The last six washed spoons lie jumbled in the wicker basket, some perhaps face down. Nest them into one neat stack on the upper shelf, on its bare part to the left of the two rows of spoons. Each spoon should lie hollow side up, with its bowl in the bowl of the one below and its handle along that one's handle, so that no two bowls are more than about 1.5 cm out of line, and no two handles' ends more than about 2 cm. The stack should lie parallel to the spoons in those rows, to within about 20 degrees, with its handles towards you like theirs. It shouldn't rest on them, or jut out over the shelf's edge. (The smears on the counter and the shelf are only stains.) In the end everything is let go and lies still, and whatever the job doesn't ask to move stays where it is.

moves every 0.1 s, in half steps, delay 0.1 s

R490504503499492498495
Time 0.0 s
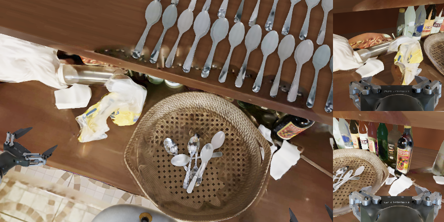C570 R598719257492557582600501509103e538689138 L406721309544560567584500445102e362669169

R481506507496484495500
R472512510493472492491
R464514512493466490493e562462490
R464518512493464490489e567456493
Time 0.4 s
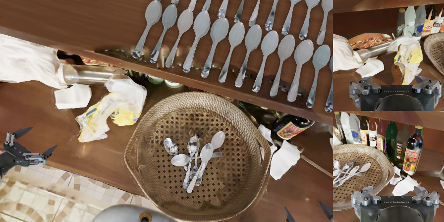C570 R594720259483559579597497523095e543686138 L406721309544560567584500445102e362669169

R462520511491464490492
R460518512491464490489
R460516514493464490492
R461514516493464490488e574450512
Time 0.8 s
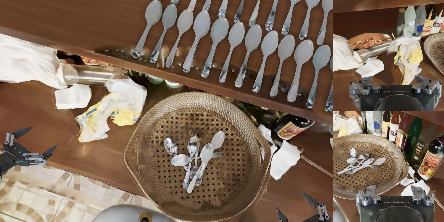C570 R586723261469565569588491547083e556679138 L406721309544560567584500445102e362669169

R463516515493462490492e582442516
R462518511491462490488
R462520511491464490492
R463516515493464490489
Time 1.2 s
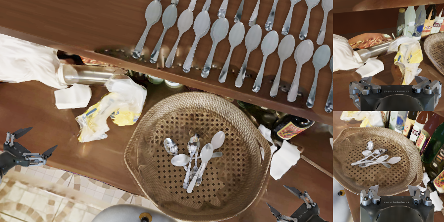C570 R578726264457571556572488569070e571670142 L406721309544560567584500445102e362669169

R462514513493462490493e574438541
R462514513492462488489e578428546
R463518511492462488492
R462516511493464490488
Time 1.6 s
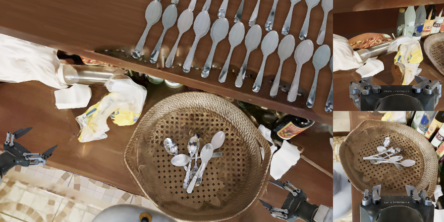C570 R570729267450577541550487586059e585659152 L406721309544560567584500445102e362669169

R465514514493464490492
R465514514492464488488e573388593
R468516511492464488492e547452582
R470516504492462486488
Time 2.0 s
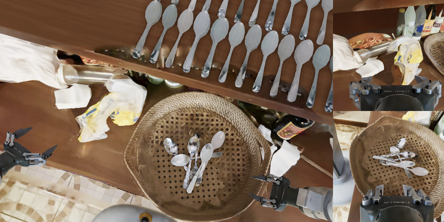C570 R563732270448582524526489596046e596648166 L406721309544560567584500445102e362669169

R457512519493462492492
R455506532496464493488
R459506531497466490492e495566576
R459508524497464490489e500542579
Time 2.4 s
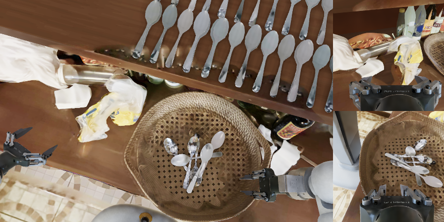C570 R556736271451587505499494600033e597661179 L406721309544560567584500445102e362669169

R462508519495462491493
R460510520493464492492
R464512521495464489495
R466512518494462487500
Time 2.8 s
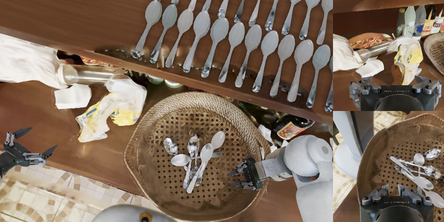C570 R548738275457590490473498596023e598664196 L406721309544560567584500445102e362669169

R465514516492462488500e509458602
R467512516492462488500
R470512517494464487500
R467512516495464489500
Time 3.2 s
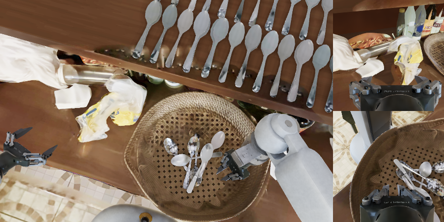C570 R540741278469592476449506586021e599657216 L406721309544560567584500445102e362669169

R467512516495462489500
R467512514492464488500e472458606
R467512514492464488500e464458606
R471512517495466489500
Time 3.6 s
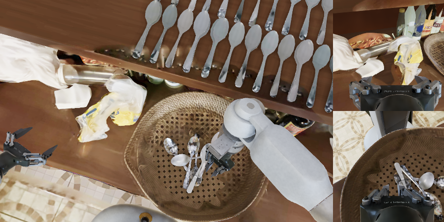C570 R533743280484592465430514570021e594651235 L406721309544560567584500445102e362669169

R476510517495470491500
R481508514495476491500e463472565
R492504509498488494500
R494504508499490496500
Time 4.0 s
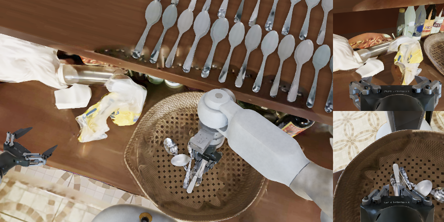C570 R528745283496592460419520555021e586646250 L406721309544560567584500445102e362669169

R494504508499490496500e477470536
R490504509499488496500e473460543
R497502511498490494500
R496504509499490496500
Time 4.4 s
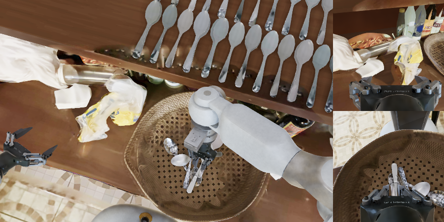C570 R526746284501591459416523549021e582641256 L406721309544560567584500445102e362669169

R493504506497490497500e472472533
R495504506497492497500e471462536
R500500508501494496500
R504500505
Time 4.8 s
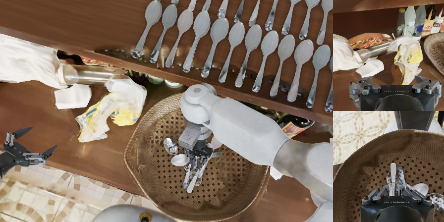C570 R524747285505591458413525543021e578637262 L406721309544560567584500445102e362669169

hold
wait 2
R504522499
R505546496502500499500
R507556490
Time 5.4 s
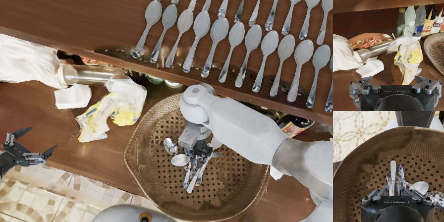C570 R525749286506591460413525543021e577637263 L406721309544560567584500445102e362669169

R506554486499500498500e482498516
R505544488e481486520
R509532489
R506524492
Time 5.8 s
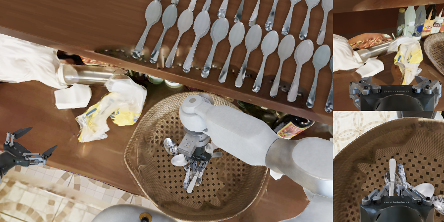C570 R526759284507591460413525543021e574638265 L406721309544560567584500445102e362669169

R502522491
R500514494e493492506
R501506498e493488506
R504500501502500499479
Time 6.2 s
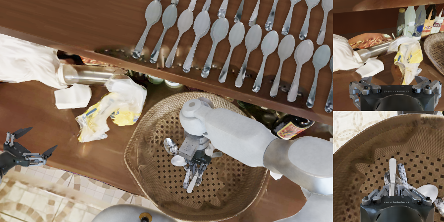C570 R526763282507591459413525543021e573639266 L406721309544560567584500445102e362669169

R502500501502502499479
R501500498500502500487
R500500500500500500492
R500500500500500500491
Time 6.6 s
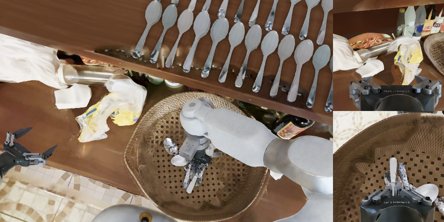C570 R526763282507591460414525543009e573638266 L406721309544560567584500445102e362669169

R500500500500500500491
R500482500
R500466500
R499450498
R496442493e507448496
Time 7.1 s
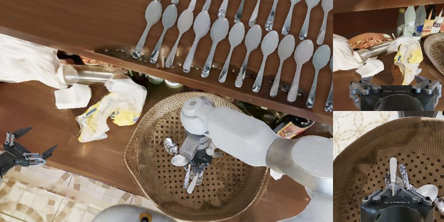C570 R527758282507591460414526543009e574635265 L406721309544560567584500445102e362669169

R492422486e510432491
R494408481
R496440487
R497478497
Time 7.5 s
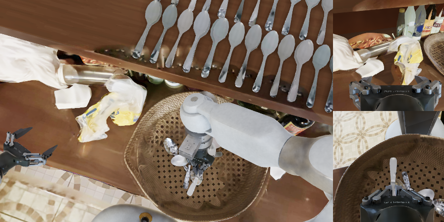C570 R525744279507591460414525543009e576624263 L406721309544560567584500445102e362669169

hold
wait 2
R486494508501506504491 L522490510501506498495
R473486520502514506491 L543480519505514494495
R463482531504518507491e490478507 L559472525507520494486e450504550
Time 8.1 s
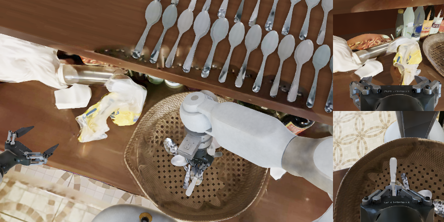C570 R523742279504591460414524546009e577622263 L409719310547559566582499443100e360669171

R462480536506516507491e486474508 L561474524505520494489e442498558
R468480534506514505491 L561474522505520494492
R466480533504516507491 L561474518505522494487
R460480534505518509491 L565474515503522495489
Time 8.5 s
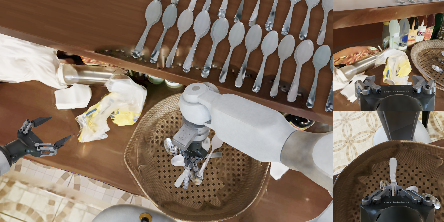C570 R516738285495592462419519556009e575620264 L422713315558554560573499431086e350671183

R459478537507520508491 L567472514503522497492e446490578
R459478537507520508491e494484502 L567472510503524497488e441478586
R459476537505518509491e493484504 L566476506502526499489
R462478536504518507491 L564476504502524499492
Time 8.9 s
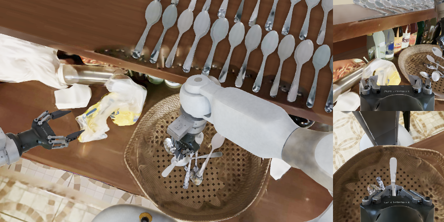C570 R507734291484593466427512567009e575619264 L435708317569552551560499420072e341670198

R457478538507520508491 L566476500500526500488
R453474541507520510491 L569478493499528502489e453454611
R462478534505518509491 L555484495501522504492e455440603
R459476539505520509491 L549490490498524509488
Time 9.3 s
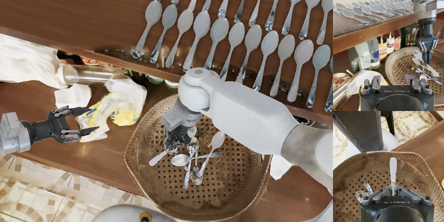C570 R499729298474592472436506577009e575618264 L449703316577552537544499410058e333665218

R450474544507524510491 L554492484495528512489
R461480532506516507491 L538492493499520511492e481426601
R460480528504516507491 L526500495498518515490e485400600
R450474535505522511491e504520501 L526506488497522520491
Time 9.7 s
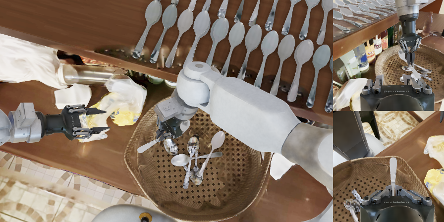C570 R491725305466592479448500585009e575618264 L458701313578558524529500404046e328650240

R459478531505516509491e504520499 L516502497500516515494
R460480528503516510491 L501510502500510521500e524350589
R451476539505522511491 L497512505498510528500e547322599
R461480532504516507491 L496508507500510523500
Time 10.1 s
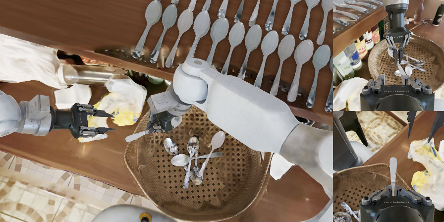C570 R482721311458590487460494592009e575621264 L461702312571569514519501402040e331625259

R462482526504514507491 L487508514502504522500
R458482529504518507491 L480506518503502524500
R460480528505516509491e501522502 L483500521504502522500
R475486515502508506491e501520502 L489502513501500512500e533440520
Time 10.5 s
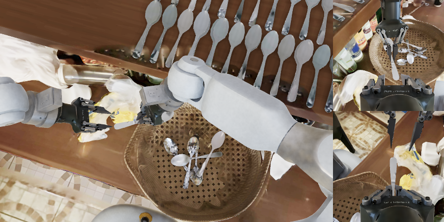C570 R475717318452588495472490595009e575622265 L459703315559579513514505401040e339605270

R481490512501508504491 L489500513503500510500e533440513
R480490516503510503492 L482500516503498512500
R477490515504508505491 L484500517503498512500
R482492509501506504491 L487500514503498510500e529454508
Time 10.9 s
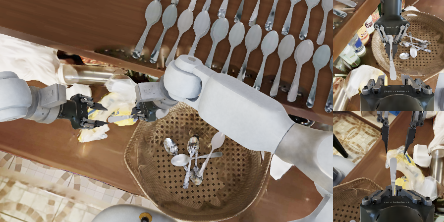C570 R471714321449586500479488597009e575624265 L456703317553584514514508401040e344595272

R486492508 L491498513502498508500e533448507
R486492508501504504491 L491498511502498506500
R488494510 L492500509502500506500
R492496509501504502491 L492500509e526464503
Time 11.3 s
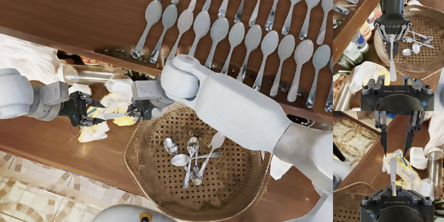C570 R468713322448585502482487597009e574625265 L455703319548586516514510402040e349588274

R490496509502506501491 L492498509502498506500e532458501
R490494507 L490500509502498506500
R492496500 L495500506
R497498503 Le506492500
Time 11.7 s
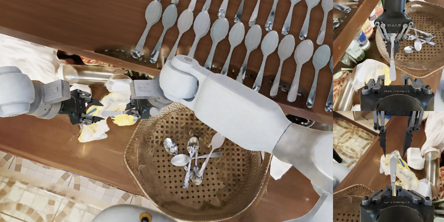C570 R467712323447585504485486598009e574626265 L454703320546587517514511402040e353583274

hold
hold
hold
hold
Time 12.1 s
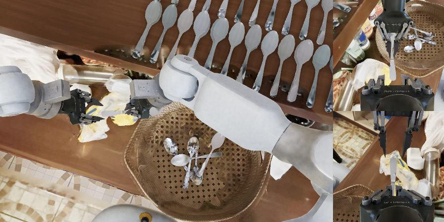C570 R467712324447585504485486598009e574626266 L453703321545588517514511402040e354582275

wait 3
L505512503496498499493
L509520504493498498493
L510522505493498498495
L506512505
L505510503e518490511
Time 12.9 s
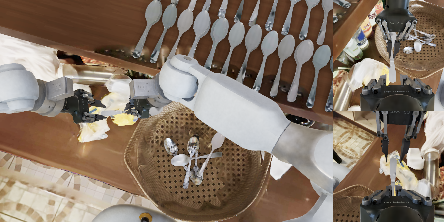C570 R467712324447585504485486598009e574626266 L455706321546588514516507402033e356583278

L507510502e520488511
L502514501
L504512501
L507510502
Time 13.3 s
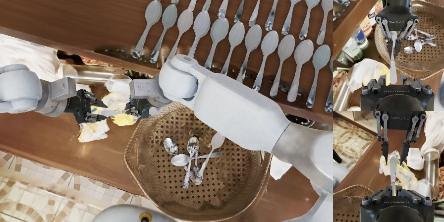C570 R467712324447585504485486598009e574626266 L456708322546588514516507402033e359582280

L507510502
L505508503
L502504501500500500467
L501502502500500500467
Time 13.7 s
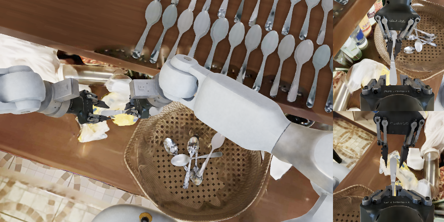C570 R467712324447585504485486598009e574626266 L457710322546588514516507402028e360583282

L500500500500500500478
L500500500500500500486
L500500500500500500486
L500500500500500500486
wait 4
R499500498500500500518
R500500500500500500518
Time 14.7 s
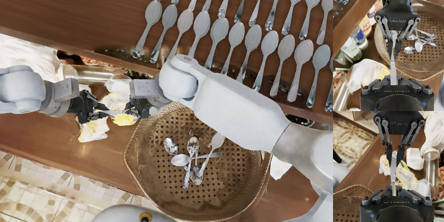C570 R467712324447585504485486598010e574626266 L457710322546588514516507402015e360583282

R500500500500500500516
R500500500500500500505
hold
hold
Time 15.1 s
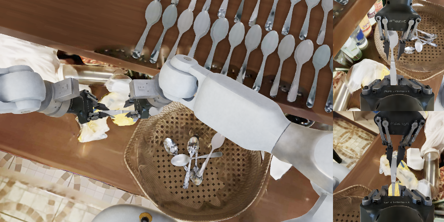C570 R466712324447585504485486598026e574625265 L457710322546588514516507402015e360583281

hold
R514478498 L486512502499498498490
R529456498 L474522503499496498490
R544462495504492499500 L464492506501484498490
R551482487507484496500 L465454510505476494490
R545500483505486494500 L478448504504482493490
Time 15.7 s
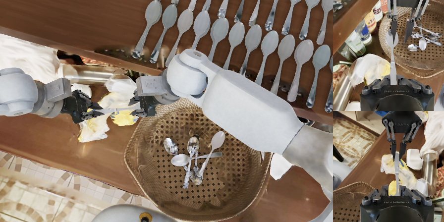C570 R472706322447585503481484597026e577622262 L451709324546587518524507403015e355585277

R539514483505484494500 L474452497501484496490
R538528481506478492500 L466444497501480496490
R541536478508478491500 L464436498504480493490
R525522486505488494500e512514490 L480462495503488495490e497466447
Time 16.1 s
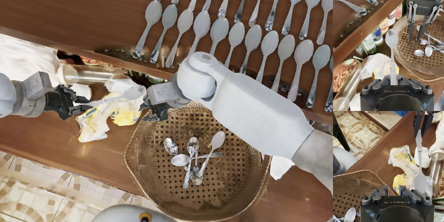C570 R480710319451587500467481592026e580621259 L445698325547584526538508408015e346584263

R525522485505486494500e512516490 L477464494501488498490e512452449
R528526481507480496500 L462454497501486498490
R539534476507478494500 L455442496503484495490
R528524481503488495500 L472464496501490498490e513464444
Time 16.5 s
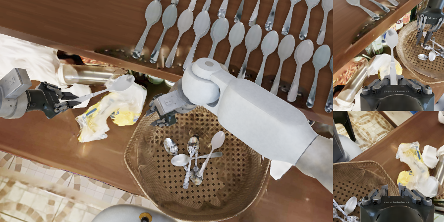C570 R486714316454589499455478586026e582622257 L438688325546582532547508412015e345578250

R526524482503486495494 L474464503501488498490e522460452
R534530480507478494494 L466456512501482496490
R541538476506478492495 L461446517505480494490
R540538474506478492500 L486464537505478494490
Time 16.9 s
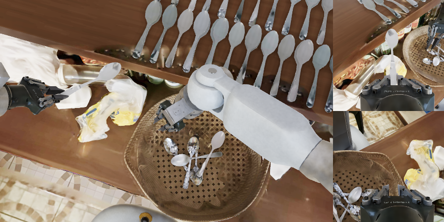C570 R492720313458591497443476579021e584623255 L432679327545581539556508418015e347572240

R542540473508474491500 L511480559503476495490e520484532
R539536476507478494500e516518483 L519488559503478495490e524482547
R535534475505480494500e516520483 L527496557505480496490
R535532475507478494500 L539506555503482495490
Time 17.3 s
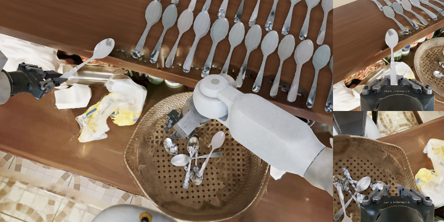C570 R499726309463593496431476568020e586624253 L433675336541578547568507427015e349569241

R535532475508478491500 L547512555502482493490
R524522481503488495500 L530506537503490497490
R524524481503484497500 L527502536501486498490
R536532479507478494500 L532496553503478495490
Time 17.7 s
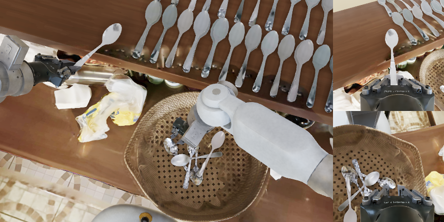C570 R506732305468595496420476555020e588626250 L440677346537576553578506437015e354569256

R538538474506478492500 L536496558505478494490
R538538472507476494500e516520477 L529496556505476494490
R538536472507476494500e517522474 L524496553504476493490
R534532474505482494500 L520496548505478494490e527506544
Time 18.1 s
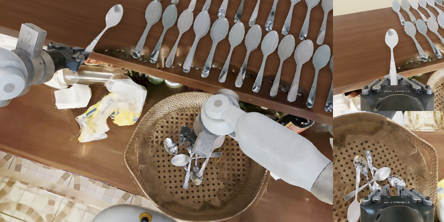C570 R514739301474597496411478539020e590628247 L446676357531573561587503452015e362568266

R516518485503490497500 L510498528501488498490
R515516485503490497500 L510498520501492498490
R517518487503488497500 L507500523503488497490
R518518484501490498500 L507502523501488498490
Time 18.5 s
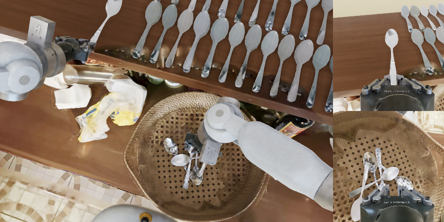C570 R518743299477597498407479530020e592630245 L449676364526571565592502461015e366569272

R515516487501492498500 L507502519501492498490
R511512488501492498500 L505500517501494498490e497516520
R509510489501494498500 L503502512501494498490e493520519
R510510491502496499500 L503500512501494498490
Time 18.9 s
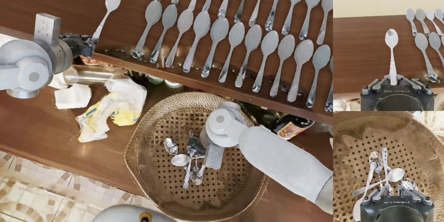C570 R520745297479598498405480524020e593630243 L450676367524570567594501467015e368570276

R508510491500496500500 L505500511502494499490
R510510491499494498500 L504500513
R508508493 L503500510500496500490e494518514
R505506494 L502500506e488518510
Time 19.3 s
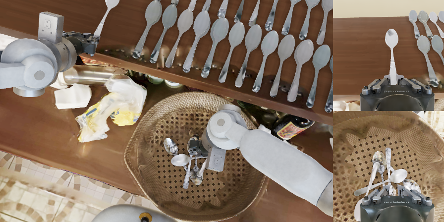C570 R522747296480598498404481521020e593631242 L450676369521569569595500470015e369572278

R503504495e499492502
R501502496e499490502
hold
hold
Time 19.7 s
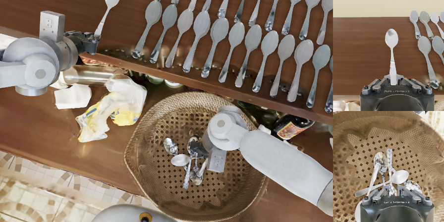C570 R522747296480598498404481520020e593630243 L451676370521570569596500471015e367574279

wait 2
R501522502501498498500 L493504521500500494490
R500544506503498495500 L489506541499502490490
R499558502 L480518547499500490490
R498558501501500496500 L483524542499500490490e478538517
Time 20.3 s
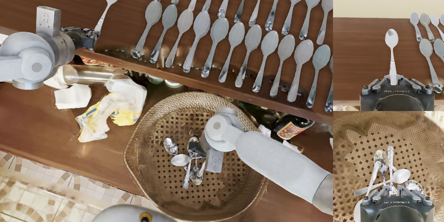C570 R522752297482598499403483519020e592632245 L450677374525568568595496469015e365577280

R498548501 L490534522e484534517
R494542495 L496534507
R498532499 L504526499
R499526498 L501522498
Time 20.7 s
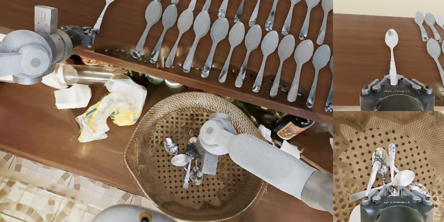C570 R521761297484599500403484519020e590637248 L448683379527568568595492470015e363582284

R500514500 L502512499
R502506499 L502506499
R502504499500500500480 L500500500500500500514
R502504499500500500480 L500500500500500500511
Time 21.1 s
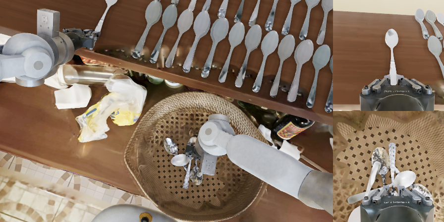C570 R521763297483599500403484519018e589638248 L448685378527568568595492470015e364582285

R503504497500500500486 L500500500500500500509
R503504497500500500486
R501504498500500500486
R501504498
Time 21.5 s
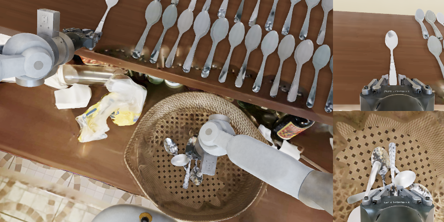C570 R521763297483599500403483519015e589638248 L448685378527568568595492470024e364582285

R503502497
R503486497 L498480494
R501470498 L495460489
R499448496 L493448477
R496438495 L491450469
R492418488 L489448447e450506450
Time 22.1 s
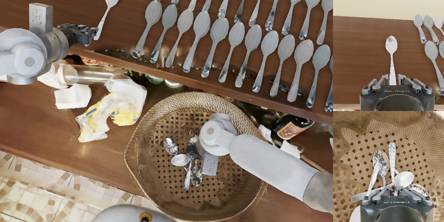C570 R521757296484599499403484519015e591635246 L447677376527568568595492470024e360581279

R491404482 L484446430e437516439
R493434492e516482475 L495468447
R496474501e507504488 L502490479
L498506494
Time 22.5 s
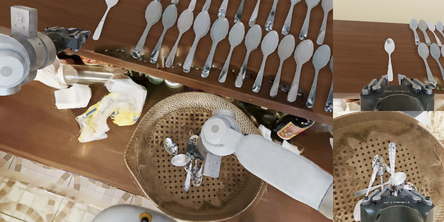C570 R520744293484599500403484519015e594629242 L445668367527568568595492470024e352582271

L499504498
hold
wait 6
R492492502504498507490 L516506483498504492500
R485484506510498514490 L530514468496508485500
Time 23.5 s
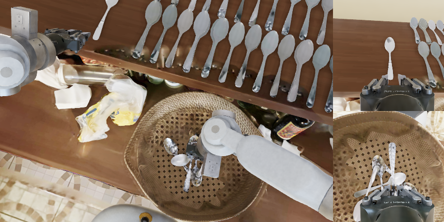C570 R520743293483598500403483518015e594630240 L445669366528568568595491469024e351583271

R479476506514500521490 L544522456493512477500
R473472506515498525490 L548524451493514475500
R478478502512498519490 L538522458494512479500
R480474504512500519490 L539518455494512479500e469552494
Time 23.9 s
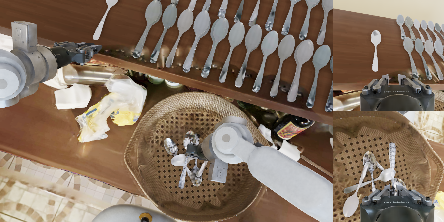C570 R516739295469595510406468514015e599631231 L453673358544565562589476463024e345590270

R476468505515498525490 L544518452493512475500
R482472503512498521490 L539516455494512479500
R482472501512500521490 L537514456494512479505
R476464505515498525490 L543514448493512475505
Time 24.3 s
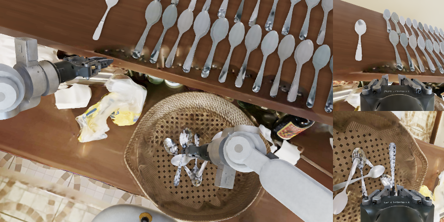C570 R512733297455588518412453509015e602632222 L462676349559560555581460457025e340600268

R482470501512500519490 L535514455494510479500
R484468503512500519490 L534512453494512479500
R478458504517498524490 L539510447492514473500
R486466502514500519490 L530512454492512479500
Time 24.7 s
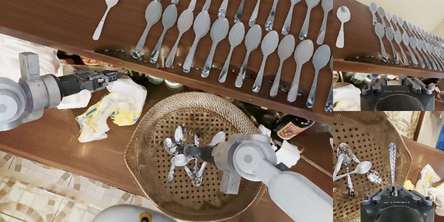C570 R508725298442577526420440502015e604633213 L470678339573550547569445452029e336608267

R485464500512500521490 L528510454494510479500
R482452501516498527490 L537504448495514474500
R492464500512500519490 L528510452493512481500
R492462500512500519490 L525508455492510479500e500518508
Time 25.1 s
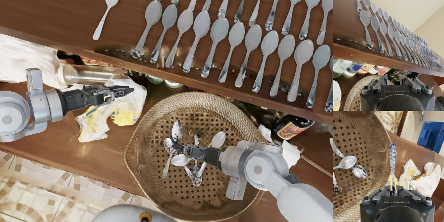C570 R504717298431564533431428494015e605634205 L476680329584540537554432450029e335613268

R485448500518498526490 L532502445492514473500e504518515
R492462500514500519490 L521508458494510481500
R495462497512500519490 L520504461494510481500
R491442496518498526490 L526500447494514473500
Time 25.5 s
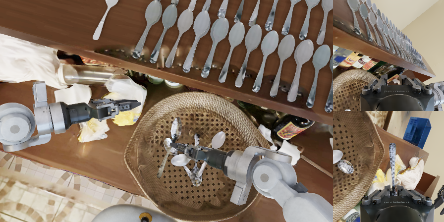C570 R502708298422550538442420486015e605634199 L482680319592527528538422450029e336616271

R497462497512500519490 L517506460494510481500
R499460496512500519490 L516508460493510481505
R496442495518498526490 L522496446492514473505
R501462498511500518490 L514508461495510483500
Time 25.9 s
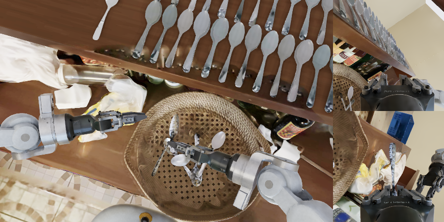C570 R500698296414532541457413475015e605635195 L487679309598511519519415451031e341617278

R503462495511500518490 L512504463494510481500
R502438491518498526490 L516496447494514471500
R507436488519500528490 L514504440492516471500
R509450489515500525490 L511506451491514478500
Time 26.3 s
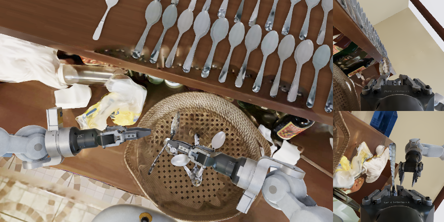C570 R500686295410512542471411465015e605635192 L490679298599494510499411455033e348621287

R507460490512500519490 L508502464494510481500
R505482496507500510490 L505502482497506488500
R503484495507500508490 L502502485498504492500
R505480494507500510490e498510494 L503500482499504490500
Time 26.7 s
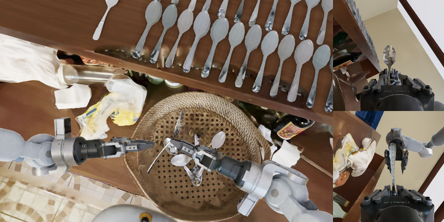C570 R501679293409498542482411458015e604635190 L491679291598482504485410459033e354627294

R504480493505500509490 L503502480497506490500
R505484496504500507490 L502502487498504492500e530506525
R503484497504500507490 L502500491500504494500e530500525
R502488499504500507490 L501502487501504496500
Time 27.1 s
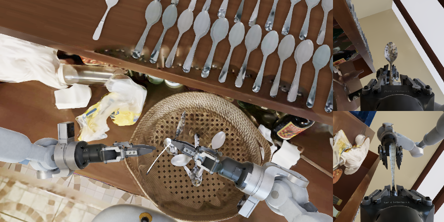C570 R502675292409491541487412454015e604636189 L492678287597476501478410462033e358630297

R502488499504500505490 L500502494499502496500
R502490499504500505490 L502500491498502494500
R503488497504500505490 L502498491500502494500e526504519
R504492499 L502502493e526498519
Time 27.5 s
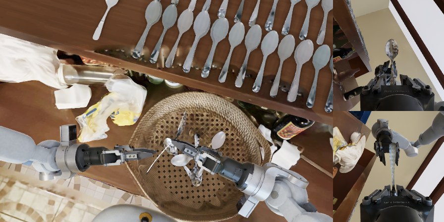C570 R502673291410487541491413452015e604636189 L492678285596472500474411463033e361631299

R502496501 L501504498
hold
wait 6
L511494501498504499494
L520490503496506499494
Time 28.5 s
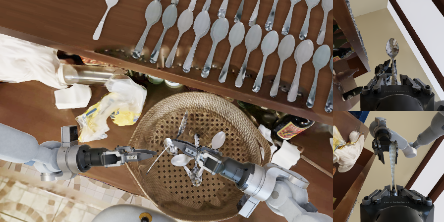C570 R502672291410486541492413452015e604636189 L492679285596472499473411463033e364631301

L520486503
L511492501
L510494499
L512494499e520492513
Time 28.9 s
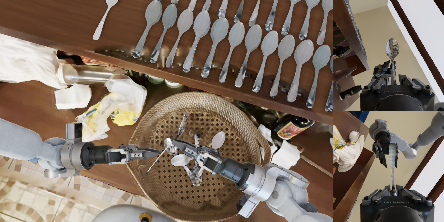C570 R502672291410486541492413452015e604636189 L495677285596471497472411465028e366630303

L512494499e523492514
L511496495
L510496497
L512494499
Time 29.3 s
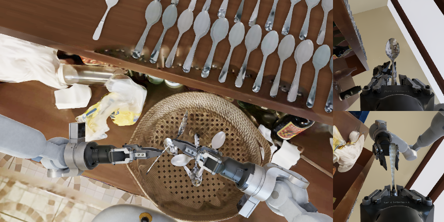C570 R502672291410486541492413452015e604636189 L497676285596471497472411465028e369629305

L508494500
L504496499499502498473
L501498498498502501473
L502500499500500500483
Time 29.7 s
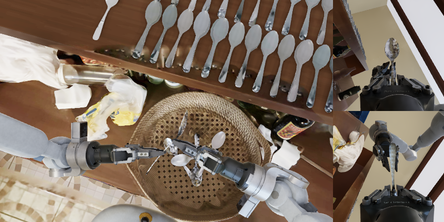C570 R502672291410486541492413452015e604636189 L499675285596471497472411465014e370629305

L500500500500500500492
L499500498500500500492
L499500498500500500492
hold
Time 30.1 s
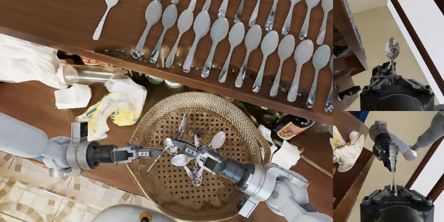C570 R502672291410486541492413452014e604637189 L499675285596471497472411465009e370629305

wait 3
R500500500501500502518
R500500500501500502518
R500500500500500500516
R499502498500500500505
hold
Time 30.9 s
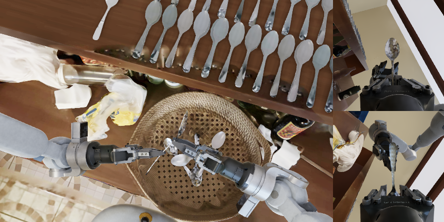C570 R502672291410485541492413451031e604637189 L499675285596471497472411465009e369629305

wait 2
R522504489 L484498511501498502492
R544508479 L467496522
R551536496491504492500 L473496537504492513492
R541558511483506484500 L489498547509488522492
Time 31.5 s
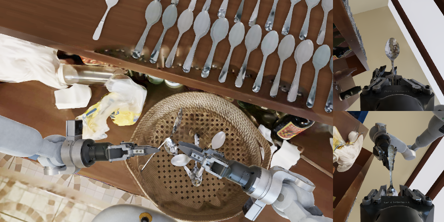C570 R507673289410486541492413452031e604636187 L495676288597474498475410464009e366625303

R516566527480506481500 L494490543509488524492
R498564536482506480500 L493492540507490523492
R486550531485504484500 L495492533506492519492
R489550528483504484500 L495494535507490519492
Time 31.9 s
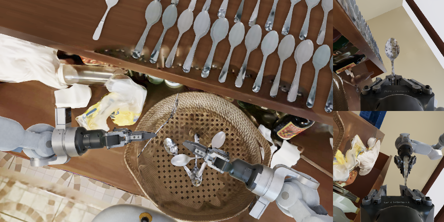C570 R510685293411502545480409463031e604635187 L493676296599489505492409459009e359615297

R492558529480506483500 L491496542509488522492e465460458
R493548525485504485500 L493494533507490519492e469470463
R494548523485502484500e501516516 L490490536507490519492
R499560525480504481500e499518519 L487494541509488524492
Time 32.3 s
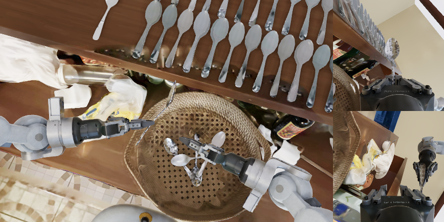C570 R509697299414520547466409477031e604637192 L492676305599505513511412454009e354606289

R500544521485504485500 L490490536507490519492
R501550516483506484495 L487490535506490519492
R506562519477506479495 L480494547507488525492
R499540513485502485500 L487488535509492516492e487474470
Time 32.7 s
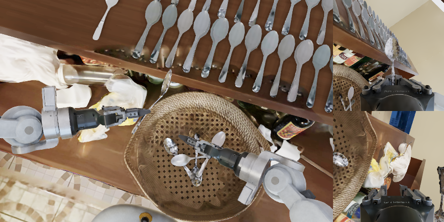C570 R509708303419535547456411489030e604639195 L489675312596519520526417452009e351599283

R506542513485504484500 L483488536507490519492e486474467
R514562513479508479500 L474488547508486527492
R504538507488502487500 L485482534509492516492
R509538504485502485500 L482480530507492517492
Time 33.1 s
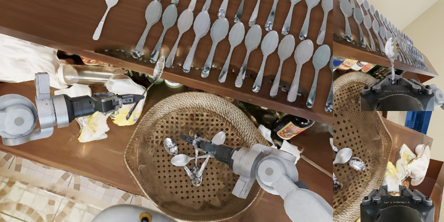C570 R511720305427552544443418504027e604640201 L485673322589533530545426450009e349590275

R520556505477506478500 L469482544508486527492
R521560502474506474500 L464466556513484530492e495460454
R523556500476506476500e495514535 L459470553511484530492e492472459
R515532502487504485500e497512520 L476476532507492517492
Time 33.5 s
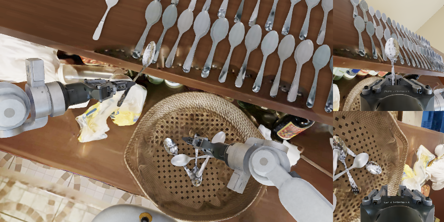C570 R515731305438570537432429519027e604641207 L478670331578548541563439451009e350582269

R514526498486504487495 L475482534509492516492
R525536493480506481495 L456492548509488524492
R518526497485504485500 L466486541507490519492e496496487
R519524494485504485500 L467490543507490517492e490508495
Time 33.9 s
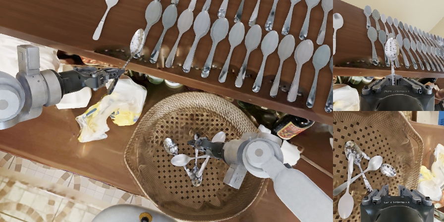C570 R519738304448580529425441529023e603643212 L471668338567556549574452453009e352577264

R528530490482506480500 L459496552508488521492
R521522494485504485500 L464496548509490518492
R522520489485504485500 L471498552508490521492
R533524484481506478500 L473504564509488524492e531488528
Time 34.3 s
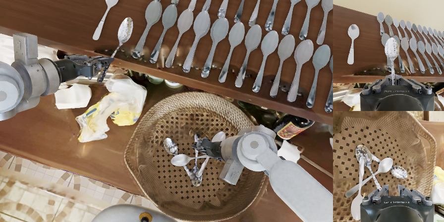C570 R523743302458588521420453538022e602643218 L464668347555562556583465457009e353575265

R522518489485504484500 L481500557507490519492e517502530
R520512490485504485500 L491506557507490517492
R529512485483506484500 L499510561507490519492
R524508489485504485500 L502510558507490519492e549494546
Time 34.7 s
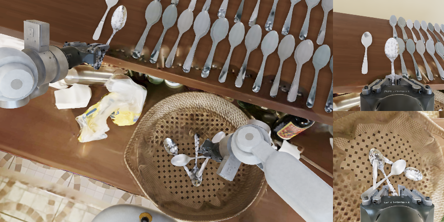C570 R528747298469594512417467545022e601642222 L460669357543566562590478461009e359573270

R515504496493502490500 L501504539505492511492e518512534
R513502494493502492500 L503500530504496507492
R514502490491502492500 L499500532505496509492
R512502492491502492500 L499500532503494510492
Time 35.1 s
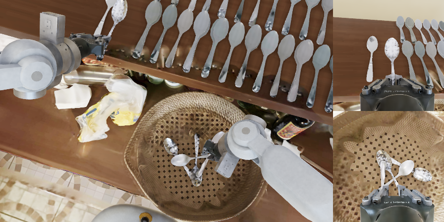C570 R532748296477597504416478550022e600641227 L460672365532567567593490466009e367573278

R511502495494502493500 L501500527502494508492e509516524
R510502497496502495500 L500498523504496505492e497524524
R510502497496502495500 L501500516503498503492
R508502498496502495500 L500498515503498503492
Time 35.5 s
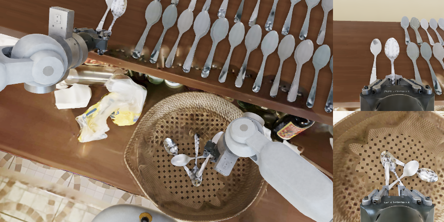C570 R534749294481598501416483551022e599641228 L460672370526568568595495468009e370574281

R506500498 L500498515501498504492
R506500498497500497500 L501498516501498504492e498516515
R508500498495500497500 L501498516501498504492e495522518
R504500501 L501498510
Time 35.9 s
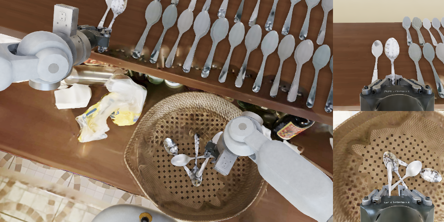C570 R535749293484599498416487552022e599641230 L460673372523568569595499469009e371575284

Re499508498 L502496506
Re499508498 L499496502
L499498502
hold
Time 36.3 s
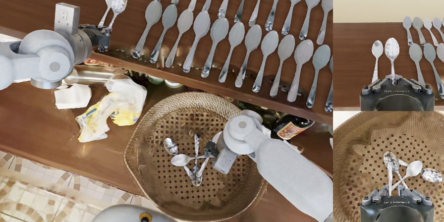C570 R535749293484599497416488552022e598642230 L460673373523568569595499470009e371576285

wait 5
R500518500498502494500 L490504522
R502538499497502490500 L481508543
R497544497495500491500 L469514559
R499542496496500493500 L467516566501498498492e484534517
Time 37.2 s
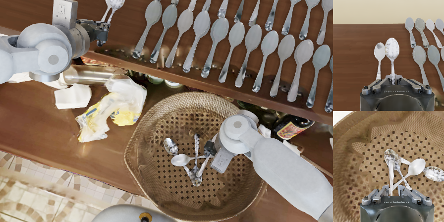C570 R536753294488599497416492553022e597644233 L458674378523568570595499469009e370578286

R499530498 L471512552e484532515
R499530496499502496500 L478520540
R498534499 L486522537
R493534496 L486534525
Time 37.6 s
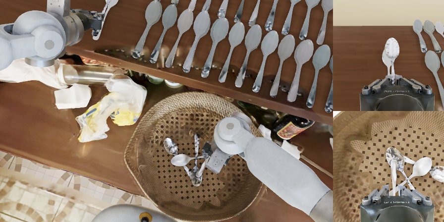C570 R536760294492600496416495554022e595646235 L453677388524567570595498470009e368583289

R496530495e492526502 L493536510
R497524497e494524502 L500532500
R495520497 L500526500
R496510501 L500514500
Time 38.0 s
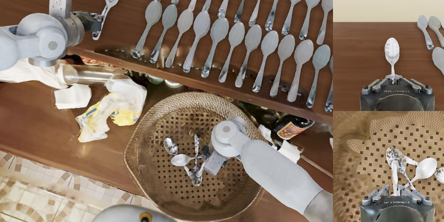C570 R536765293492600495416496554022e594650236 L452683390523567570595498470009e369585291

R496504501 L499506498
R496500501498498501478 L500500500499500498514
R496500501498498501478 L500502500499500498511
R498500501500500500486 L500502500500500500509
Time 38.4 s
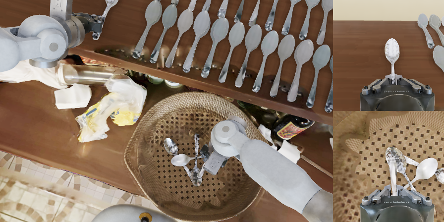C570 R536766293492600495416496554012e594651236 L452684390523567570595498470014e369586292

R498500501500500500490
R498500501500500500490
R500500500500500500490
hold
R500484500 L498482492
R500466500 L496462487
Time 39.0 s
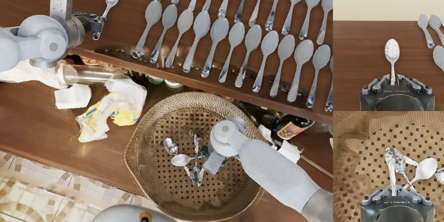C570 R535766293492600495416496554010e594650236 L451684390523567570595498470018e369586291

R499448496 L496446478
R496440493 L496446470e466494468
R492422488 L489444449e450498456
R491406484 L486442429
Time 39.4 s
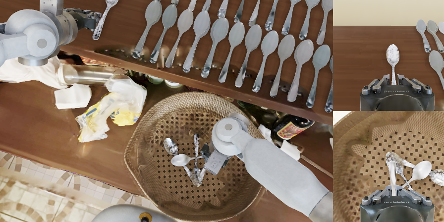C570 R535756291492600494416497554010e596647234 L449674386523567571596499471018e364584286

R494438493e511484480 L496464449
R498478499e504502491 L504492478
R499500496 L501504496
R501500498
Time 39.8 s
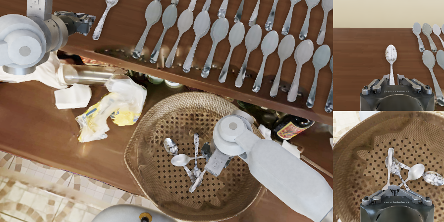C570 R534746290492600495416496554000e598643231 L448667379523567571595498470018e358583280

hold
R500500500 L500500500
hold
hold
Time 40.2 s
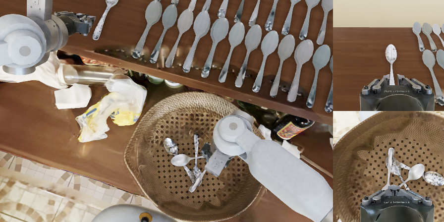C570 R534746290492600495416496554000e598644231 L448668379523567570595498470019e358583280

hold
R505526494495506506514
R510552491493512512509
R515570487491516513515
R516574485489516513509
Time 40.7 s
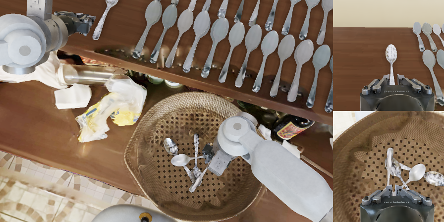C570 R534752289486599493419493558009e598646230 L448668379523567570595498470019e358583280

R507564488492510509507
R504554491497506503500
R494538495
R496530495
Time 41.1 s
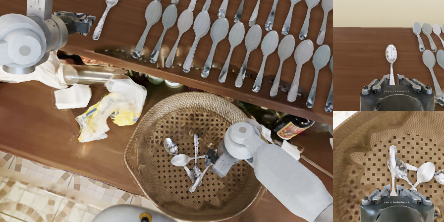C570 R535763287481598490423491563017e597650229 L448668379523567570595498470019e358583280

R498516499e496518499
R499506498e497514497
R500500500500500500483
R502500501500500500483
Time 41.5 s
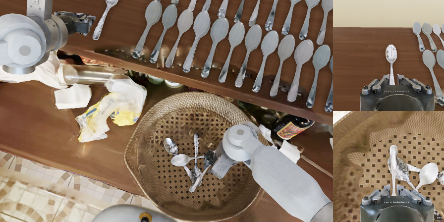C570 R535766287480598490423491563014e596653229 L448668379523567570595498470019e358583280

R500500500500500500490
R500500500500500500491
R500500500500500500491
hold
R500484500
R500468500
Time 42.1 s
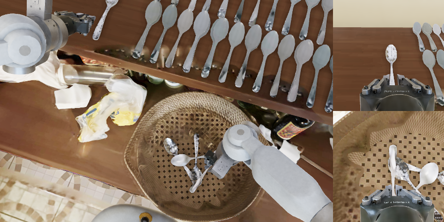C570 R535766286481598490423491563010e596652229 L448668379523567570595498470019e358583280

R498448501
R497438497
R494420487
R493406481
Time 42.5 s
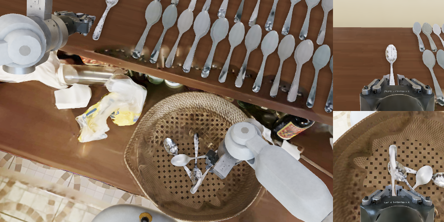C570 R535756285481598489423492563010e598649226 L448668379523567570595498470019e358583280

R493438492
R496478501e502500493
hold
hold
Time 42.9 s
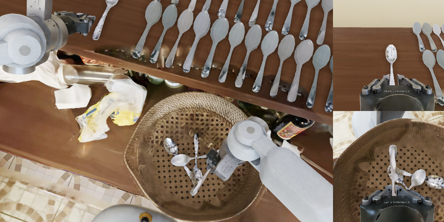C570 R534746283481598490423491563010e600645223 L448668379523567570595498470019e358583280

hold
hold
R492478507500506500491 L516498477501508504500
R482456511498510501491 L530496454500518506500
R477442521501512502491 L542496436500524508505
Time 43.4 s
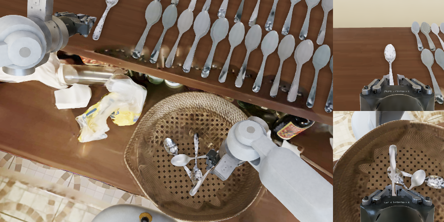C570 R533744283480597489425492565010e600645223 L450667376525568569594500467019e358583279

R475442522501512502491 L541494434500522508505
R476442519501512502491 L543496431498524509500
R484460515502508501491 L529496456499516504500
R484458515502508501491e499468513 L525498457499516504505
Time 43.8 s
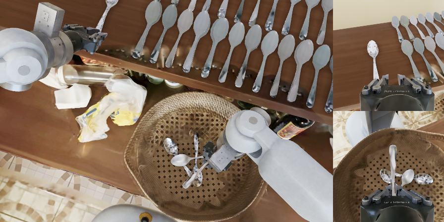C570 R529733286478597491431491572010e600642225 L458666364531569565588504453023e357580277

R479450514498512501491e499462519 L532498445500520508505
R478438523500514500491 L541494432500524508500
R484460515500508500491 L528496452500516506500
R484458515502508501491 L526498455500516506500
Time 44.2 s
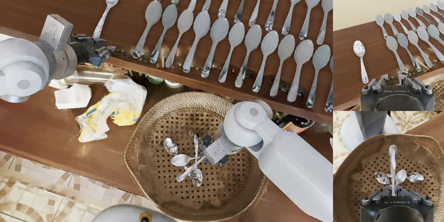C570 R525725289477597492437492577010e600637228 L463666355536571560582508443027e357579275

R479448514501512502491e498466513 L533500442500520508500
R475438522501514502491e495456518 L541500432500524508500
R486458517502508499491 L526500453500516506500
R485460515500510500491 L525500455500516506507
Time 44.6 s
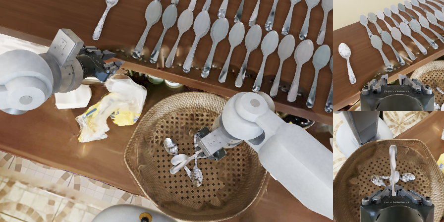C570 R521714292475597494444490582010e599631230 L470665343540573555572511432027e359576274

R481450514498514501491 L532500445500520506507
R476438524501514502491e492456517 L539502433500524508506e527464486
R485456519502508501491e493456510 L526502453502516506500e526464482
R491458519502508499491 L522502454502516506500
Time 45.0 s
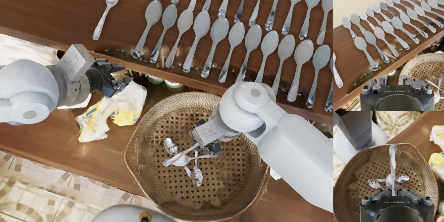C570 R517706294474596495451491587010e598627233 L476665334544575549563514423034e362572273

R484452517498512501491 L527504442500520508500
R479440523501514502491 L534500432500524508500
R484456517502510501491e492458507 L522500454500516506500e527466480
R486456517501510502491e490452507 L520500455500516506500e533462476
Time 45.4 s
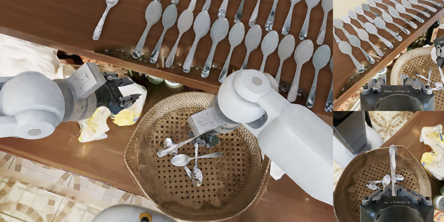C570 R514696297472596497458491590010e596620235 L482665322546578543550517415034e367567271

R487450518500514500491 L526500445500520508500
R484442523500514500491 L529502435500522508500
R484458517500508500491 L520502453500516506500
R488464516501508502491e487458506 L516502460500514506500e530470475
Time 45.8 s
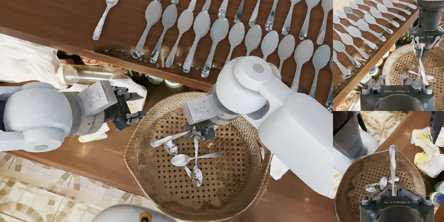C570 R511686300472596499466491594010e594613237 L487665311548580536538519409034e373561267

R489466512501508502491e487452499 L515500465502512506500e534464467
R496468516501508498491 L512498469501510504500
R493476510500506500491 L511502472499510502500
R494482508 L508502479501508502500e522480477
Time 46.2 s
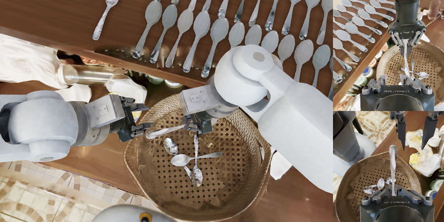C570 R509681302471596500471491595010e593607237 L490665305548581533531520407034e377557264

R496484507500504500491e489460497 L507502481501506504500e527474469
R493484506e486454496 L502502487
R500488508501504498491 L503502489501504502500
R498490507 L504500491
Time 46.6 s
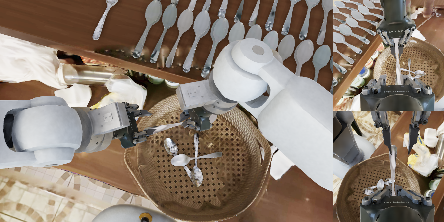C570 R508677303471596501473491596010e590601237 L492666301548582531526520406034e381553260

R497490505 L503500489501504502500e519482474
R497490505500502500491e488466495 L502502487501506502500e524478468
R497492505e487462491 L500500494
R504496505
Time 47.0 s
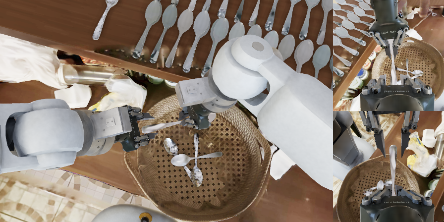C570 R507675304470596501475492596010e589598237 L493665299548583529523521405034e384551256

hold
hold
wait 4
L506512505498500499500
L509520508495498497500
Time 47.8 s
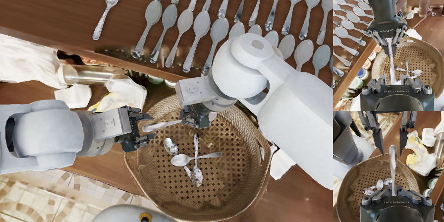C570 R507675304471596501475491596010e588595237 L493666299548583529522520405034e384551256

L509522508493498498500
L506510507
L506508507e518494497
L508508506e522492496
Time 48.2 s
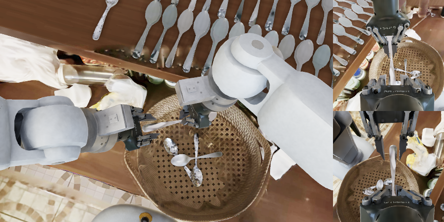C570 R507675304471596501475491596010e588595237 L495669299549583527523517404034e387551260

L506508507
L506508507
L506510507
L506510507
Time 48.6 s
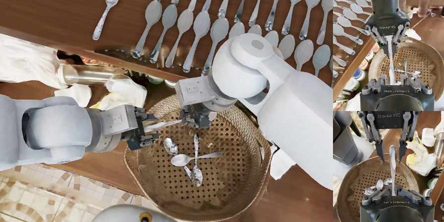C570 R507675304471596501475491596010e588595237 L496671300549583527523517404034e390551260

L504506507
L504502505500500500466
L501498504500500500466
L501498502500500500476
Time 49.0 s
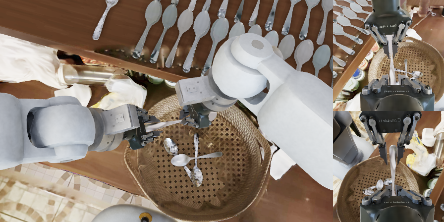C570 R507675304471596501475491596010e588595237 L496672301549583527523517404024e391551261

L501498502499500498489
L501498502499500498489
L502500501500498500489
hold
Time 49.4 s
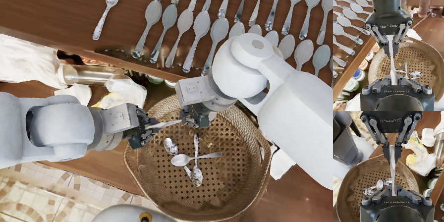C570 R507675304471596501475491596010e588595237 L496672301549583526523517404012e391551262

hold
hold
hold
R498500501500500500518
R498500501500500500518
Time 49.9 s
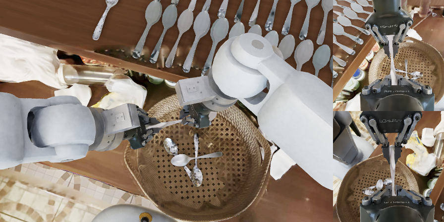C570 R508675304471596501475491596010e588595237 L496672301549583527524517404012e391551262

R500500500500500500516
R500500500500500500505
hold
hold
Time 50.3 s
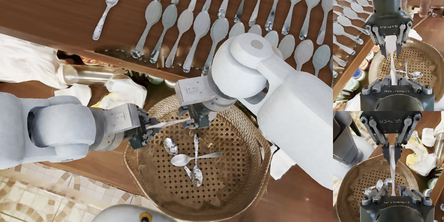C570 R507675304471596501475491596026e588595237 L496672301549583527524517404012e391551262

hold
R508474500 L493514504
R516448499 L488526508499498498490
R527470499508490498500 L480518525499490496490
R536508494513480494500 L478502538501484496490
R530548483512476492500e513500473 L481486549502480493490
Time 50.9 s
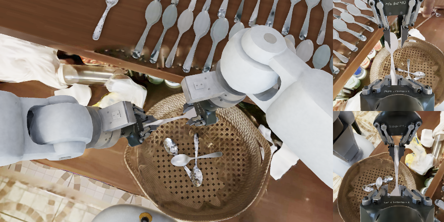C570 R511670304472596503470489595026e589594234 L494675305549582529528516406012e390552264

R524566483512476492500e510504478 L483478551502480493490e472510504
R520564482510478491500 L486478546502482493490e472510504
R518564484510478491500 L484478546500482494490
R518568484510476491500 L478474552502480493490
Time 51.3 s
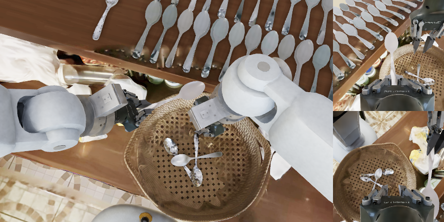C570 R516681302477597508454482587026e592595230 L491671314548580537542516410012e386553264

R515562481508478493500 L481472551502482493490
R514562483508478493496 L480474547502482493490
R515570485510476493500 L474472555502478493490
R512562484508480493500e515536494 L478474548502480493490
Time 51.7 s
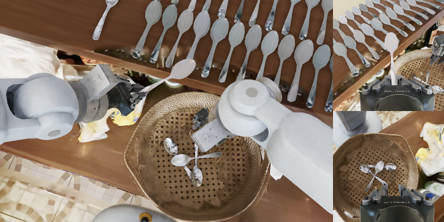C570 R520694301481597513439478576025e594599228 L486666324546577544554515417012e383554263

R511562482508478493500e517540493 L477480548502480493490e475514507
R511566488510474493500 L471486552502478491490e470518513
R508558485507480494500 L477492542500484494490
R508560485508480493500 L473498543502482493490
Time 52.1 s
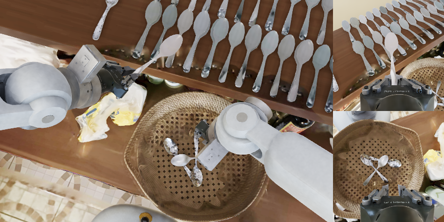C570 R523706300484597518427476564023e597606227 L481663334543574551566513426012e379556263

R511566488512474492500 L465500552502478491490
R507558479505480494500e511536495 L469504538500482494490
R506558484507478494500e511540495 L468502540500482494490e476522519
R506564492514472492500 L462502548502478493490e471528523
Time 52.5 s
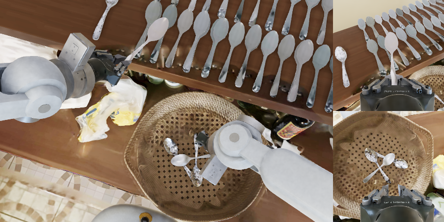C570 R525717299486596524417476549023e598611227 L475663343539571558576510436012e377558265

R504554484507482494500 L470502540500482494490
R503556480507480494500 L471506537500482494490
R504564493514472492500 L463510550502476491490
R503556480505482494500 L469510538500482494490e480526525
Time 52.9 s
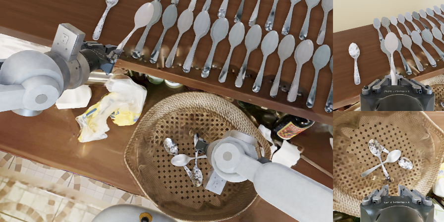C570 R526728299487594532408477532023e599616227 L469663351534569564585507447012e373562269

R501552481505484494500e504534499 L473516535501484496490e477534529
R500550494510478493500e504538499 L476518540502484493490
R499556482507480494500 L476522538502484493490
R501542489505484494500 L478518531501486496490
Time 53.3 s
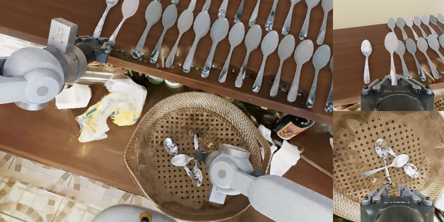C570 R527738297487592536404480517023e600622227 L463666359529567568591503458012e371567274

R502534491505488496500 L484518523501488496490e489528526
R501526496505490496500 L487514520501490498490e484532525
R500522492501494498500 L492512515499494498490
R501518496501494498500 L496506514501496498490
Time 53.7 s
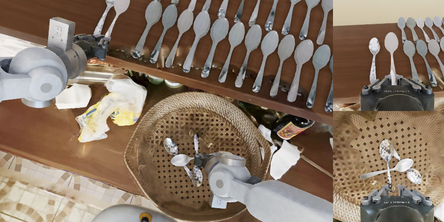C570 R527744296486591538402482508023e600625228 L460670364525566571594501466012e369571279

R501514498501494498500 L495506512501496498490
R501514496501496498500 L495508510499496498490e489520513
R499512496501496498500e501512498 L493506510e485524513
R499514496502496499500e503514495 L495506510501496498490
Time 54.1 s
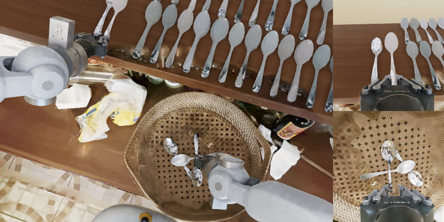C570 R527747296486591539401484504023e600626228 L459671366524566572595500469012e369574281

R501512498502496499500 L496506507
R503506497 L499504504
R503504497
Le495508504
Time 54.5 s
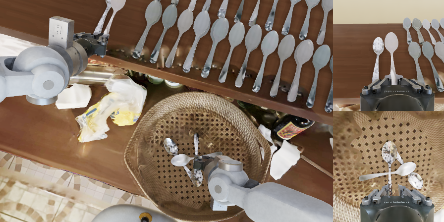C570 R527748296486591540401484502023e600628228 L458672367523565572595499470012e368576282

Le495508504
hold
hold
hold
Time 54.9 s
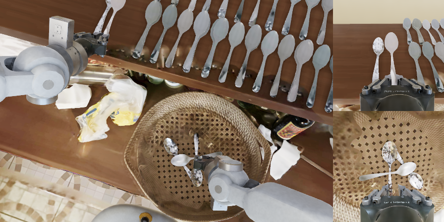C570 R527748296486591540401484502023e600628228 L458672368523565572595499470012e367577282

R501520504 L489504520
R503538510 L478508540
R503544510 L465512558498500499490
R503540510502500499500 L462514563e478532509
R502528508 L467510553e482526509
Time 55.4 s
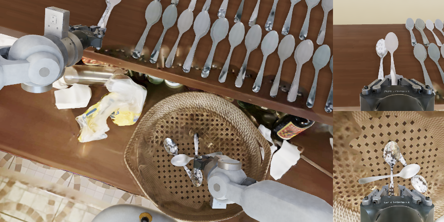C570 R527755298486590540401484501023e599631231 L454674375524566571595499469012e365579283

R502530506 L478516538498498499490
R499532511 L483520534
R497532511e493528510 L484530525
R497526511e494526508 L492536509
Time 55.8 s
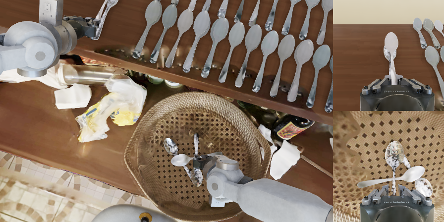C570 R527761299486590541401484501023e597634234 L450677383524566571595498469012e364583285

R496520509 L500532500
R496516509 L499526498
R496508507 L501514498
R496504501 L499506498
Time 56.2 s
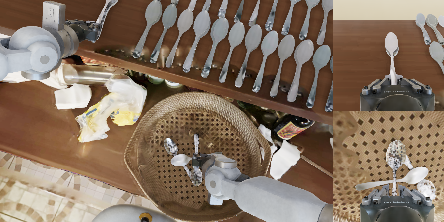C570 R527765301486590541401484501023e596637236 L449683384524566571595498470012e365585287

R498500501500500500477 L502502499500502500514
R498500501500500500477 L502502499500502500511
R498500501500500500486 L499502498500500500509
R498498501500500500492
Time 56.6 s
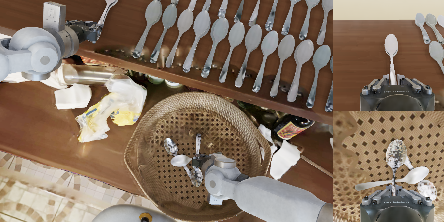C570 R527765301486590540401484501009e596638236 L450683384525566571595498469021e365585287

R498500501500500500492
R498500501500500500492
hold
R500482500 L498482494
R500466500 L495462489
R498446499 L494444481
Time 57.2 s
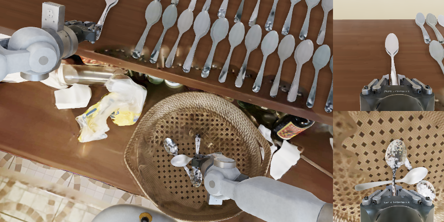C570 R527763300486591540401484501009e597637235 L449681383524566571595498469022e363584286

R496438495 L494444471
R492420488 L488442451e451502454
R493406481e522472439 L483442434e440510443
R491436490e516488456 L495464454
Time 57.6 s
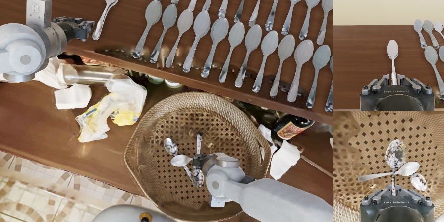C570 R526751298487591540401485502009e599631230 L446670376524566571595498470022e357583279

R494474500 L505486480
hold
hold
hold
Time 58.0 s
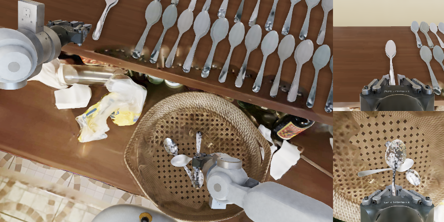C570 R525745297486590540401484501009e601630226 L446667372525566571595498469022e353584275

hold
R496490501502492499492 L512504484498508501500
R491480505502482499492 L522508469499514502500
R484468511502472501492 L534512451497522505500
R483464513504468499492 L541516440497526505500
R495476512504480499492 L526510461499516502500
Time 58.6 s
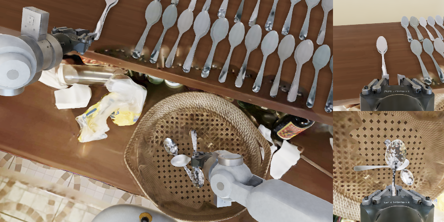C570 R522740298480590539402484486009e601627224 L451669365531568567591500458022e352584274

R493476506504480499492 L526512459497516503505
R490472503502472499492 L536512450497522505505
R492472507502478499492 L533510455497520503500
R496474507504478499492e503490489 L532510453497520503500e496508501
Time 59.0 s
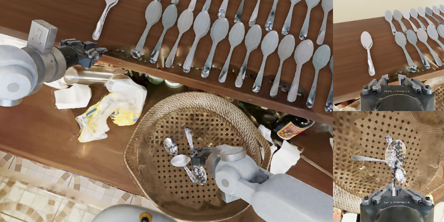C570 R520735299473589536406485469009e601624223 L457672356537570561585501447025e351584273

R491470505504472499492e501486489 L539510449499524504500
R493472506504478499492 L535512455499520502500
R493472506504478499492 L534514453497520505506
R492470500502472499492 L539516447497524505506
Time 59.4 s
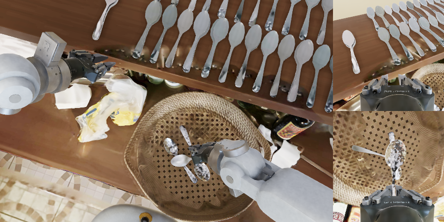C570 R518730299468589533413486452009e602621221 L463674346544572554576502435027e351585273

R497474503502478499492 L535512455497520505500
R501474502504478499492e494462502 L533514455497520505500
R496470495504472499492e491454505 L543514448497524505500
R500474500504478499492 L535514455497520503500e525478507
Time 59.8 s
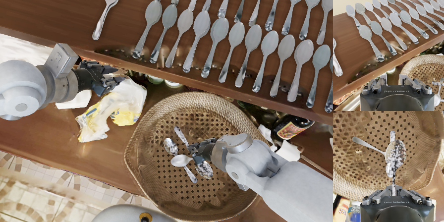C570 R516724298462588528424487437009e601616221 L471676337549574545565503424031e354583275

R502476499502478499492 L533512457499520502505e527474507
R498474494502472499492 L538514452499524504505
R502474499503478497492e488458508 L533514455497520505500
R503474497503478497492e486454508 L533512455497520505500
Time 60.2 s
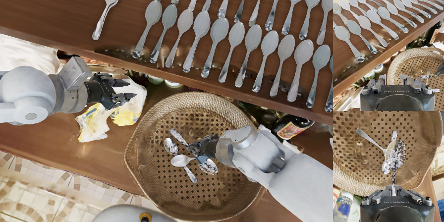C570 R515719298457588522436488424009e600610220 L478679327553576536553503415035e360579277

R504472491504470499492 L539514449497524505500
R505476496502478499492 L533512457497520503500
R507476496502478499492 L533514455497520503500e539478512
R505472490504470499492 L537514450497524505500e548474513
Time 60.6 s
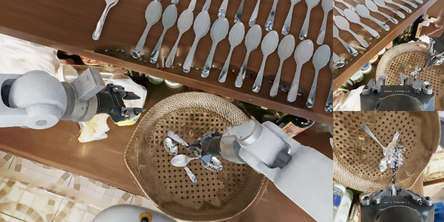C570 R515714296454588516451490414009e598604221 L485682318556579526540502408036e365576280

R507476496504478499492e490470501 L530512460499518504500
R508476493504478499492e490472501 L533510461499518504500
R511474488501472498492 L540514451497524505500
R511478495501478498492 L534510459499520502500
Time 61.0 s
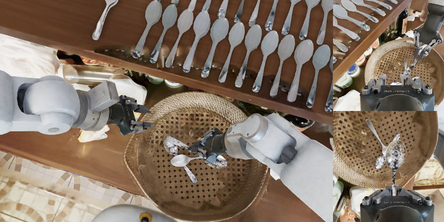C570 R516708293452587509468492406009e597599220 L492684308556581516526502403036e373573283

R513476496504478499492 L533510461499518502500
R514476490504476499492 L535512456497520503500e551484512
R515476494504478499492 L534512459497520505500e553484512
R508488498502488499492 L520504482501510502500
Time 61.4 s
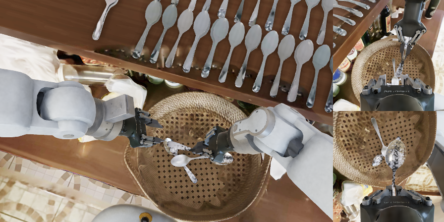C570 R518704291452588502485494401009e596596220 L498687298556583507512500401036e382571286

R508490498500490500492 L516502485500508500500
R508490493499488498492 L517506480500510500500
R510488497501488498492 L519506480499512502500
R508490498502490499492 L516504485499508502500e527490500
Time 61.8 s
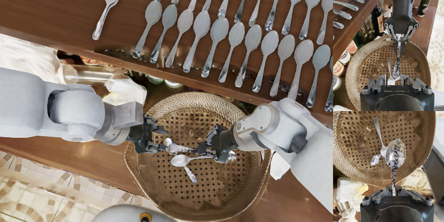C570 R519701290452588499493495400009e595595220 L501688294555583502505500400036e387570288

R506492498502492499492e503504497 L514502492500506500500e524490497
R506494498 L510500491
R504494499500496500492 L507500494500504500500
R504496499500494500492 L508500493501504502500
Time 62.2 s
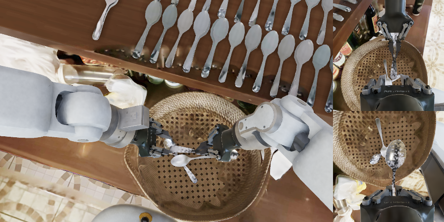C570 R520700290452588497498496400009e595595219 L503689292554584500501499400036e391568288

R504496501500494500492 L510502493501506502500
R504496499500494500492 L510502491
L507502496
L504500499
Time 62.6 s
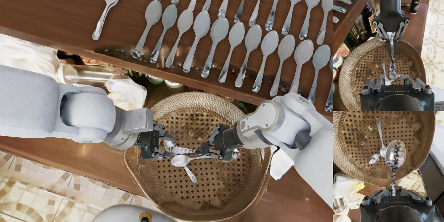C570 R521699289452588495501495400009e595595220 L505689290554584498498499400036e393568288

hold
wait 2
L509508502
L515516502
L515518502
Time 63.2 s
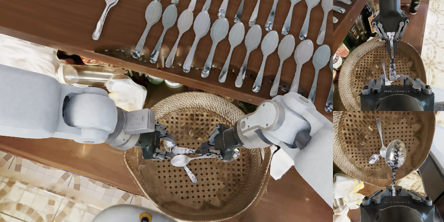C570 R521699289452588495502496400009e595595220 L506691290554584498498499400036e394568289

L509510502
L507508502
L509510502
L509510502
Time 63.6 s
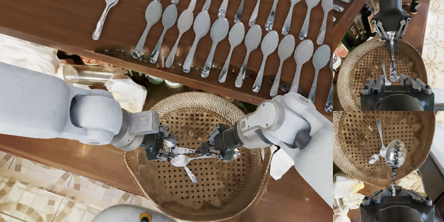C570 R521699289452588495502496400009e595595220 L507693290554584498498499400036e397570291

L508508500
L509508502
L508510500
L506506500
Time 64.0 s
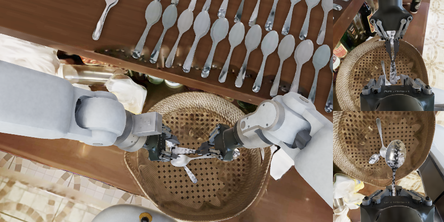C570 R521699289452588495502496400009e595595220 L509695290554584498498499400036e399570292

L502502501500500500465
L502500501500500500465
L502500501500500500476
L501500502500500500486
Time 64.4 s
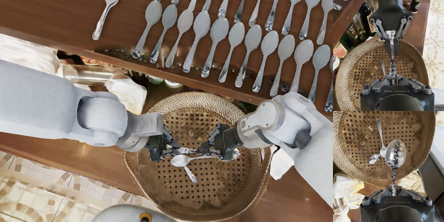C570 R521699289453588495502496400009e595595220 L509696290554584498498499400015e400571293

L501500502500500500486
L501500502500500500486
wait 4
R499500498500500500518
R499500498500500500518
R500500500500500500515
R501500502500500500505
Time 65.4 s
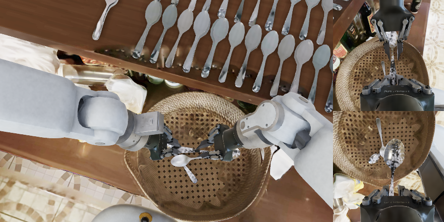C570 R521699289453588495502495400023e595595220 L509696290554584498498499400015e400571293

hold
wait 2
R507486502 L487514499
R515474502 L478528502500496500490
R519474507504502499500 L471506521501482498490
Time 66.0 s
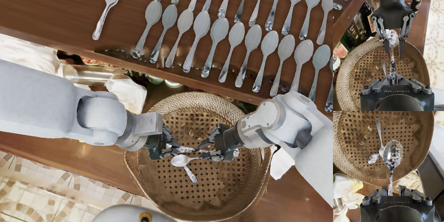C570 R521698289453588494503495400025e595594219 L508697291554584499498500400015e399571293

R519484507503500497500 L473474537503472495490
R518500503502498493500 L474454545507470494490
R516512506504498493500 L469452544507470494490
R510512505505500494500 L477468528503478495490e457496479
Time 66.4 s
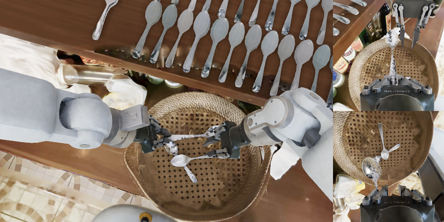C570 R525695290455589496503497400025e595594217 L503692299555582512518502402015e391570290

R505528503504500493500 L473466520503478495490e454498478
R503544503504498491500 L463456523505474496490
R501540496502498493500 L470460517505480496490
R499540496502498493496e502514514 L467462514503480497490
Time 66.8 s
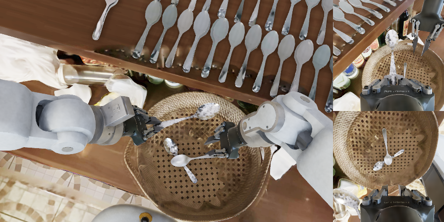C570 R526701292460592499504501400025e595594219 L496684305555580524535505406015e381568283

R500546500504498493500 L459456516503476495490
R496546499502498493500 L461452516505478494490
R498544499502498493500 L464456525503480497490
R500546500504496493500 L467454539503478497490
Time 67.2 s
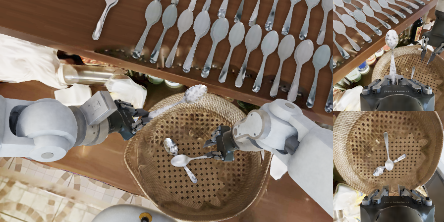C570 R526709292464593501505503400022e595596223 L489676309552578535549506413015e373567276

R499548498504498491500 L468452549505478496490
R498548499504498491500 L473460558505478496490e469512486
R497548497502496493500 L475468565505478494490e476516497
R499548496502498493500 L478472567505480494490
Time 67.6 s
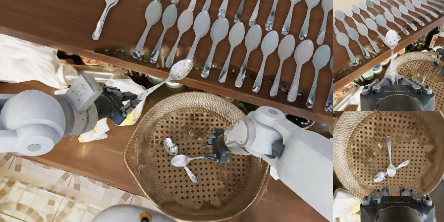C570 R526718293470595504507507400022e593597227 L482668319548575545562507422015e367567271

R501530498 L485484542501488498490
R499530496503498495495 L484490544501486498490
R501538502504498493495 L475494557503480495490
R499548496502498491500 L468496570505476494490
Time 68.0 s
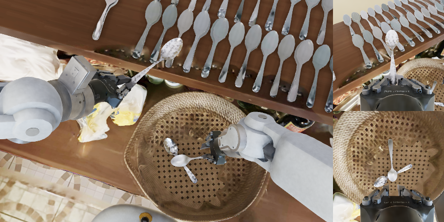C570 R526725294474596507508509401020e593599231 L478665330544573552571508430015e365568271

R499530496 L479500542501486498490e491516511
R499530496501498496500 L473504537501486498490e487520512
R501538502504498493500 L464506548505480494490
R500548500504498491500 L454510557505474494490
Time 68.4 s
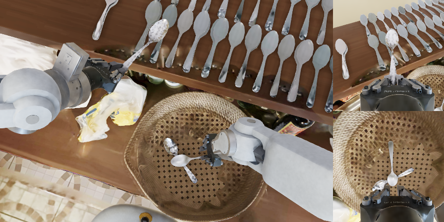C570 R526731294478597508510511401018e591601236 L472665340539571559579507439015e364571273

R499550498504496491500e496530528 L454514557503474495490
R499548498504496493500e495530526 L456514556503476495490
R498542501503498495500 L459514552503478497490e493524521
R501528502 L474508533503486497490e492522517
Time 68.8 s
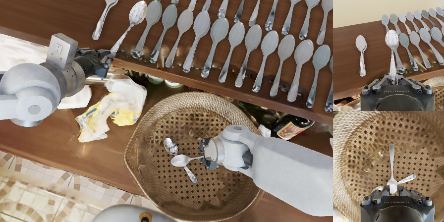C570 R526740295483598511513513402018e590606242 L463667351530568567589506454015e363573275

R502524499503500495500 L484506525503488497490
R502524501503500495500 L485506527501488498490
R499524496501498496500 L485510527501488498490
R502520499 L486506525501490498490e498516515
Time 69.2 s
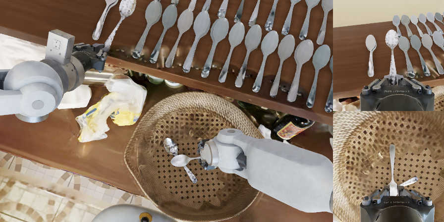C570 R526745295486598512514514402018e588608245 L459669357525566571593505462015e363576278

R502514499501500496500 L489508518500492500490e496516514
R502512499 L492502517501494498490
R500510500 L496500514
R501510502e491496511 L495502512502496499490
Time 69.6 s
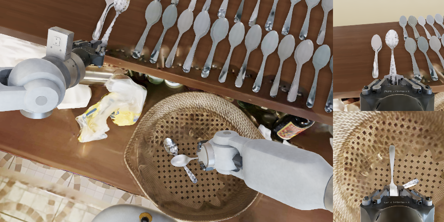C570 R526748295488598512514514402018e587610248 L457670360522565572594505467015e363578280

R501510502501500498500e489494513 L495504510500494500490
R502508501 L495504510
R502506501 L495500512501496498490e494512508
R502506499 L498500507e493512506
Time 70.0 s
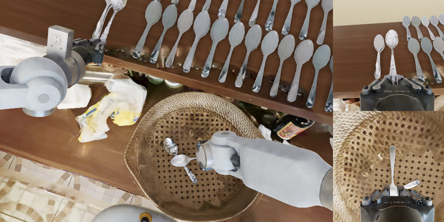C570 R526749295489599513515515402018e586609249 L456671362520565573595505470015e364578281

R502504499
hold
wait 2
R501520502502498499500 L490504522501500502490
R500538506 L481508543502498506490
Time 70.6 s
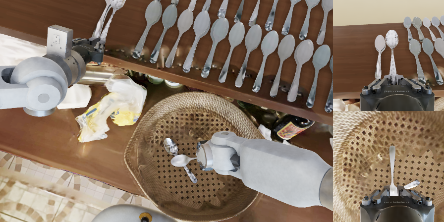C570 R526750296489598514515515402018e586610250 L456671363520565574595505470015e363580282

R499546504 L470512561504496507490
R500542506 L469512567504498507490
R500528506 L473512551
R499528504499500498500e485512521 L478516540503498503490e500516515
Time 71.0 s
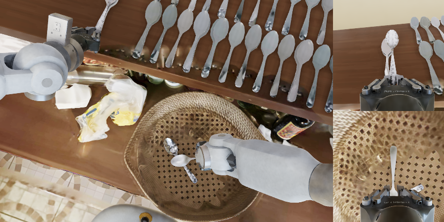C570 R526758297489598514515515402018e584615254 L451673374516564575595509472015e365581284

R498532507e482516524 L483524534
R497532503 L487534520
R499528502 L495530510
R499522502 L500528500
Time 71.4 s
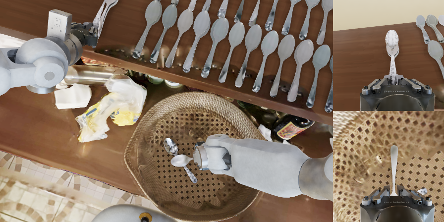C570 R526764298490599514516515402018e582619257 L448678379515563576595511472015e365584287

R498520501 L500524500
R498510501 L500512500
R498504501 L498506501
R499500502500500500482 L501500502501500502514
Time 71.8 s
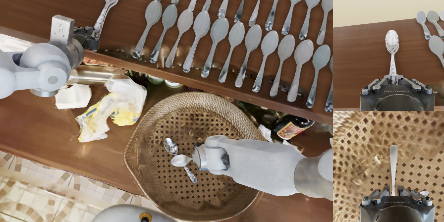C570 R526767298490599513515515402018e581621258 L448682379515563576595511472015e366585289

R498500501500500500482 L501500502501500502511
R498500501500500500490 L500500500500500500509
R498498501500500500492
R498498501500500500492
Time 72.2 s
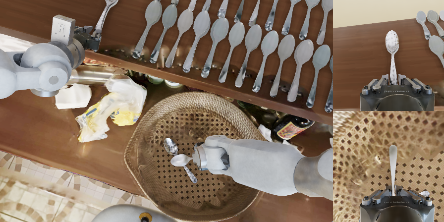C570 R526767298490599514515515402009e581621258 L448682379515563576595512472024e366585289

R498500501500500500492
hold
R500482500 L498480494
R500466500 L497462488
R499448496 L496450478
R497440490 L495448468
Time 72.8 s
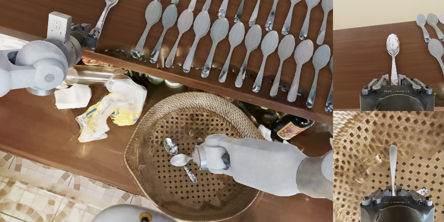C570 R526764298490599513516515402009e581619258 L448678378515563576595511472024e365584287

R493422483 L487444449
R493408481 L481440433
R493438490 L489466453e461510467
R497476497 L501492481e486512494
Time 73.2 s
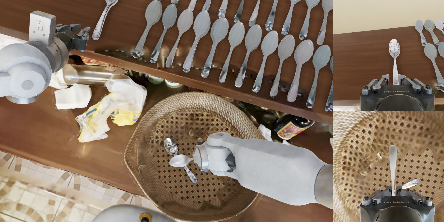C570 R525748295491599513515515402009e584609252 L444666369514563577596511473024e357582277

L501504496
hold
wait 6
R487488504496504507492 L500506492500502494500
R475476507491508513492 L500510485498504486500
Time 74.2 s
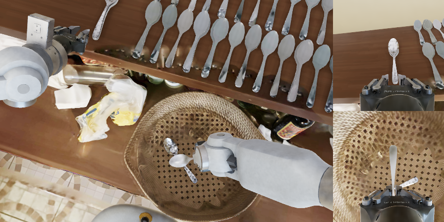C570 R524747294490599512515514402009e585607250 L445665367515563576595511472024e354584276

R460460520490512522492 L499516475498506478500
R448450523487516527492 L500514473499506473500
R468466520492510517492 L500514479497504484500
R469466522492510515492 L502510479499504484500
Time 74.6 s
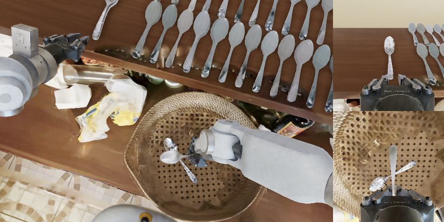C570 R517740294478597505505506400009e586606248 L444668363526561575595498469024e345593271

R454458513486514523492 L501510475499508475500
R466466520492510517492 L500516477497504482500
R468468518490510517492 L500510479496504480500
R452460514484514523492 L500506473499508473500
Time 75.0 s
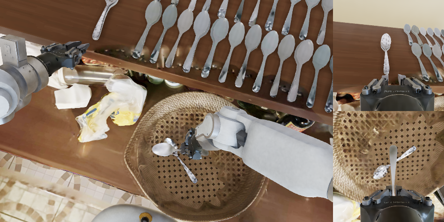C570 R509733297465594499497498400009e587607247 L444670359537557573592484465024e335609264

R468468518492510517492 L498510478499504482500
R467468516492512517492 L502506477498504480500
R453458511486516523492 L499502473499508475500
R467468516490510517492 L501506481498504480500e501626446
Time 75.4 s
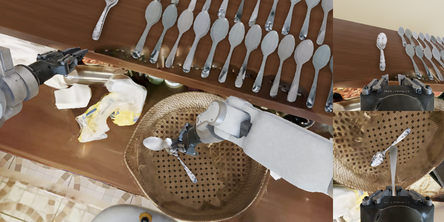C570 R501725299452588494488487401009e588609247 L444672354549551571587471461024e329636254

R467468516490510517492 L497496482500504479506e506576442
R454458513486514523492 L493496475499508475506
R467470514490510517492 L491506482496504480500
R469470515490512517492 L485498485499504482500
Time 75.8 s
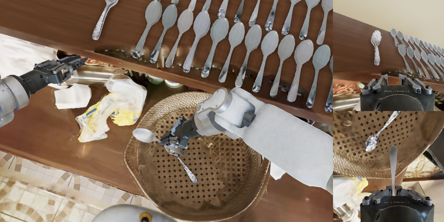C570 R493718301440580492483477404009e588611247 L443672349559543568580457458029e330659240

R454458513486516523492 L483496478499506475500e504520426
R467468514490510515492 L483502486497502482500e491486448
R468470513490510517492e504526501 L482502487497504482500
R454458515486514523492e506534500 L483496476499508473500
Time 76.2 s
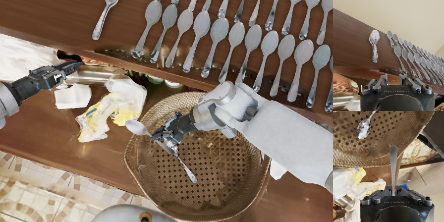C570 R486711303430571491479467408009e589614247 L441671345567535565571446455030e331663228

R467470509489510518492 L480506487497502482500e497490453
R466468512490510517492 L485504484497502482500e491470461
R454458515486516523492 L491500467499506475500
R468470511490510517492 L486508479499502484500
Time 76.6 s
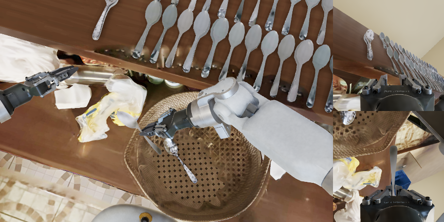C570 R478703305420559491476455414009e589619247 L439671340575524562560435452030e332663219

R470472511490510517492 L491508478499504482500e499482467
R454456515486516523492 L495506462499508473500e497476461
R466468512490510515492 L490516474496504485500
R467470508488508516492 L488514474497502484500
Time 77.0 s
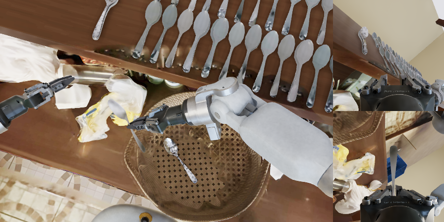C570 R471696307412547494476445420009e590623248 L438672334580513558547427451030e333662210

R454458513484514523492 L489506462499506475500
R465472510490510517492e502530499 L486514475497504482500e500486477
R464470506490510517492e502532499 L489508476497504482500e496482487
R454456513486516523492 L491504461497506474500
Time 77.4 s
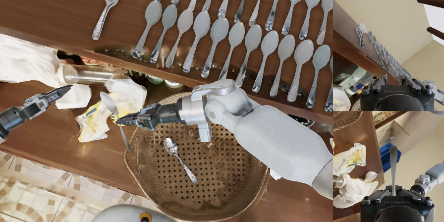C570 R464689309406535498478435427009e589627248 L436673327583502555535421450030e334661204

R464468506490510517492 L490510474497504482500
R464470506490508517492 L494510473497504482500
R454456513484514523492 L499500461499506475500
R464468506490510517492 L496508472497504482500
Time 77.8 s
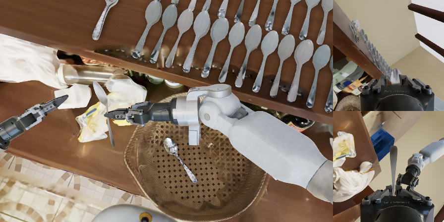C570 R456682312402521504481425436009e589631249 L436673320585490551520416449030e336661200

R467472501492508515492 L499508475497504484500
R465468510489510518492 L504502470499504482500
R462468507489510518492e493536504 L504506470499504482500
R476482503495506510492e496526501 L501502483499502490500
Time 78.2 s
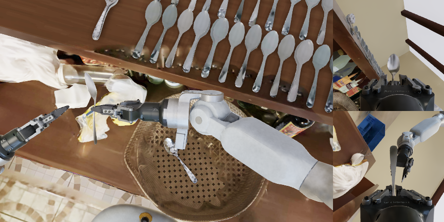C570 R450675313401510510486419443009e588636250 L436673313585479548508414450030e338663197

R482482501496504509492 L501504487500502492500
R481480507495506510492 L502502485499502490500
R480484504494506508492 L501504487499502490500
R484486501496504507492 L499502490500502492500
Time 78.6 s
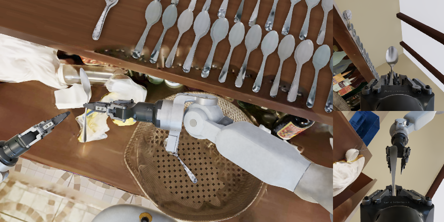C570 R446672314401504514489416447009e588639250 L437673310584473547500413450030e339665196

R486488502498504507492 L500502492500500494500
R488490503497502505492 L500502494498500494500
R488490503497502505492 L500500494
R488490503497502505492 L498500494501502496500
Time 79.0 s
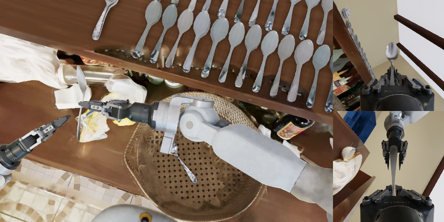C570 R444670315401500516492414449009e587641251 L437674308583470546497413450030e340666195

R490492503497504505492 L500500492500502494500
R492492502 L499504496
R494496500
R496498501
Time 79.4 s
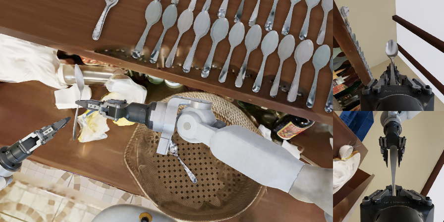C570 R442668315402498517493413451009e587642251 L437674307583468545494413451030e340666195

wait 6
L512496505
L519492509501504502500
L521486508
L514490506
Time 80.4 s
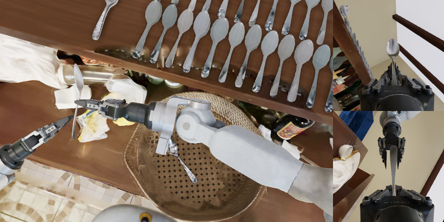C570 R442668315402498518493413451009e586642251 L439673308584468545494413451030e340667197

L512494505
L512494505
L512492505
L511492503
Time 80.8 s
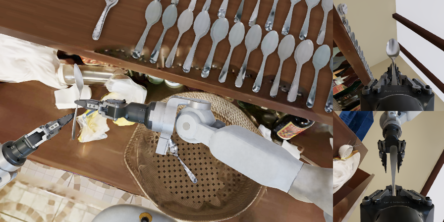C570 R442668315402498518493413451009e586642251 L441672309584469544494413450030e339668199

L511492503
L512492505
L509494504
L506496500500502500471
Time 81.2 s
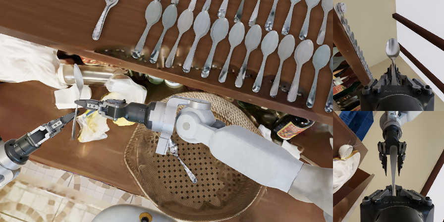C570 R442668315402498518493413451009e586642251 L443671310584469544494413450030e340669200

L504498499500502500471
L502498499500502500481
L500498500498500501492
L500500500498500501492
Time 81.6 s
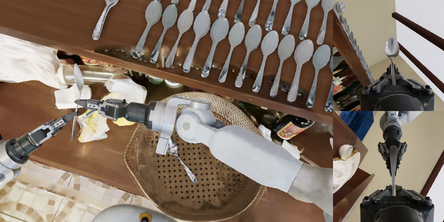C570 R442668315402498518493413451009e586642251 L444671310584468544493414450009e339669201

L500500500500500500492
hold
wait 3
R500500500498500501518
R500500500498500501518
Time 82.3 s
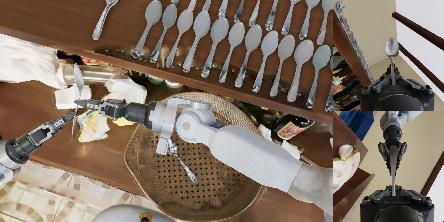C570 R442668315402498518493413451009e586642251 L444671310584469544493413451009e339669200

R500500500500500500515
R500500500500500500505
hold
hold
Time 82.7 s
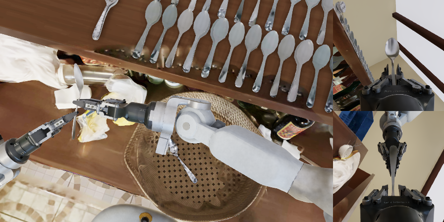C570 R442668315402498518493413451025e587642251 L444671310584469544493413451009e339669201

hold
R526502497 L485498506
R552502491 L468500513499500504492
R568520491499500490500 L485504527500496515492
R567534487499498482500 L512506536502492522492
R552528491500498485500e524490462 L522498525503494518492
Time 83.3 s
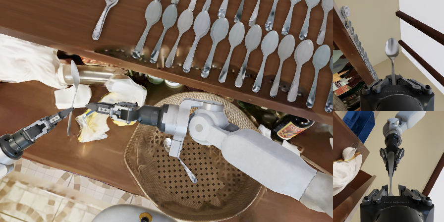C570 R451670313401502516490413452025e591640245 L441672314586475545501413451009e338667202

R543538492500498479500e518492470 L525494528504494520492
R543552490500498471500 L530500539501492527492
R536540494500498477500 L527494530504496520492
R533542492499498475500 L527492528504496520492
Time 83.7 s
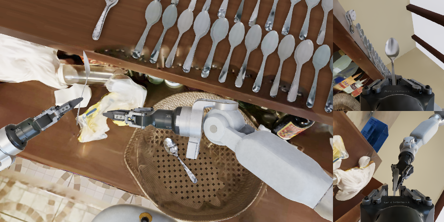C570 R460679310403517514478415452025e595637239 L446673321586489550517415450009e336666206

R540556488499496469500 L526502538501492527492
R535540492502498477500 L523492529504496520492
R533544492500498477500 L523494529504496520492
R540556486497496470500 L522502539501492527492
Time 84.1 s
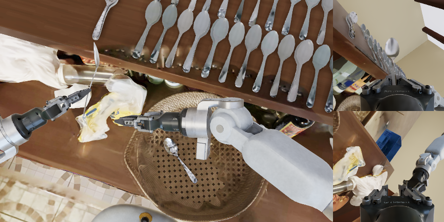C570 R466688308407534512465420451025e596633237 L450674328585502553533420450009e333665214

R533544492499498475500 L520494527502494520492
R533542492501498475496 L520492527504496520492
R542556486499496469500 L519500538503494526492
R534540488500496477500 L517494529504496520492
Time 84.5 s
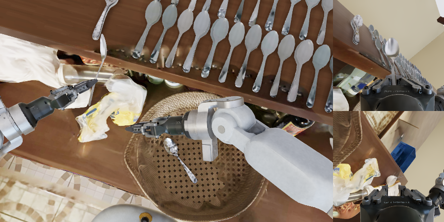C570 R473698306415552509451428451024e596629237 L454675336580516558549428452009e331662224

R533542491500496477500e493460510 L516496527502494520492e492476559
R540556488499496469500e489452518 L515500537501492527492
R533544491499496475500 L515492529502496520492
R532542487499496475500 L510496528502496520492
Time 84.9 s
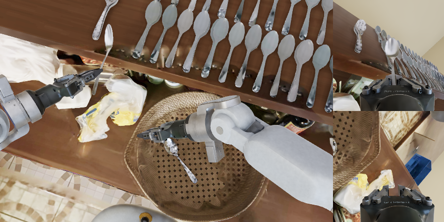C570 R480708304425566507440437450022e595622239 L456675343574528562563438454009e329653239

R542554488499496469500 L511500537501492527492
R532542489499496475500e479452523 L509496531502494522492
R532544489499496475500e473446529 L504498530503494524492
R542554488499496469500 L502502537500492527492
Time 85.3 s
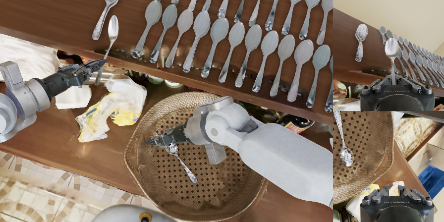C570 R486716301436577504432447449022e593618242 L458674348567537565572448455009e328635254

R534544488499496475500 L499496534503494524492
R533542486498496478500e469460530 L501498533502494522492
R542552488500496471500e457452539 L503496539501492527492
R539544491500496473500 L506488534502494522492
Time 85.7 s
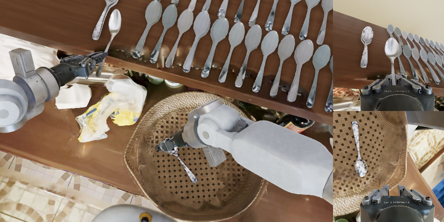C570 R494726299453588502424461447022e587610249 L459674356554549568584463460009e339603269

R534544488499496475500 L504490534502494522492
R542552488497496470500e449470546 L502492541501492527492
R533544486497496476500e446464543 L504488534504494522492
R536540494501496475500 L501486533502494520492
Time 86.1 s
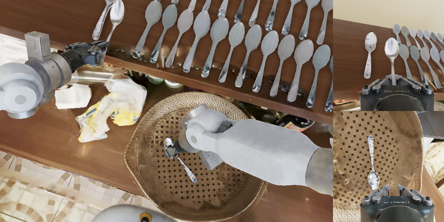C570 R500736296470595500420475445022e578605256 L459672363542556571591479463009e352588277

R542544494500498473500 L499490532500492523492
R533542491500496477500 L504480536504494522492
R521526494499498488500e456484527 L502492520501496512492
R517522495499500488500e455480525 L499494517500496508492
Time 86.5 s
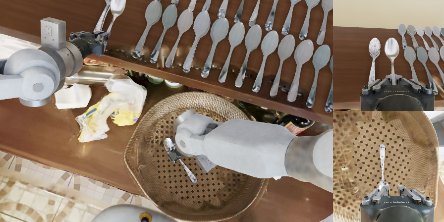C570 R507744294485599499418487444022e570603263 L460670368531561573594493467009e362580281

R523520502502498485500 L496496516501496510492
R520522498501498487500 L501490516501496510492
R518518497499500490500 L499494513500496508492
R514514498500500492500 L499494513500498508492e510504512
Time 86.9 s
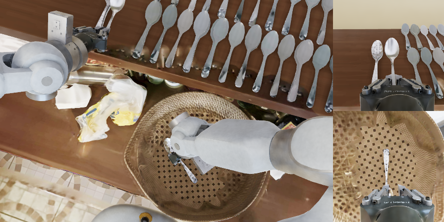C570 R510747293493600499418494443022e564602267 L460669371525562574595499469009e367577282

R512512499500498494500 L498498509500498506492e505508511
R512512499500498494500 L501494510501498504492
R513512501500500494500 L500496508501498504492
R512510499500500494500 L500496508501498504492
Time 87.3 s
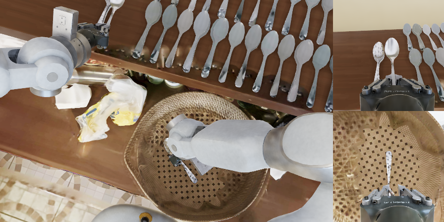C570 R511750293498600499419497442022e562602269 L460668372521563575595503470009e369577284

R512510499500500494500 L500498506499498504492
R508506500 L499498504
R504504501 Le495510506
R505502503 Le493510506
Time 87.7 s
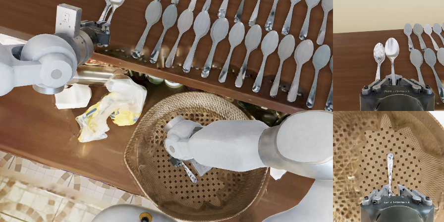C570 R512751292500600498419499442022e560603270 L460667373519564575595505471009e370576284

R505502503
R505500503
R505500503
hold
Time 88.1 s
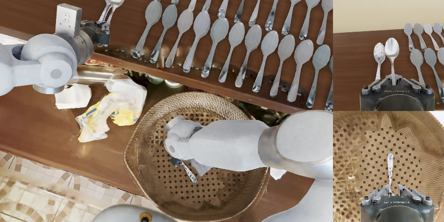C570 R513751292501600498419500442022e560604270 L460668373519564575595506471009e370577285

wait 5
R501518504 L492506521499500498492
R504538507 L481512541498502494492
R505546503 L467516559495500491492
R502542501 L465518564495500489492
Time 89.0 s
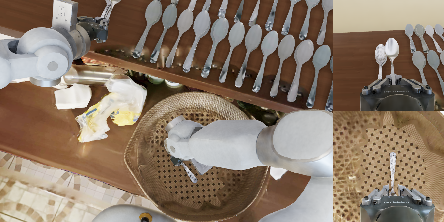C570 R514755294501600499419500442022e560607272 L458669378522564574595502470009e368580286

R501528502e509536504 L474510553498500492492
R500528500498502501500e513538502 L476518540496500495492
R498532499 L483526536496502495492e489528512
R498532499 L484534525e492528515
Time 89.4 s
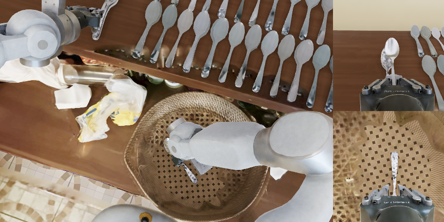C570 R514761294501600499418500442022e561612273 L454671387526564572595497469009e364584286

R498528499 L494534508
R499522498 L504524499
R499520496 L501524498
R497512497e508520498 L501514498
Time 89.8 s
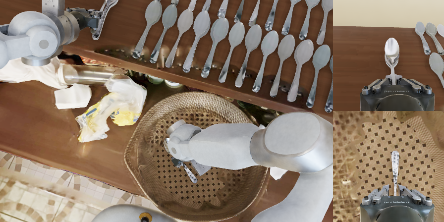C570 R515767294501600499418500443022e561617274 L452678390527565571595495469009e364588289

R497506497e510514497 L501508498
R497502497500500500478 L503502497500500500514
R497502497500500500478 L503500497500500500511
R497502497500500500486 L503502497500500500509
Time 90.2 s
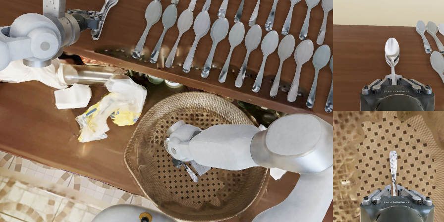C570 R515768294502600499418501443011e562619274 L451679390526565572595495469014e364589289

R497502497500500500492 L503502497
R497502497498500501492
R497502497498500501492
R497502497
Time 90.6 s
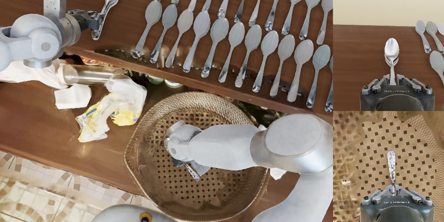C570 R515768294502600499418501443008e562619274 L452679390526565571595495469018e364589289

R497484497 L498480494
R497468497 L497462488
R497448497 L494446479
R499438496 L492446471
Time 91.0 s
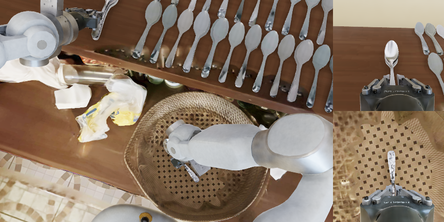C570 R514764293501600498418500443008e562616273 L451675388526565571595495469018e362587287

R496420487 L488442451
R494406481 L483440434
R495436489 L491466453e461510467
R498476499 L499492482e485510490
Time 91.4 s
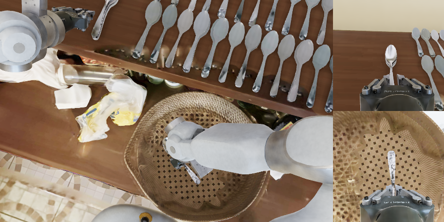C570 R513750290501600498418500443008e564606269 L448664379526565572595495470018e355586279

hold
hold
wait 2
R501484502500508500492 L507498490501506502500
R499470504500518500492 L516496477501510504500
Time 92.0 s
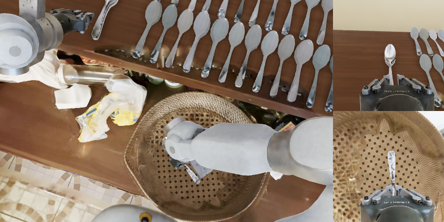C570 R513748290501600498417500444008e565603267 L448663378527565571595495469018e353587278

R495452512501526502492 L523494464501512504500
R492440515501532502492 L526494459501514504500
R493434519501536502492 L530492452502516506506
R491434519501536502492 L534490446500518506506
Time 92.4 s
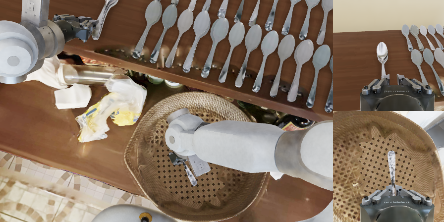C570 R512738290500600496407498462008e565597264 L452662371531565569592499461019e352586276

R493434519501536502492 L538490443500520506507
R493434519501534502492 L538490443502520506500
R493434521501536502492 L537492441502520508500
R492434521501536502492 L537490439502520508500
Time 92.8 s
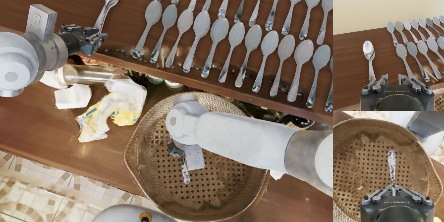C570 R510726292497600494401496488008e565588259 L459661360536567565586503449026e352585274

R493432525501536502492e513476471 L535490442502520506505
R493432525501536502492e517484472 L535492440500520506505
R491434526501538502492 L535492440500520506506
R491434526501536502492 L535490440502520506500
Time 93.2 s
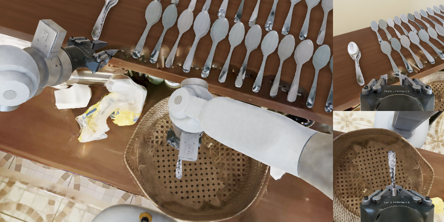C570 R509713295494600493401495515008e566582254 L466660348542568560578507437030e352582272

R493434525502536501492 L533492441502520508505
R493434525500536500492e508484477 L532492439502520508500e518464482
R493432527500536500492e510490478 L532490439500520506500e519460480
R489432528501538504492 L528492440500518506500
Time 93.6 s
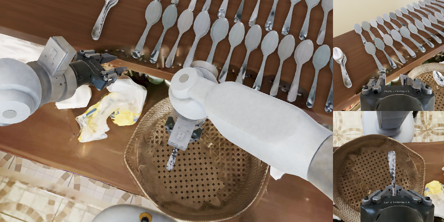C570 R507700298492599494409495541008e566577249 L473658336546570554567512427035e354578270

R491432528501538502492 L529494442502518508500
R494432529501536502492 L532494439502520508500
R494432529501536502492e504490484 L532494437500520506500e522462477
R494432529501538502492e504492486 L530492439500518506500e525458472
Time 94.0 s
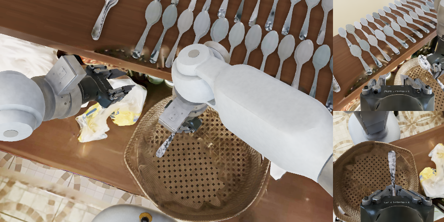C570 R505689302489599494421494561008e566574246 L478657325549572549558515420035e357574268

R492432529501538502492 L525492441502518508500
R494432531501536502492 L526494438502520508500
R494438529501532502492 L525494443500518506500e525466472
R497448524500528500492 L522494452499516504500e528462467
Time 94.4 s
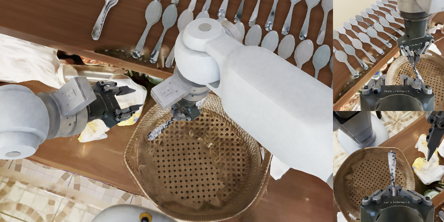C570 R504675307486599497443495582008e566571242 L485656311552575541544518412035e361567263

R497456520500524500492 L517494466501512504500
R498474513502514499492 L509498481501506502500
R498478513502510499493 L504498493
R496480509500510500493 Le516476470
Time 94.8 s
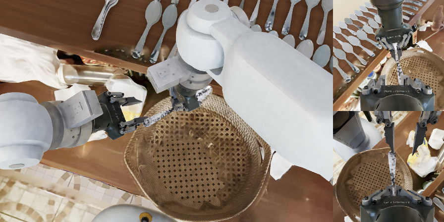C570 R503668310485599498455495589008e564569241 L487655305553576538538519409035e365562259

R497476511500512500493 Le521472465
R498480509500510500493
R498484509500508500493
R500486506500506500493 Le517480474
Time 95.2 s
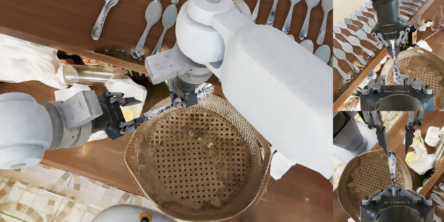C570 R503664311485599499462496592008e563567240 L487655305553576538537519409035e367559255

R498486507500506500493 Le522474467
R498486507502506501492e485486492
R498488507502506501493e485484492
R504492505
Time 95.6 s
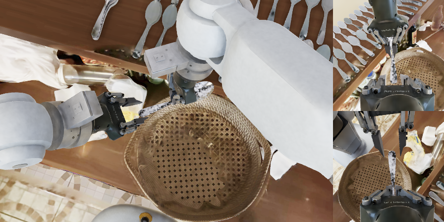C570 R502662312484599499466495594008e562566240 L487655305553576538537519409035e369557252

R503498503 Le513486482
Le512488484
hold
hold
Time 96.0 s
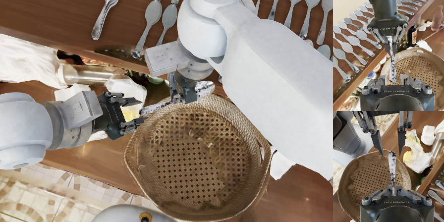C570 R503661312484599500466495594008e561565239 L487655305553576538537519409035e370555250

hold
hold
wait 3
L508506506493500498500
L513512511488500495500
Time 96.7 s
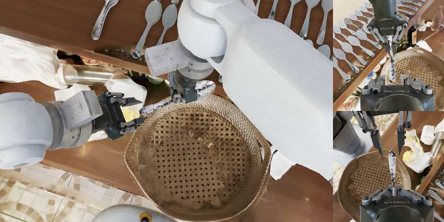C570 R503661312484599500467495594008e561565239 L488655305553576537537518409036e371555251

L510510512491500496500
L509508508e520490503
L508510506e524486497
L506512507498500501500
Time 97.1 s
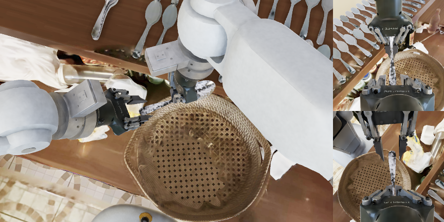C570 R503661312484599500467495594008e561565239 L490657307555577533538512408036e373555254

L507510504
L508510506
L506510505499500498500
L506510505e515494502
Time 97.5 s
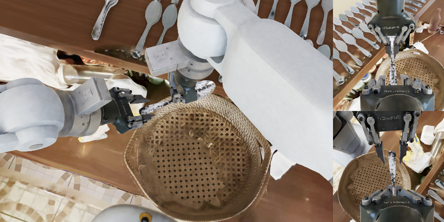C570 R503661312484599500467495594008e561565239 L491659308555577532538511408036e376554255

L503508503e516492497
L500506500499502502465
L500500500498500501465
L499500502500500500476
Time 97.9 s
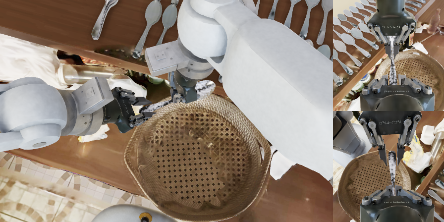C570 R503661312484599500467495594008e561565239 L492660308556577531537510408019e378553255

L498502501500500500488
L498502501500500500488
L499502498500500500488
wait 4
R499500498499500498518
R499500498500500500518
R500500500500500500516
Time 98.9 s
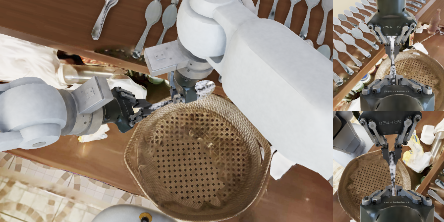C570 R503661312484599500467495594009e561565239 L492660308556577531537510408013e378553255

R500500500500500500505
hold
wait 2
R500486500 L495518506
R502474501 L492536509500498500490
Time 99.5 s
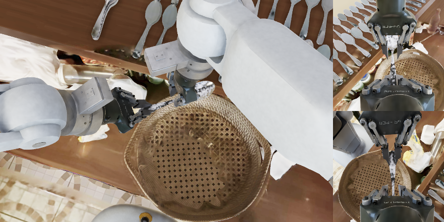C570 R503661312485599500467495594025e560565239 L492660308556577531537511408013e378553256

R507468502 L482532532501486498490
R510472499 L477514557503476495490
R508482500 L484504544501482498490
R514490498 L484500544503482497490
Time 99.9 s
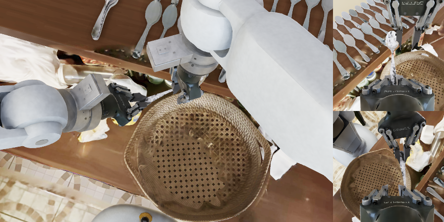C570 R505656312485599500467495594025e561564237 L489665316554575538547511412013e379554259

R521496494 L478498561505476494490e492510517
R523498493e499490484 L477502557503478495490e491512519
R524508491e499492484 L474500555502478493490
R531518491 L470498563504474493490
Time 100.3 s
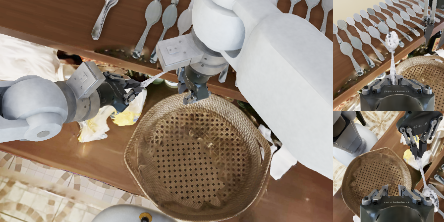C570 R508655311484599500467495594025e562563235 L484665326550573547560511420013e378556262

R527520492 L472498556503476495490
R527524492 L469498553503478495490
R530530489 L463496561505474494490e485518521
R528532488 L465498552503476495490e481520522
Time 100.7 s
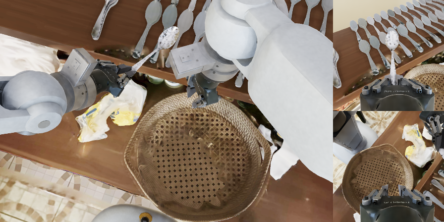C570 R514659310485599501467494594025e564564233 L478665338543569558573511432013e378556264

R514518492e496496495 L468496547503478495490
R503506497e487488498 L462494555505476494490
L464496548503478495490e483520520
L462502548503476495490e479528527
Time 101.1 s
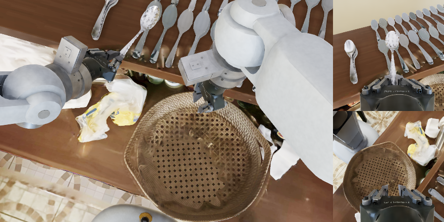C570 R517662309485599500467495594025e565564231 L471664347536567565582510444013e376559267

L464506548504476493490
L467508543505480494490
Re485490498 L480506525501488498490
Re483488499 L483506521501490498490e483524521
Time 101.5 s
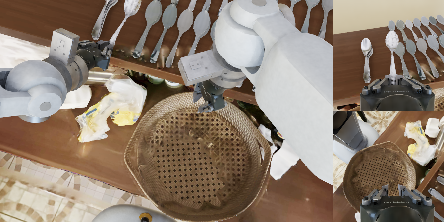C570 R516662309484599500467495594025e564563231 L463665356527564572591508459013e374564272

L482504524501488498490e480530525
L483506521501488496490
L489502520501492498490
L490504515501494498490
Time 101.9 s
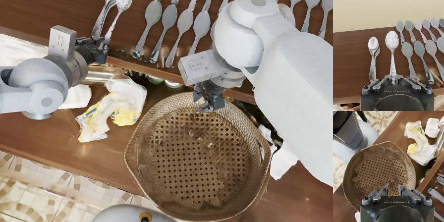C570 R517662309485599500467495594025e563562231 L460667360523563574594506466013e372567276

L489502513501494498490e485522515
Re483488499 L491504511502494499490e482524516
Re483488499 L495502510
L496500509501496498490
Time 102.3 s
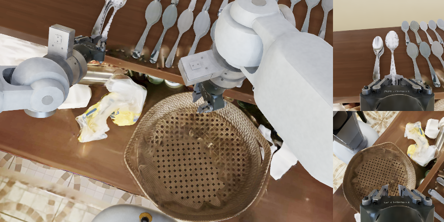C570 R516662309484599500467495594025e562561231 L458668363520562576595506469013e370570278

L493500510
L494502508499496498490
L497500505e490514509
Le490514507
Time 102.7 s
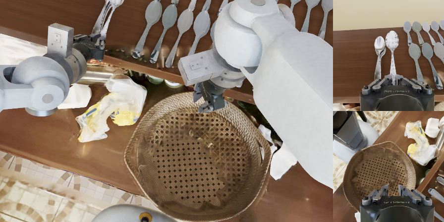C570 R517662309485599500467495594025e561561231 L457668364519562576596505472013e370571279

hold
hold
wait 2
L490504524502500501490
L479510543504500501490
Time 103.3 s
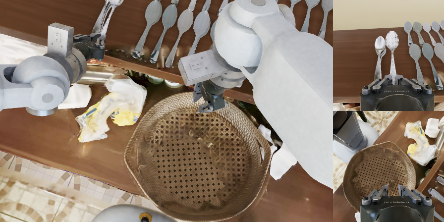C570 R517662309485599500467495594025e561560231 L457668365519562576596505472013e368573280

L469518559504500499490
L466520564506500498490e480532516
L471516552e484528515
L478522540
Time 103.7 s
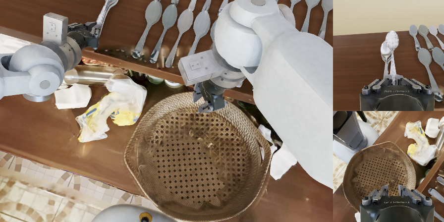C570 R517662309485599500467495594025e561560231 L451671376520559579596506471013e366577282

L484526538504500499490
L484534525
L492538507
L500530500
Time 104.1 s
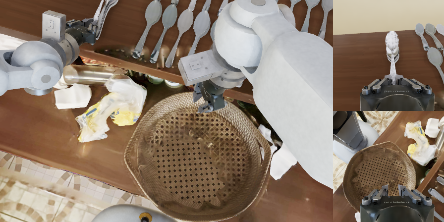C570 R517662309485599500467495594025e561560231 L449676382520557580596506472013e366581285

L500526500
L500512500
L500504500
L500500500500500500514
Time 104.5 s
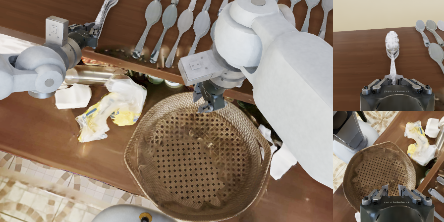C570 R517662309485599500467495594025e561560231 L449680382520557580596506472013e367582287

L500500500500500500511
L500500500500500500509
hold
hold
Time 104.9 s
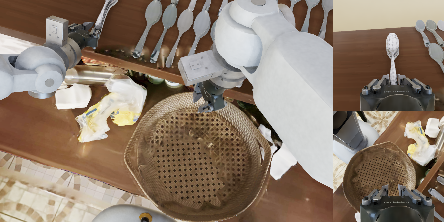C570 R517662309485599500467495594025e561560231 L449680382520557580596506472023e367582287

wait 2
L498482492
L496464487
L495450474
L492450467e460496462
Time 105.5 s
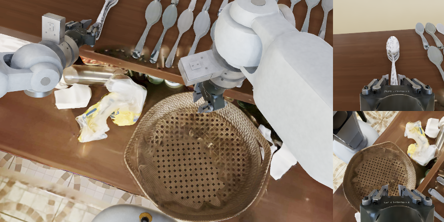C570 R517662309485599500467495594025e561560231 L448675380520557580596506472023e365581284

L487446448e448502450
L484442432
L494466452
L500494479
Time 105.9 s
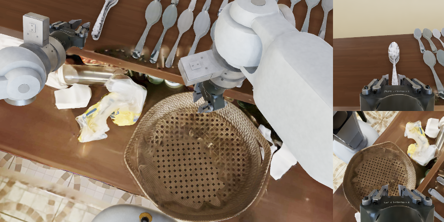C570 R517662309485599500467495594025e561560231 L445664371520557580596506472023e356580275

L498506494
L499502496
hold
hold
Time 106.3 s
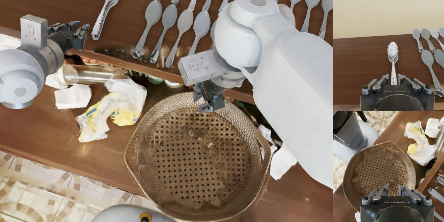C570 R517662309485599500467495594025e561560231 L445663370520557580596506472023e355580274

hold
hold
hold
hold
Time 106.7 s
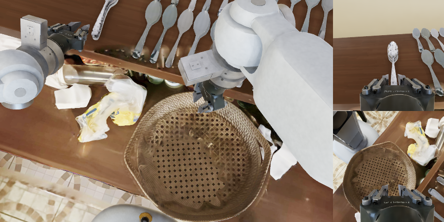C570 R517662309485599500467495594025e561560231 L445664370520557580596506472023e355580274

hold
hold
hold
hold
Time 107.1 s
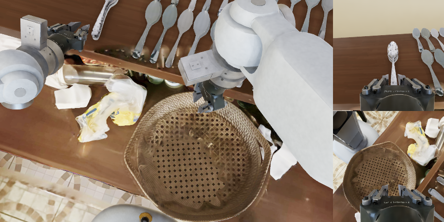C570 R517662309485599500467495594025e561560231 L445664370520557580596506472023e355580274

hold
hold
hold
hold
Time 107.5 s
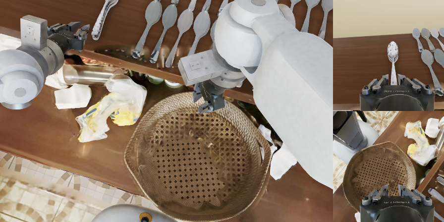C570 R517662309485599500467495594025e561560231 L445664370520557580596506472023e355580274

done
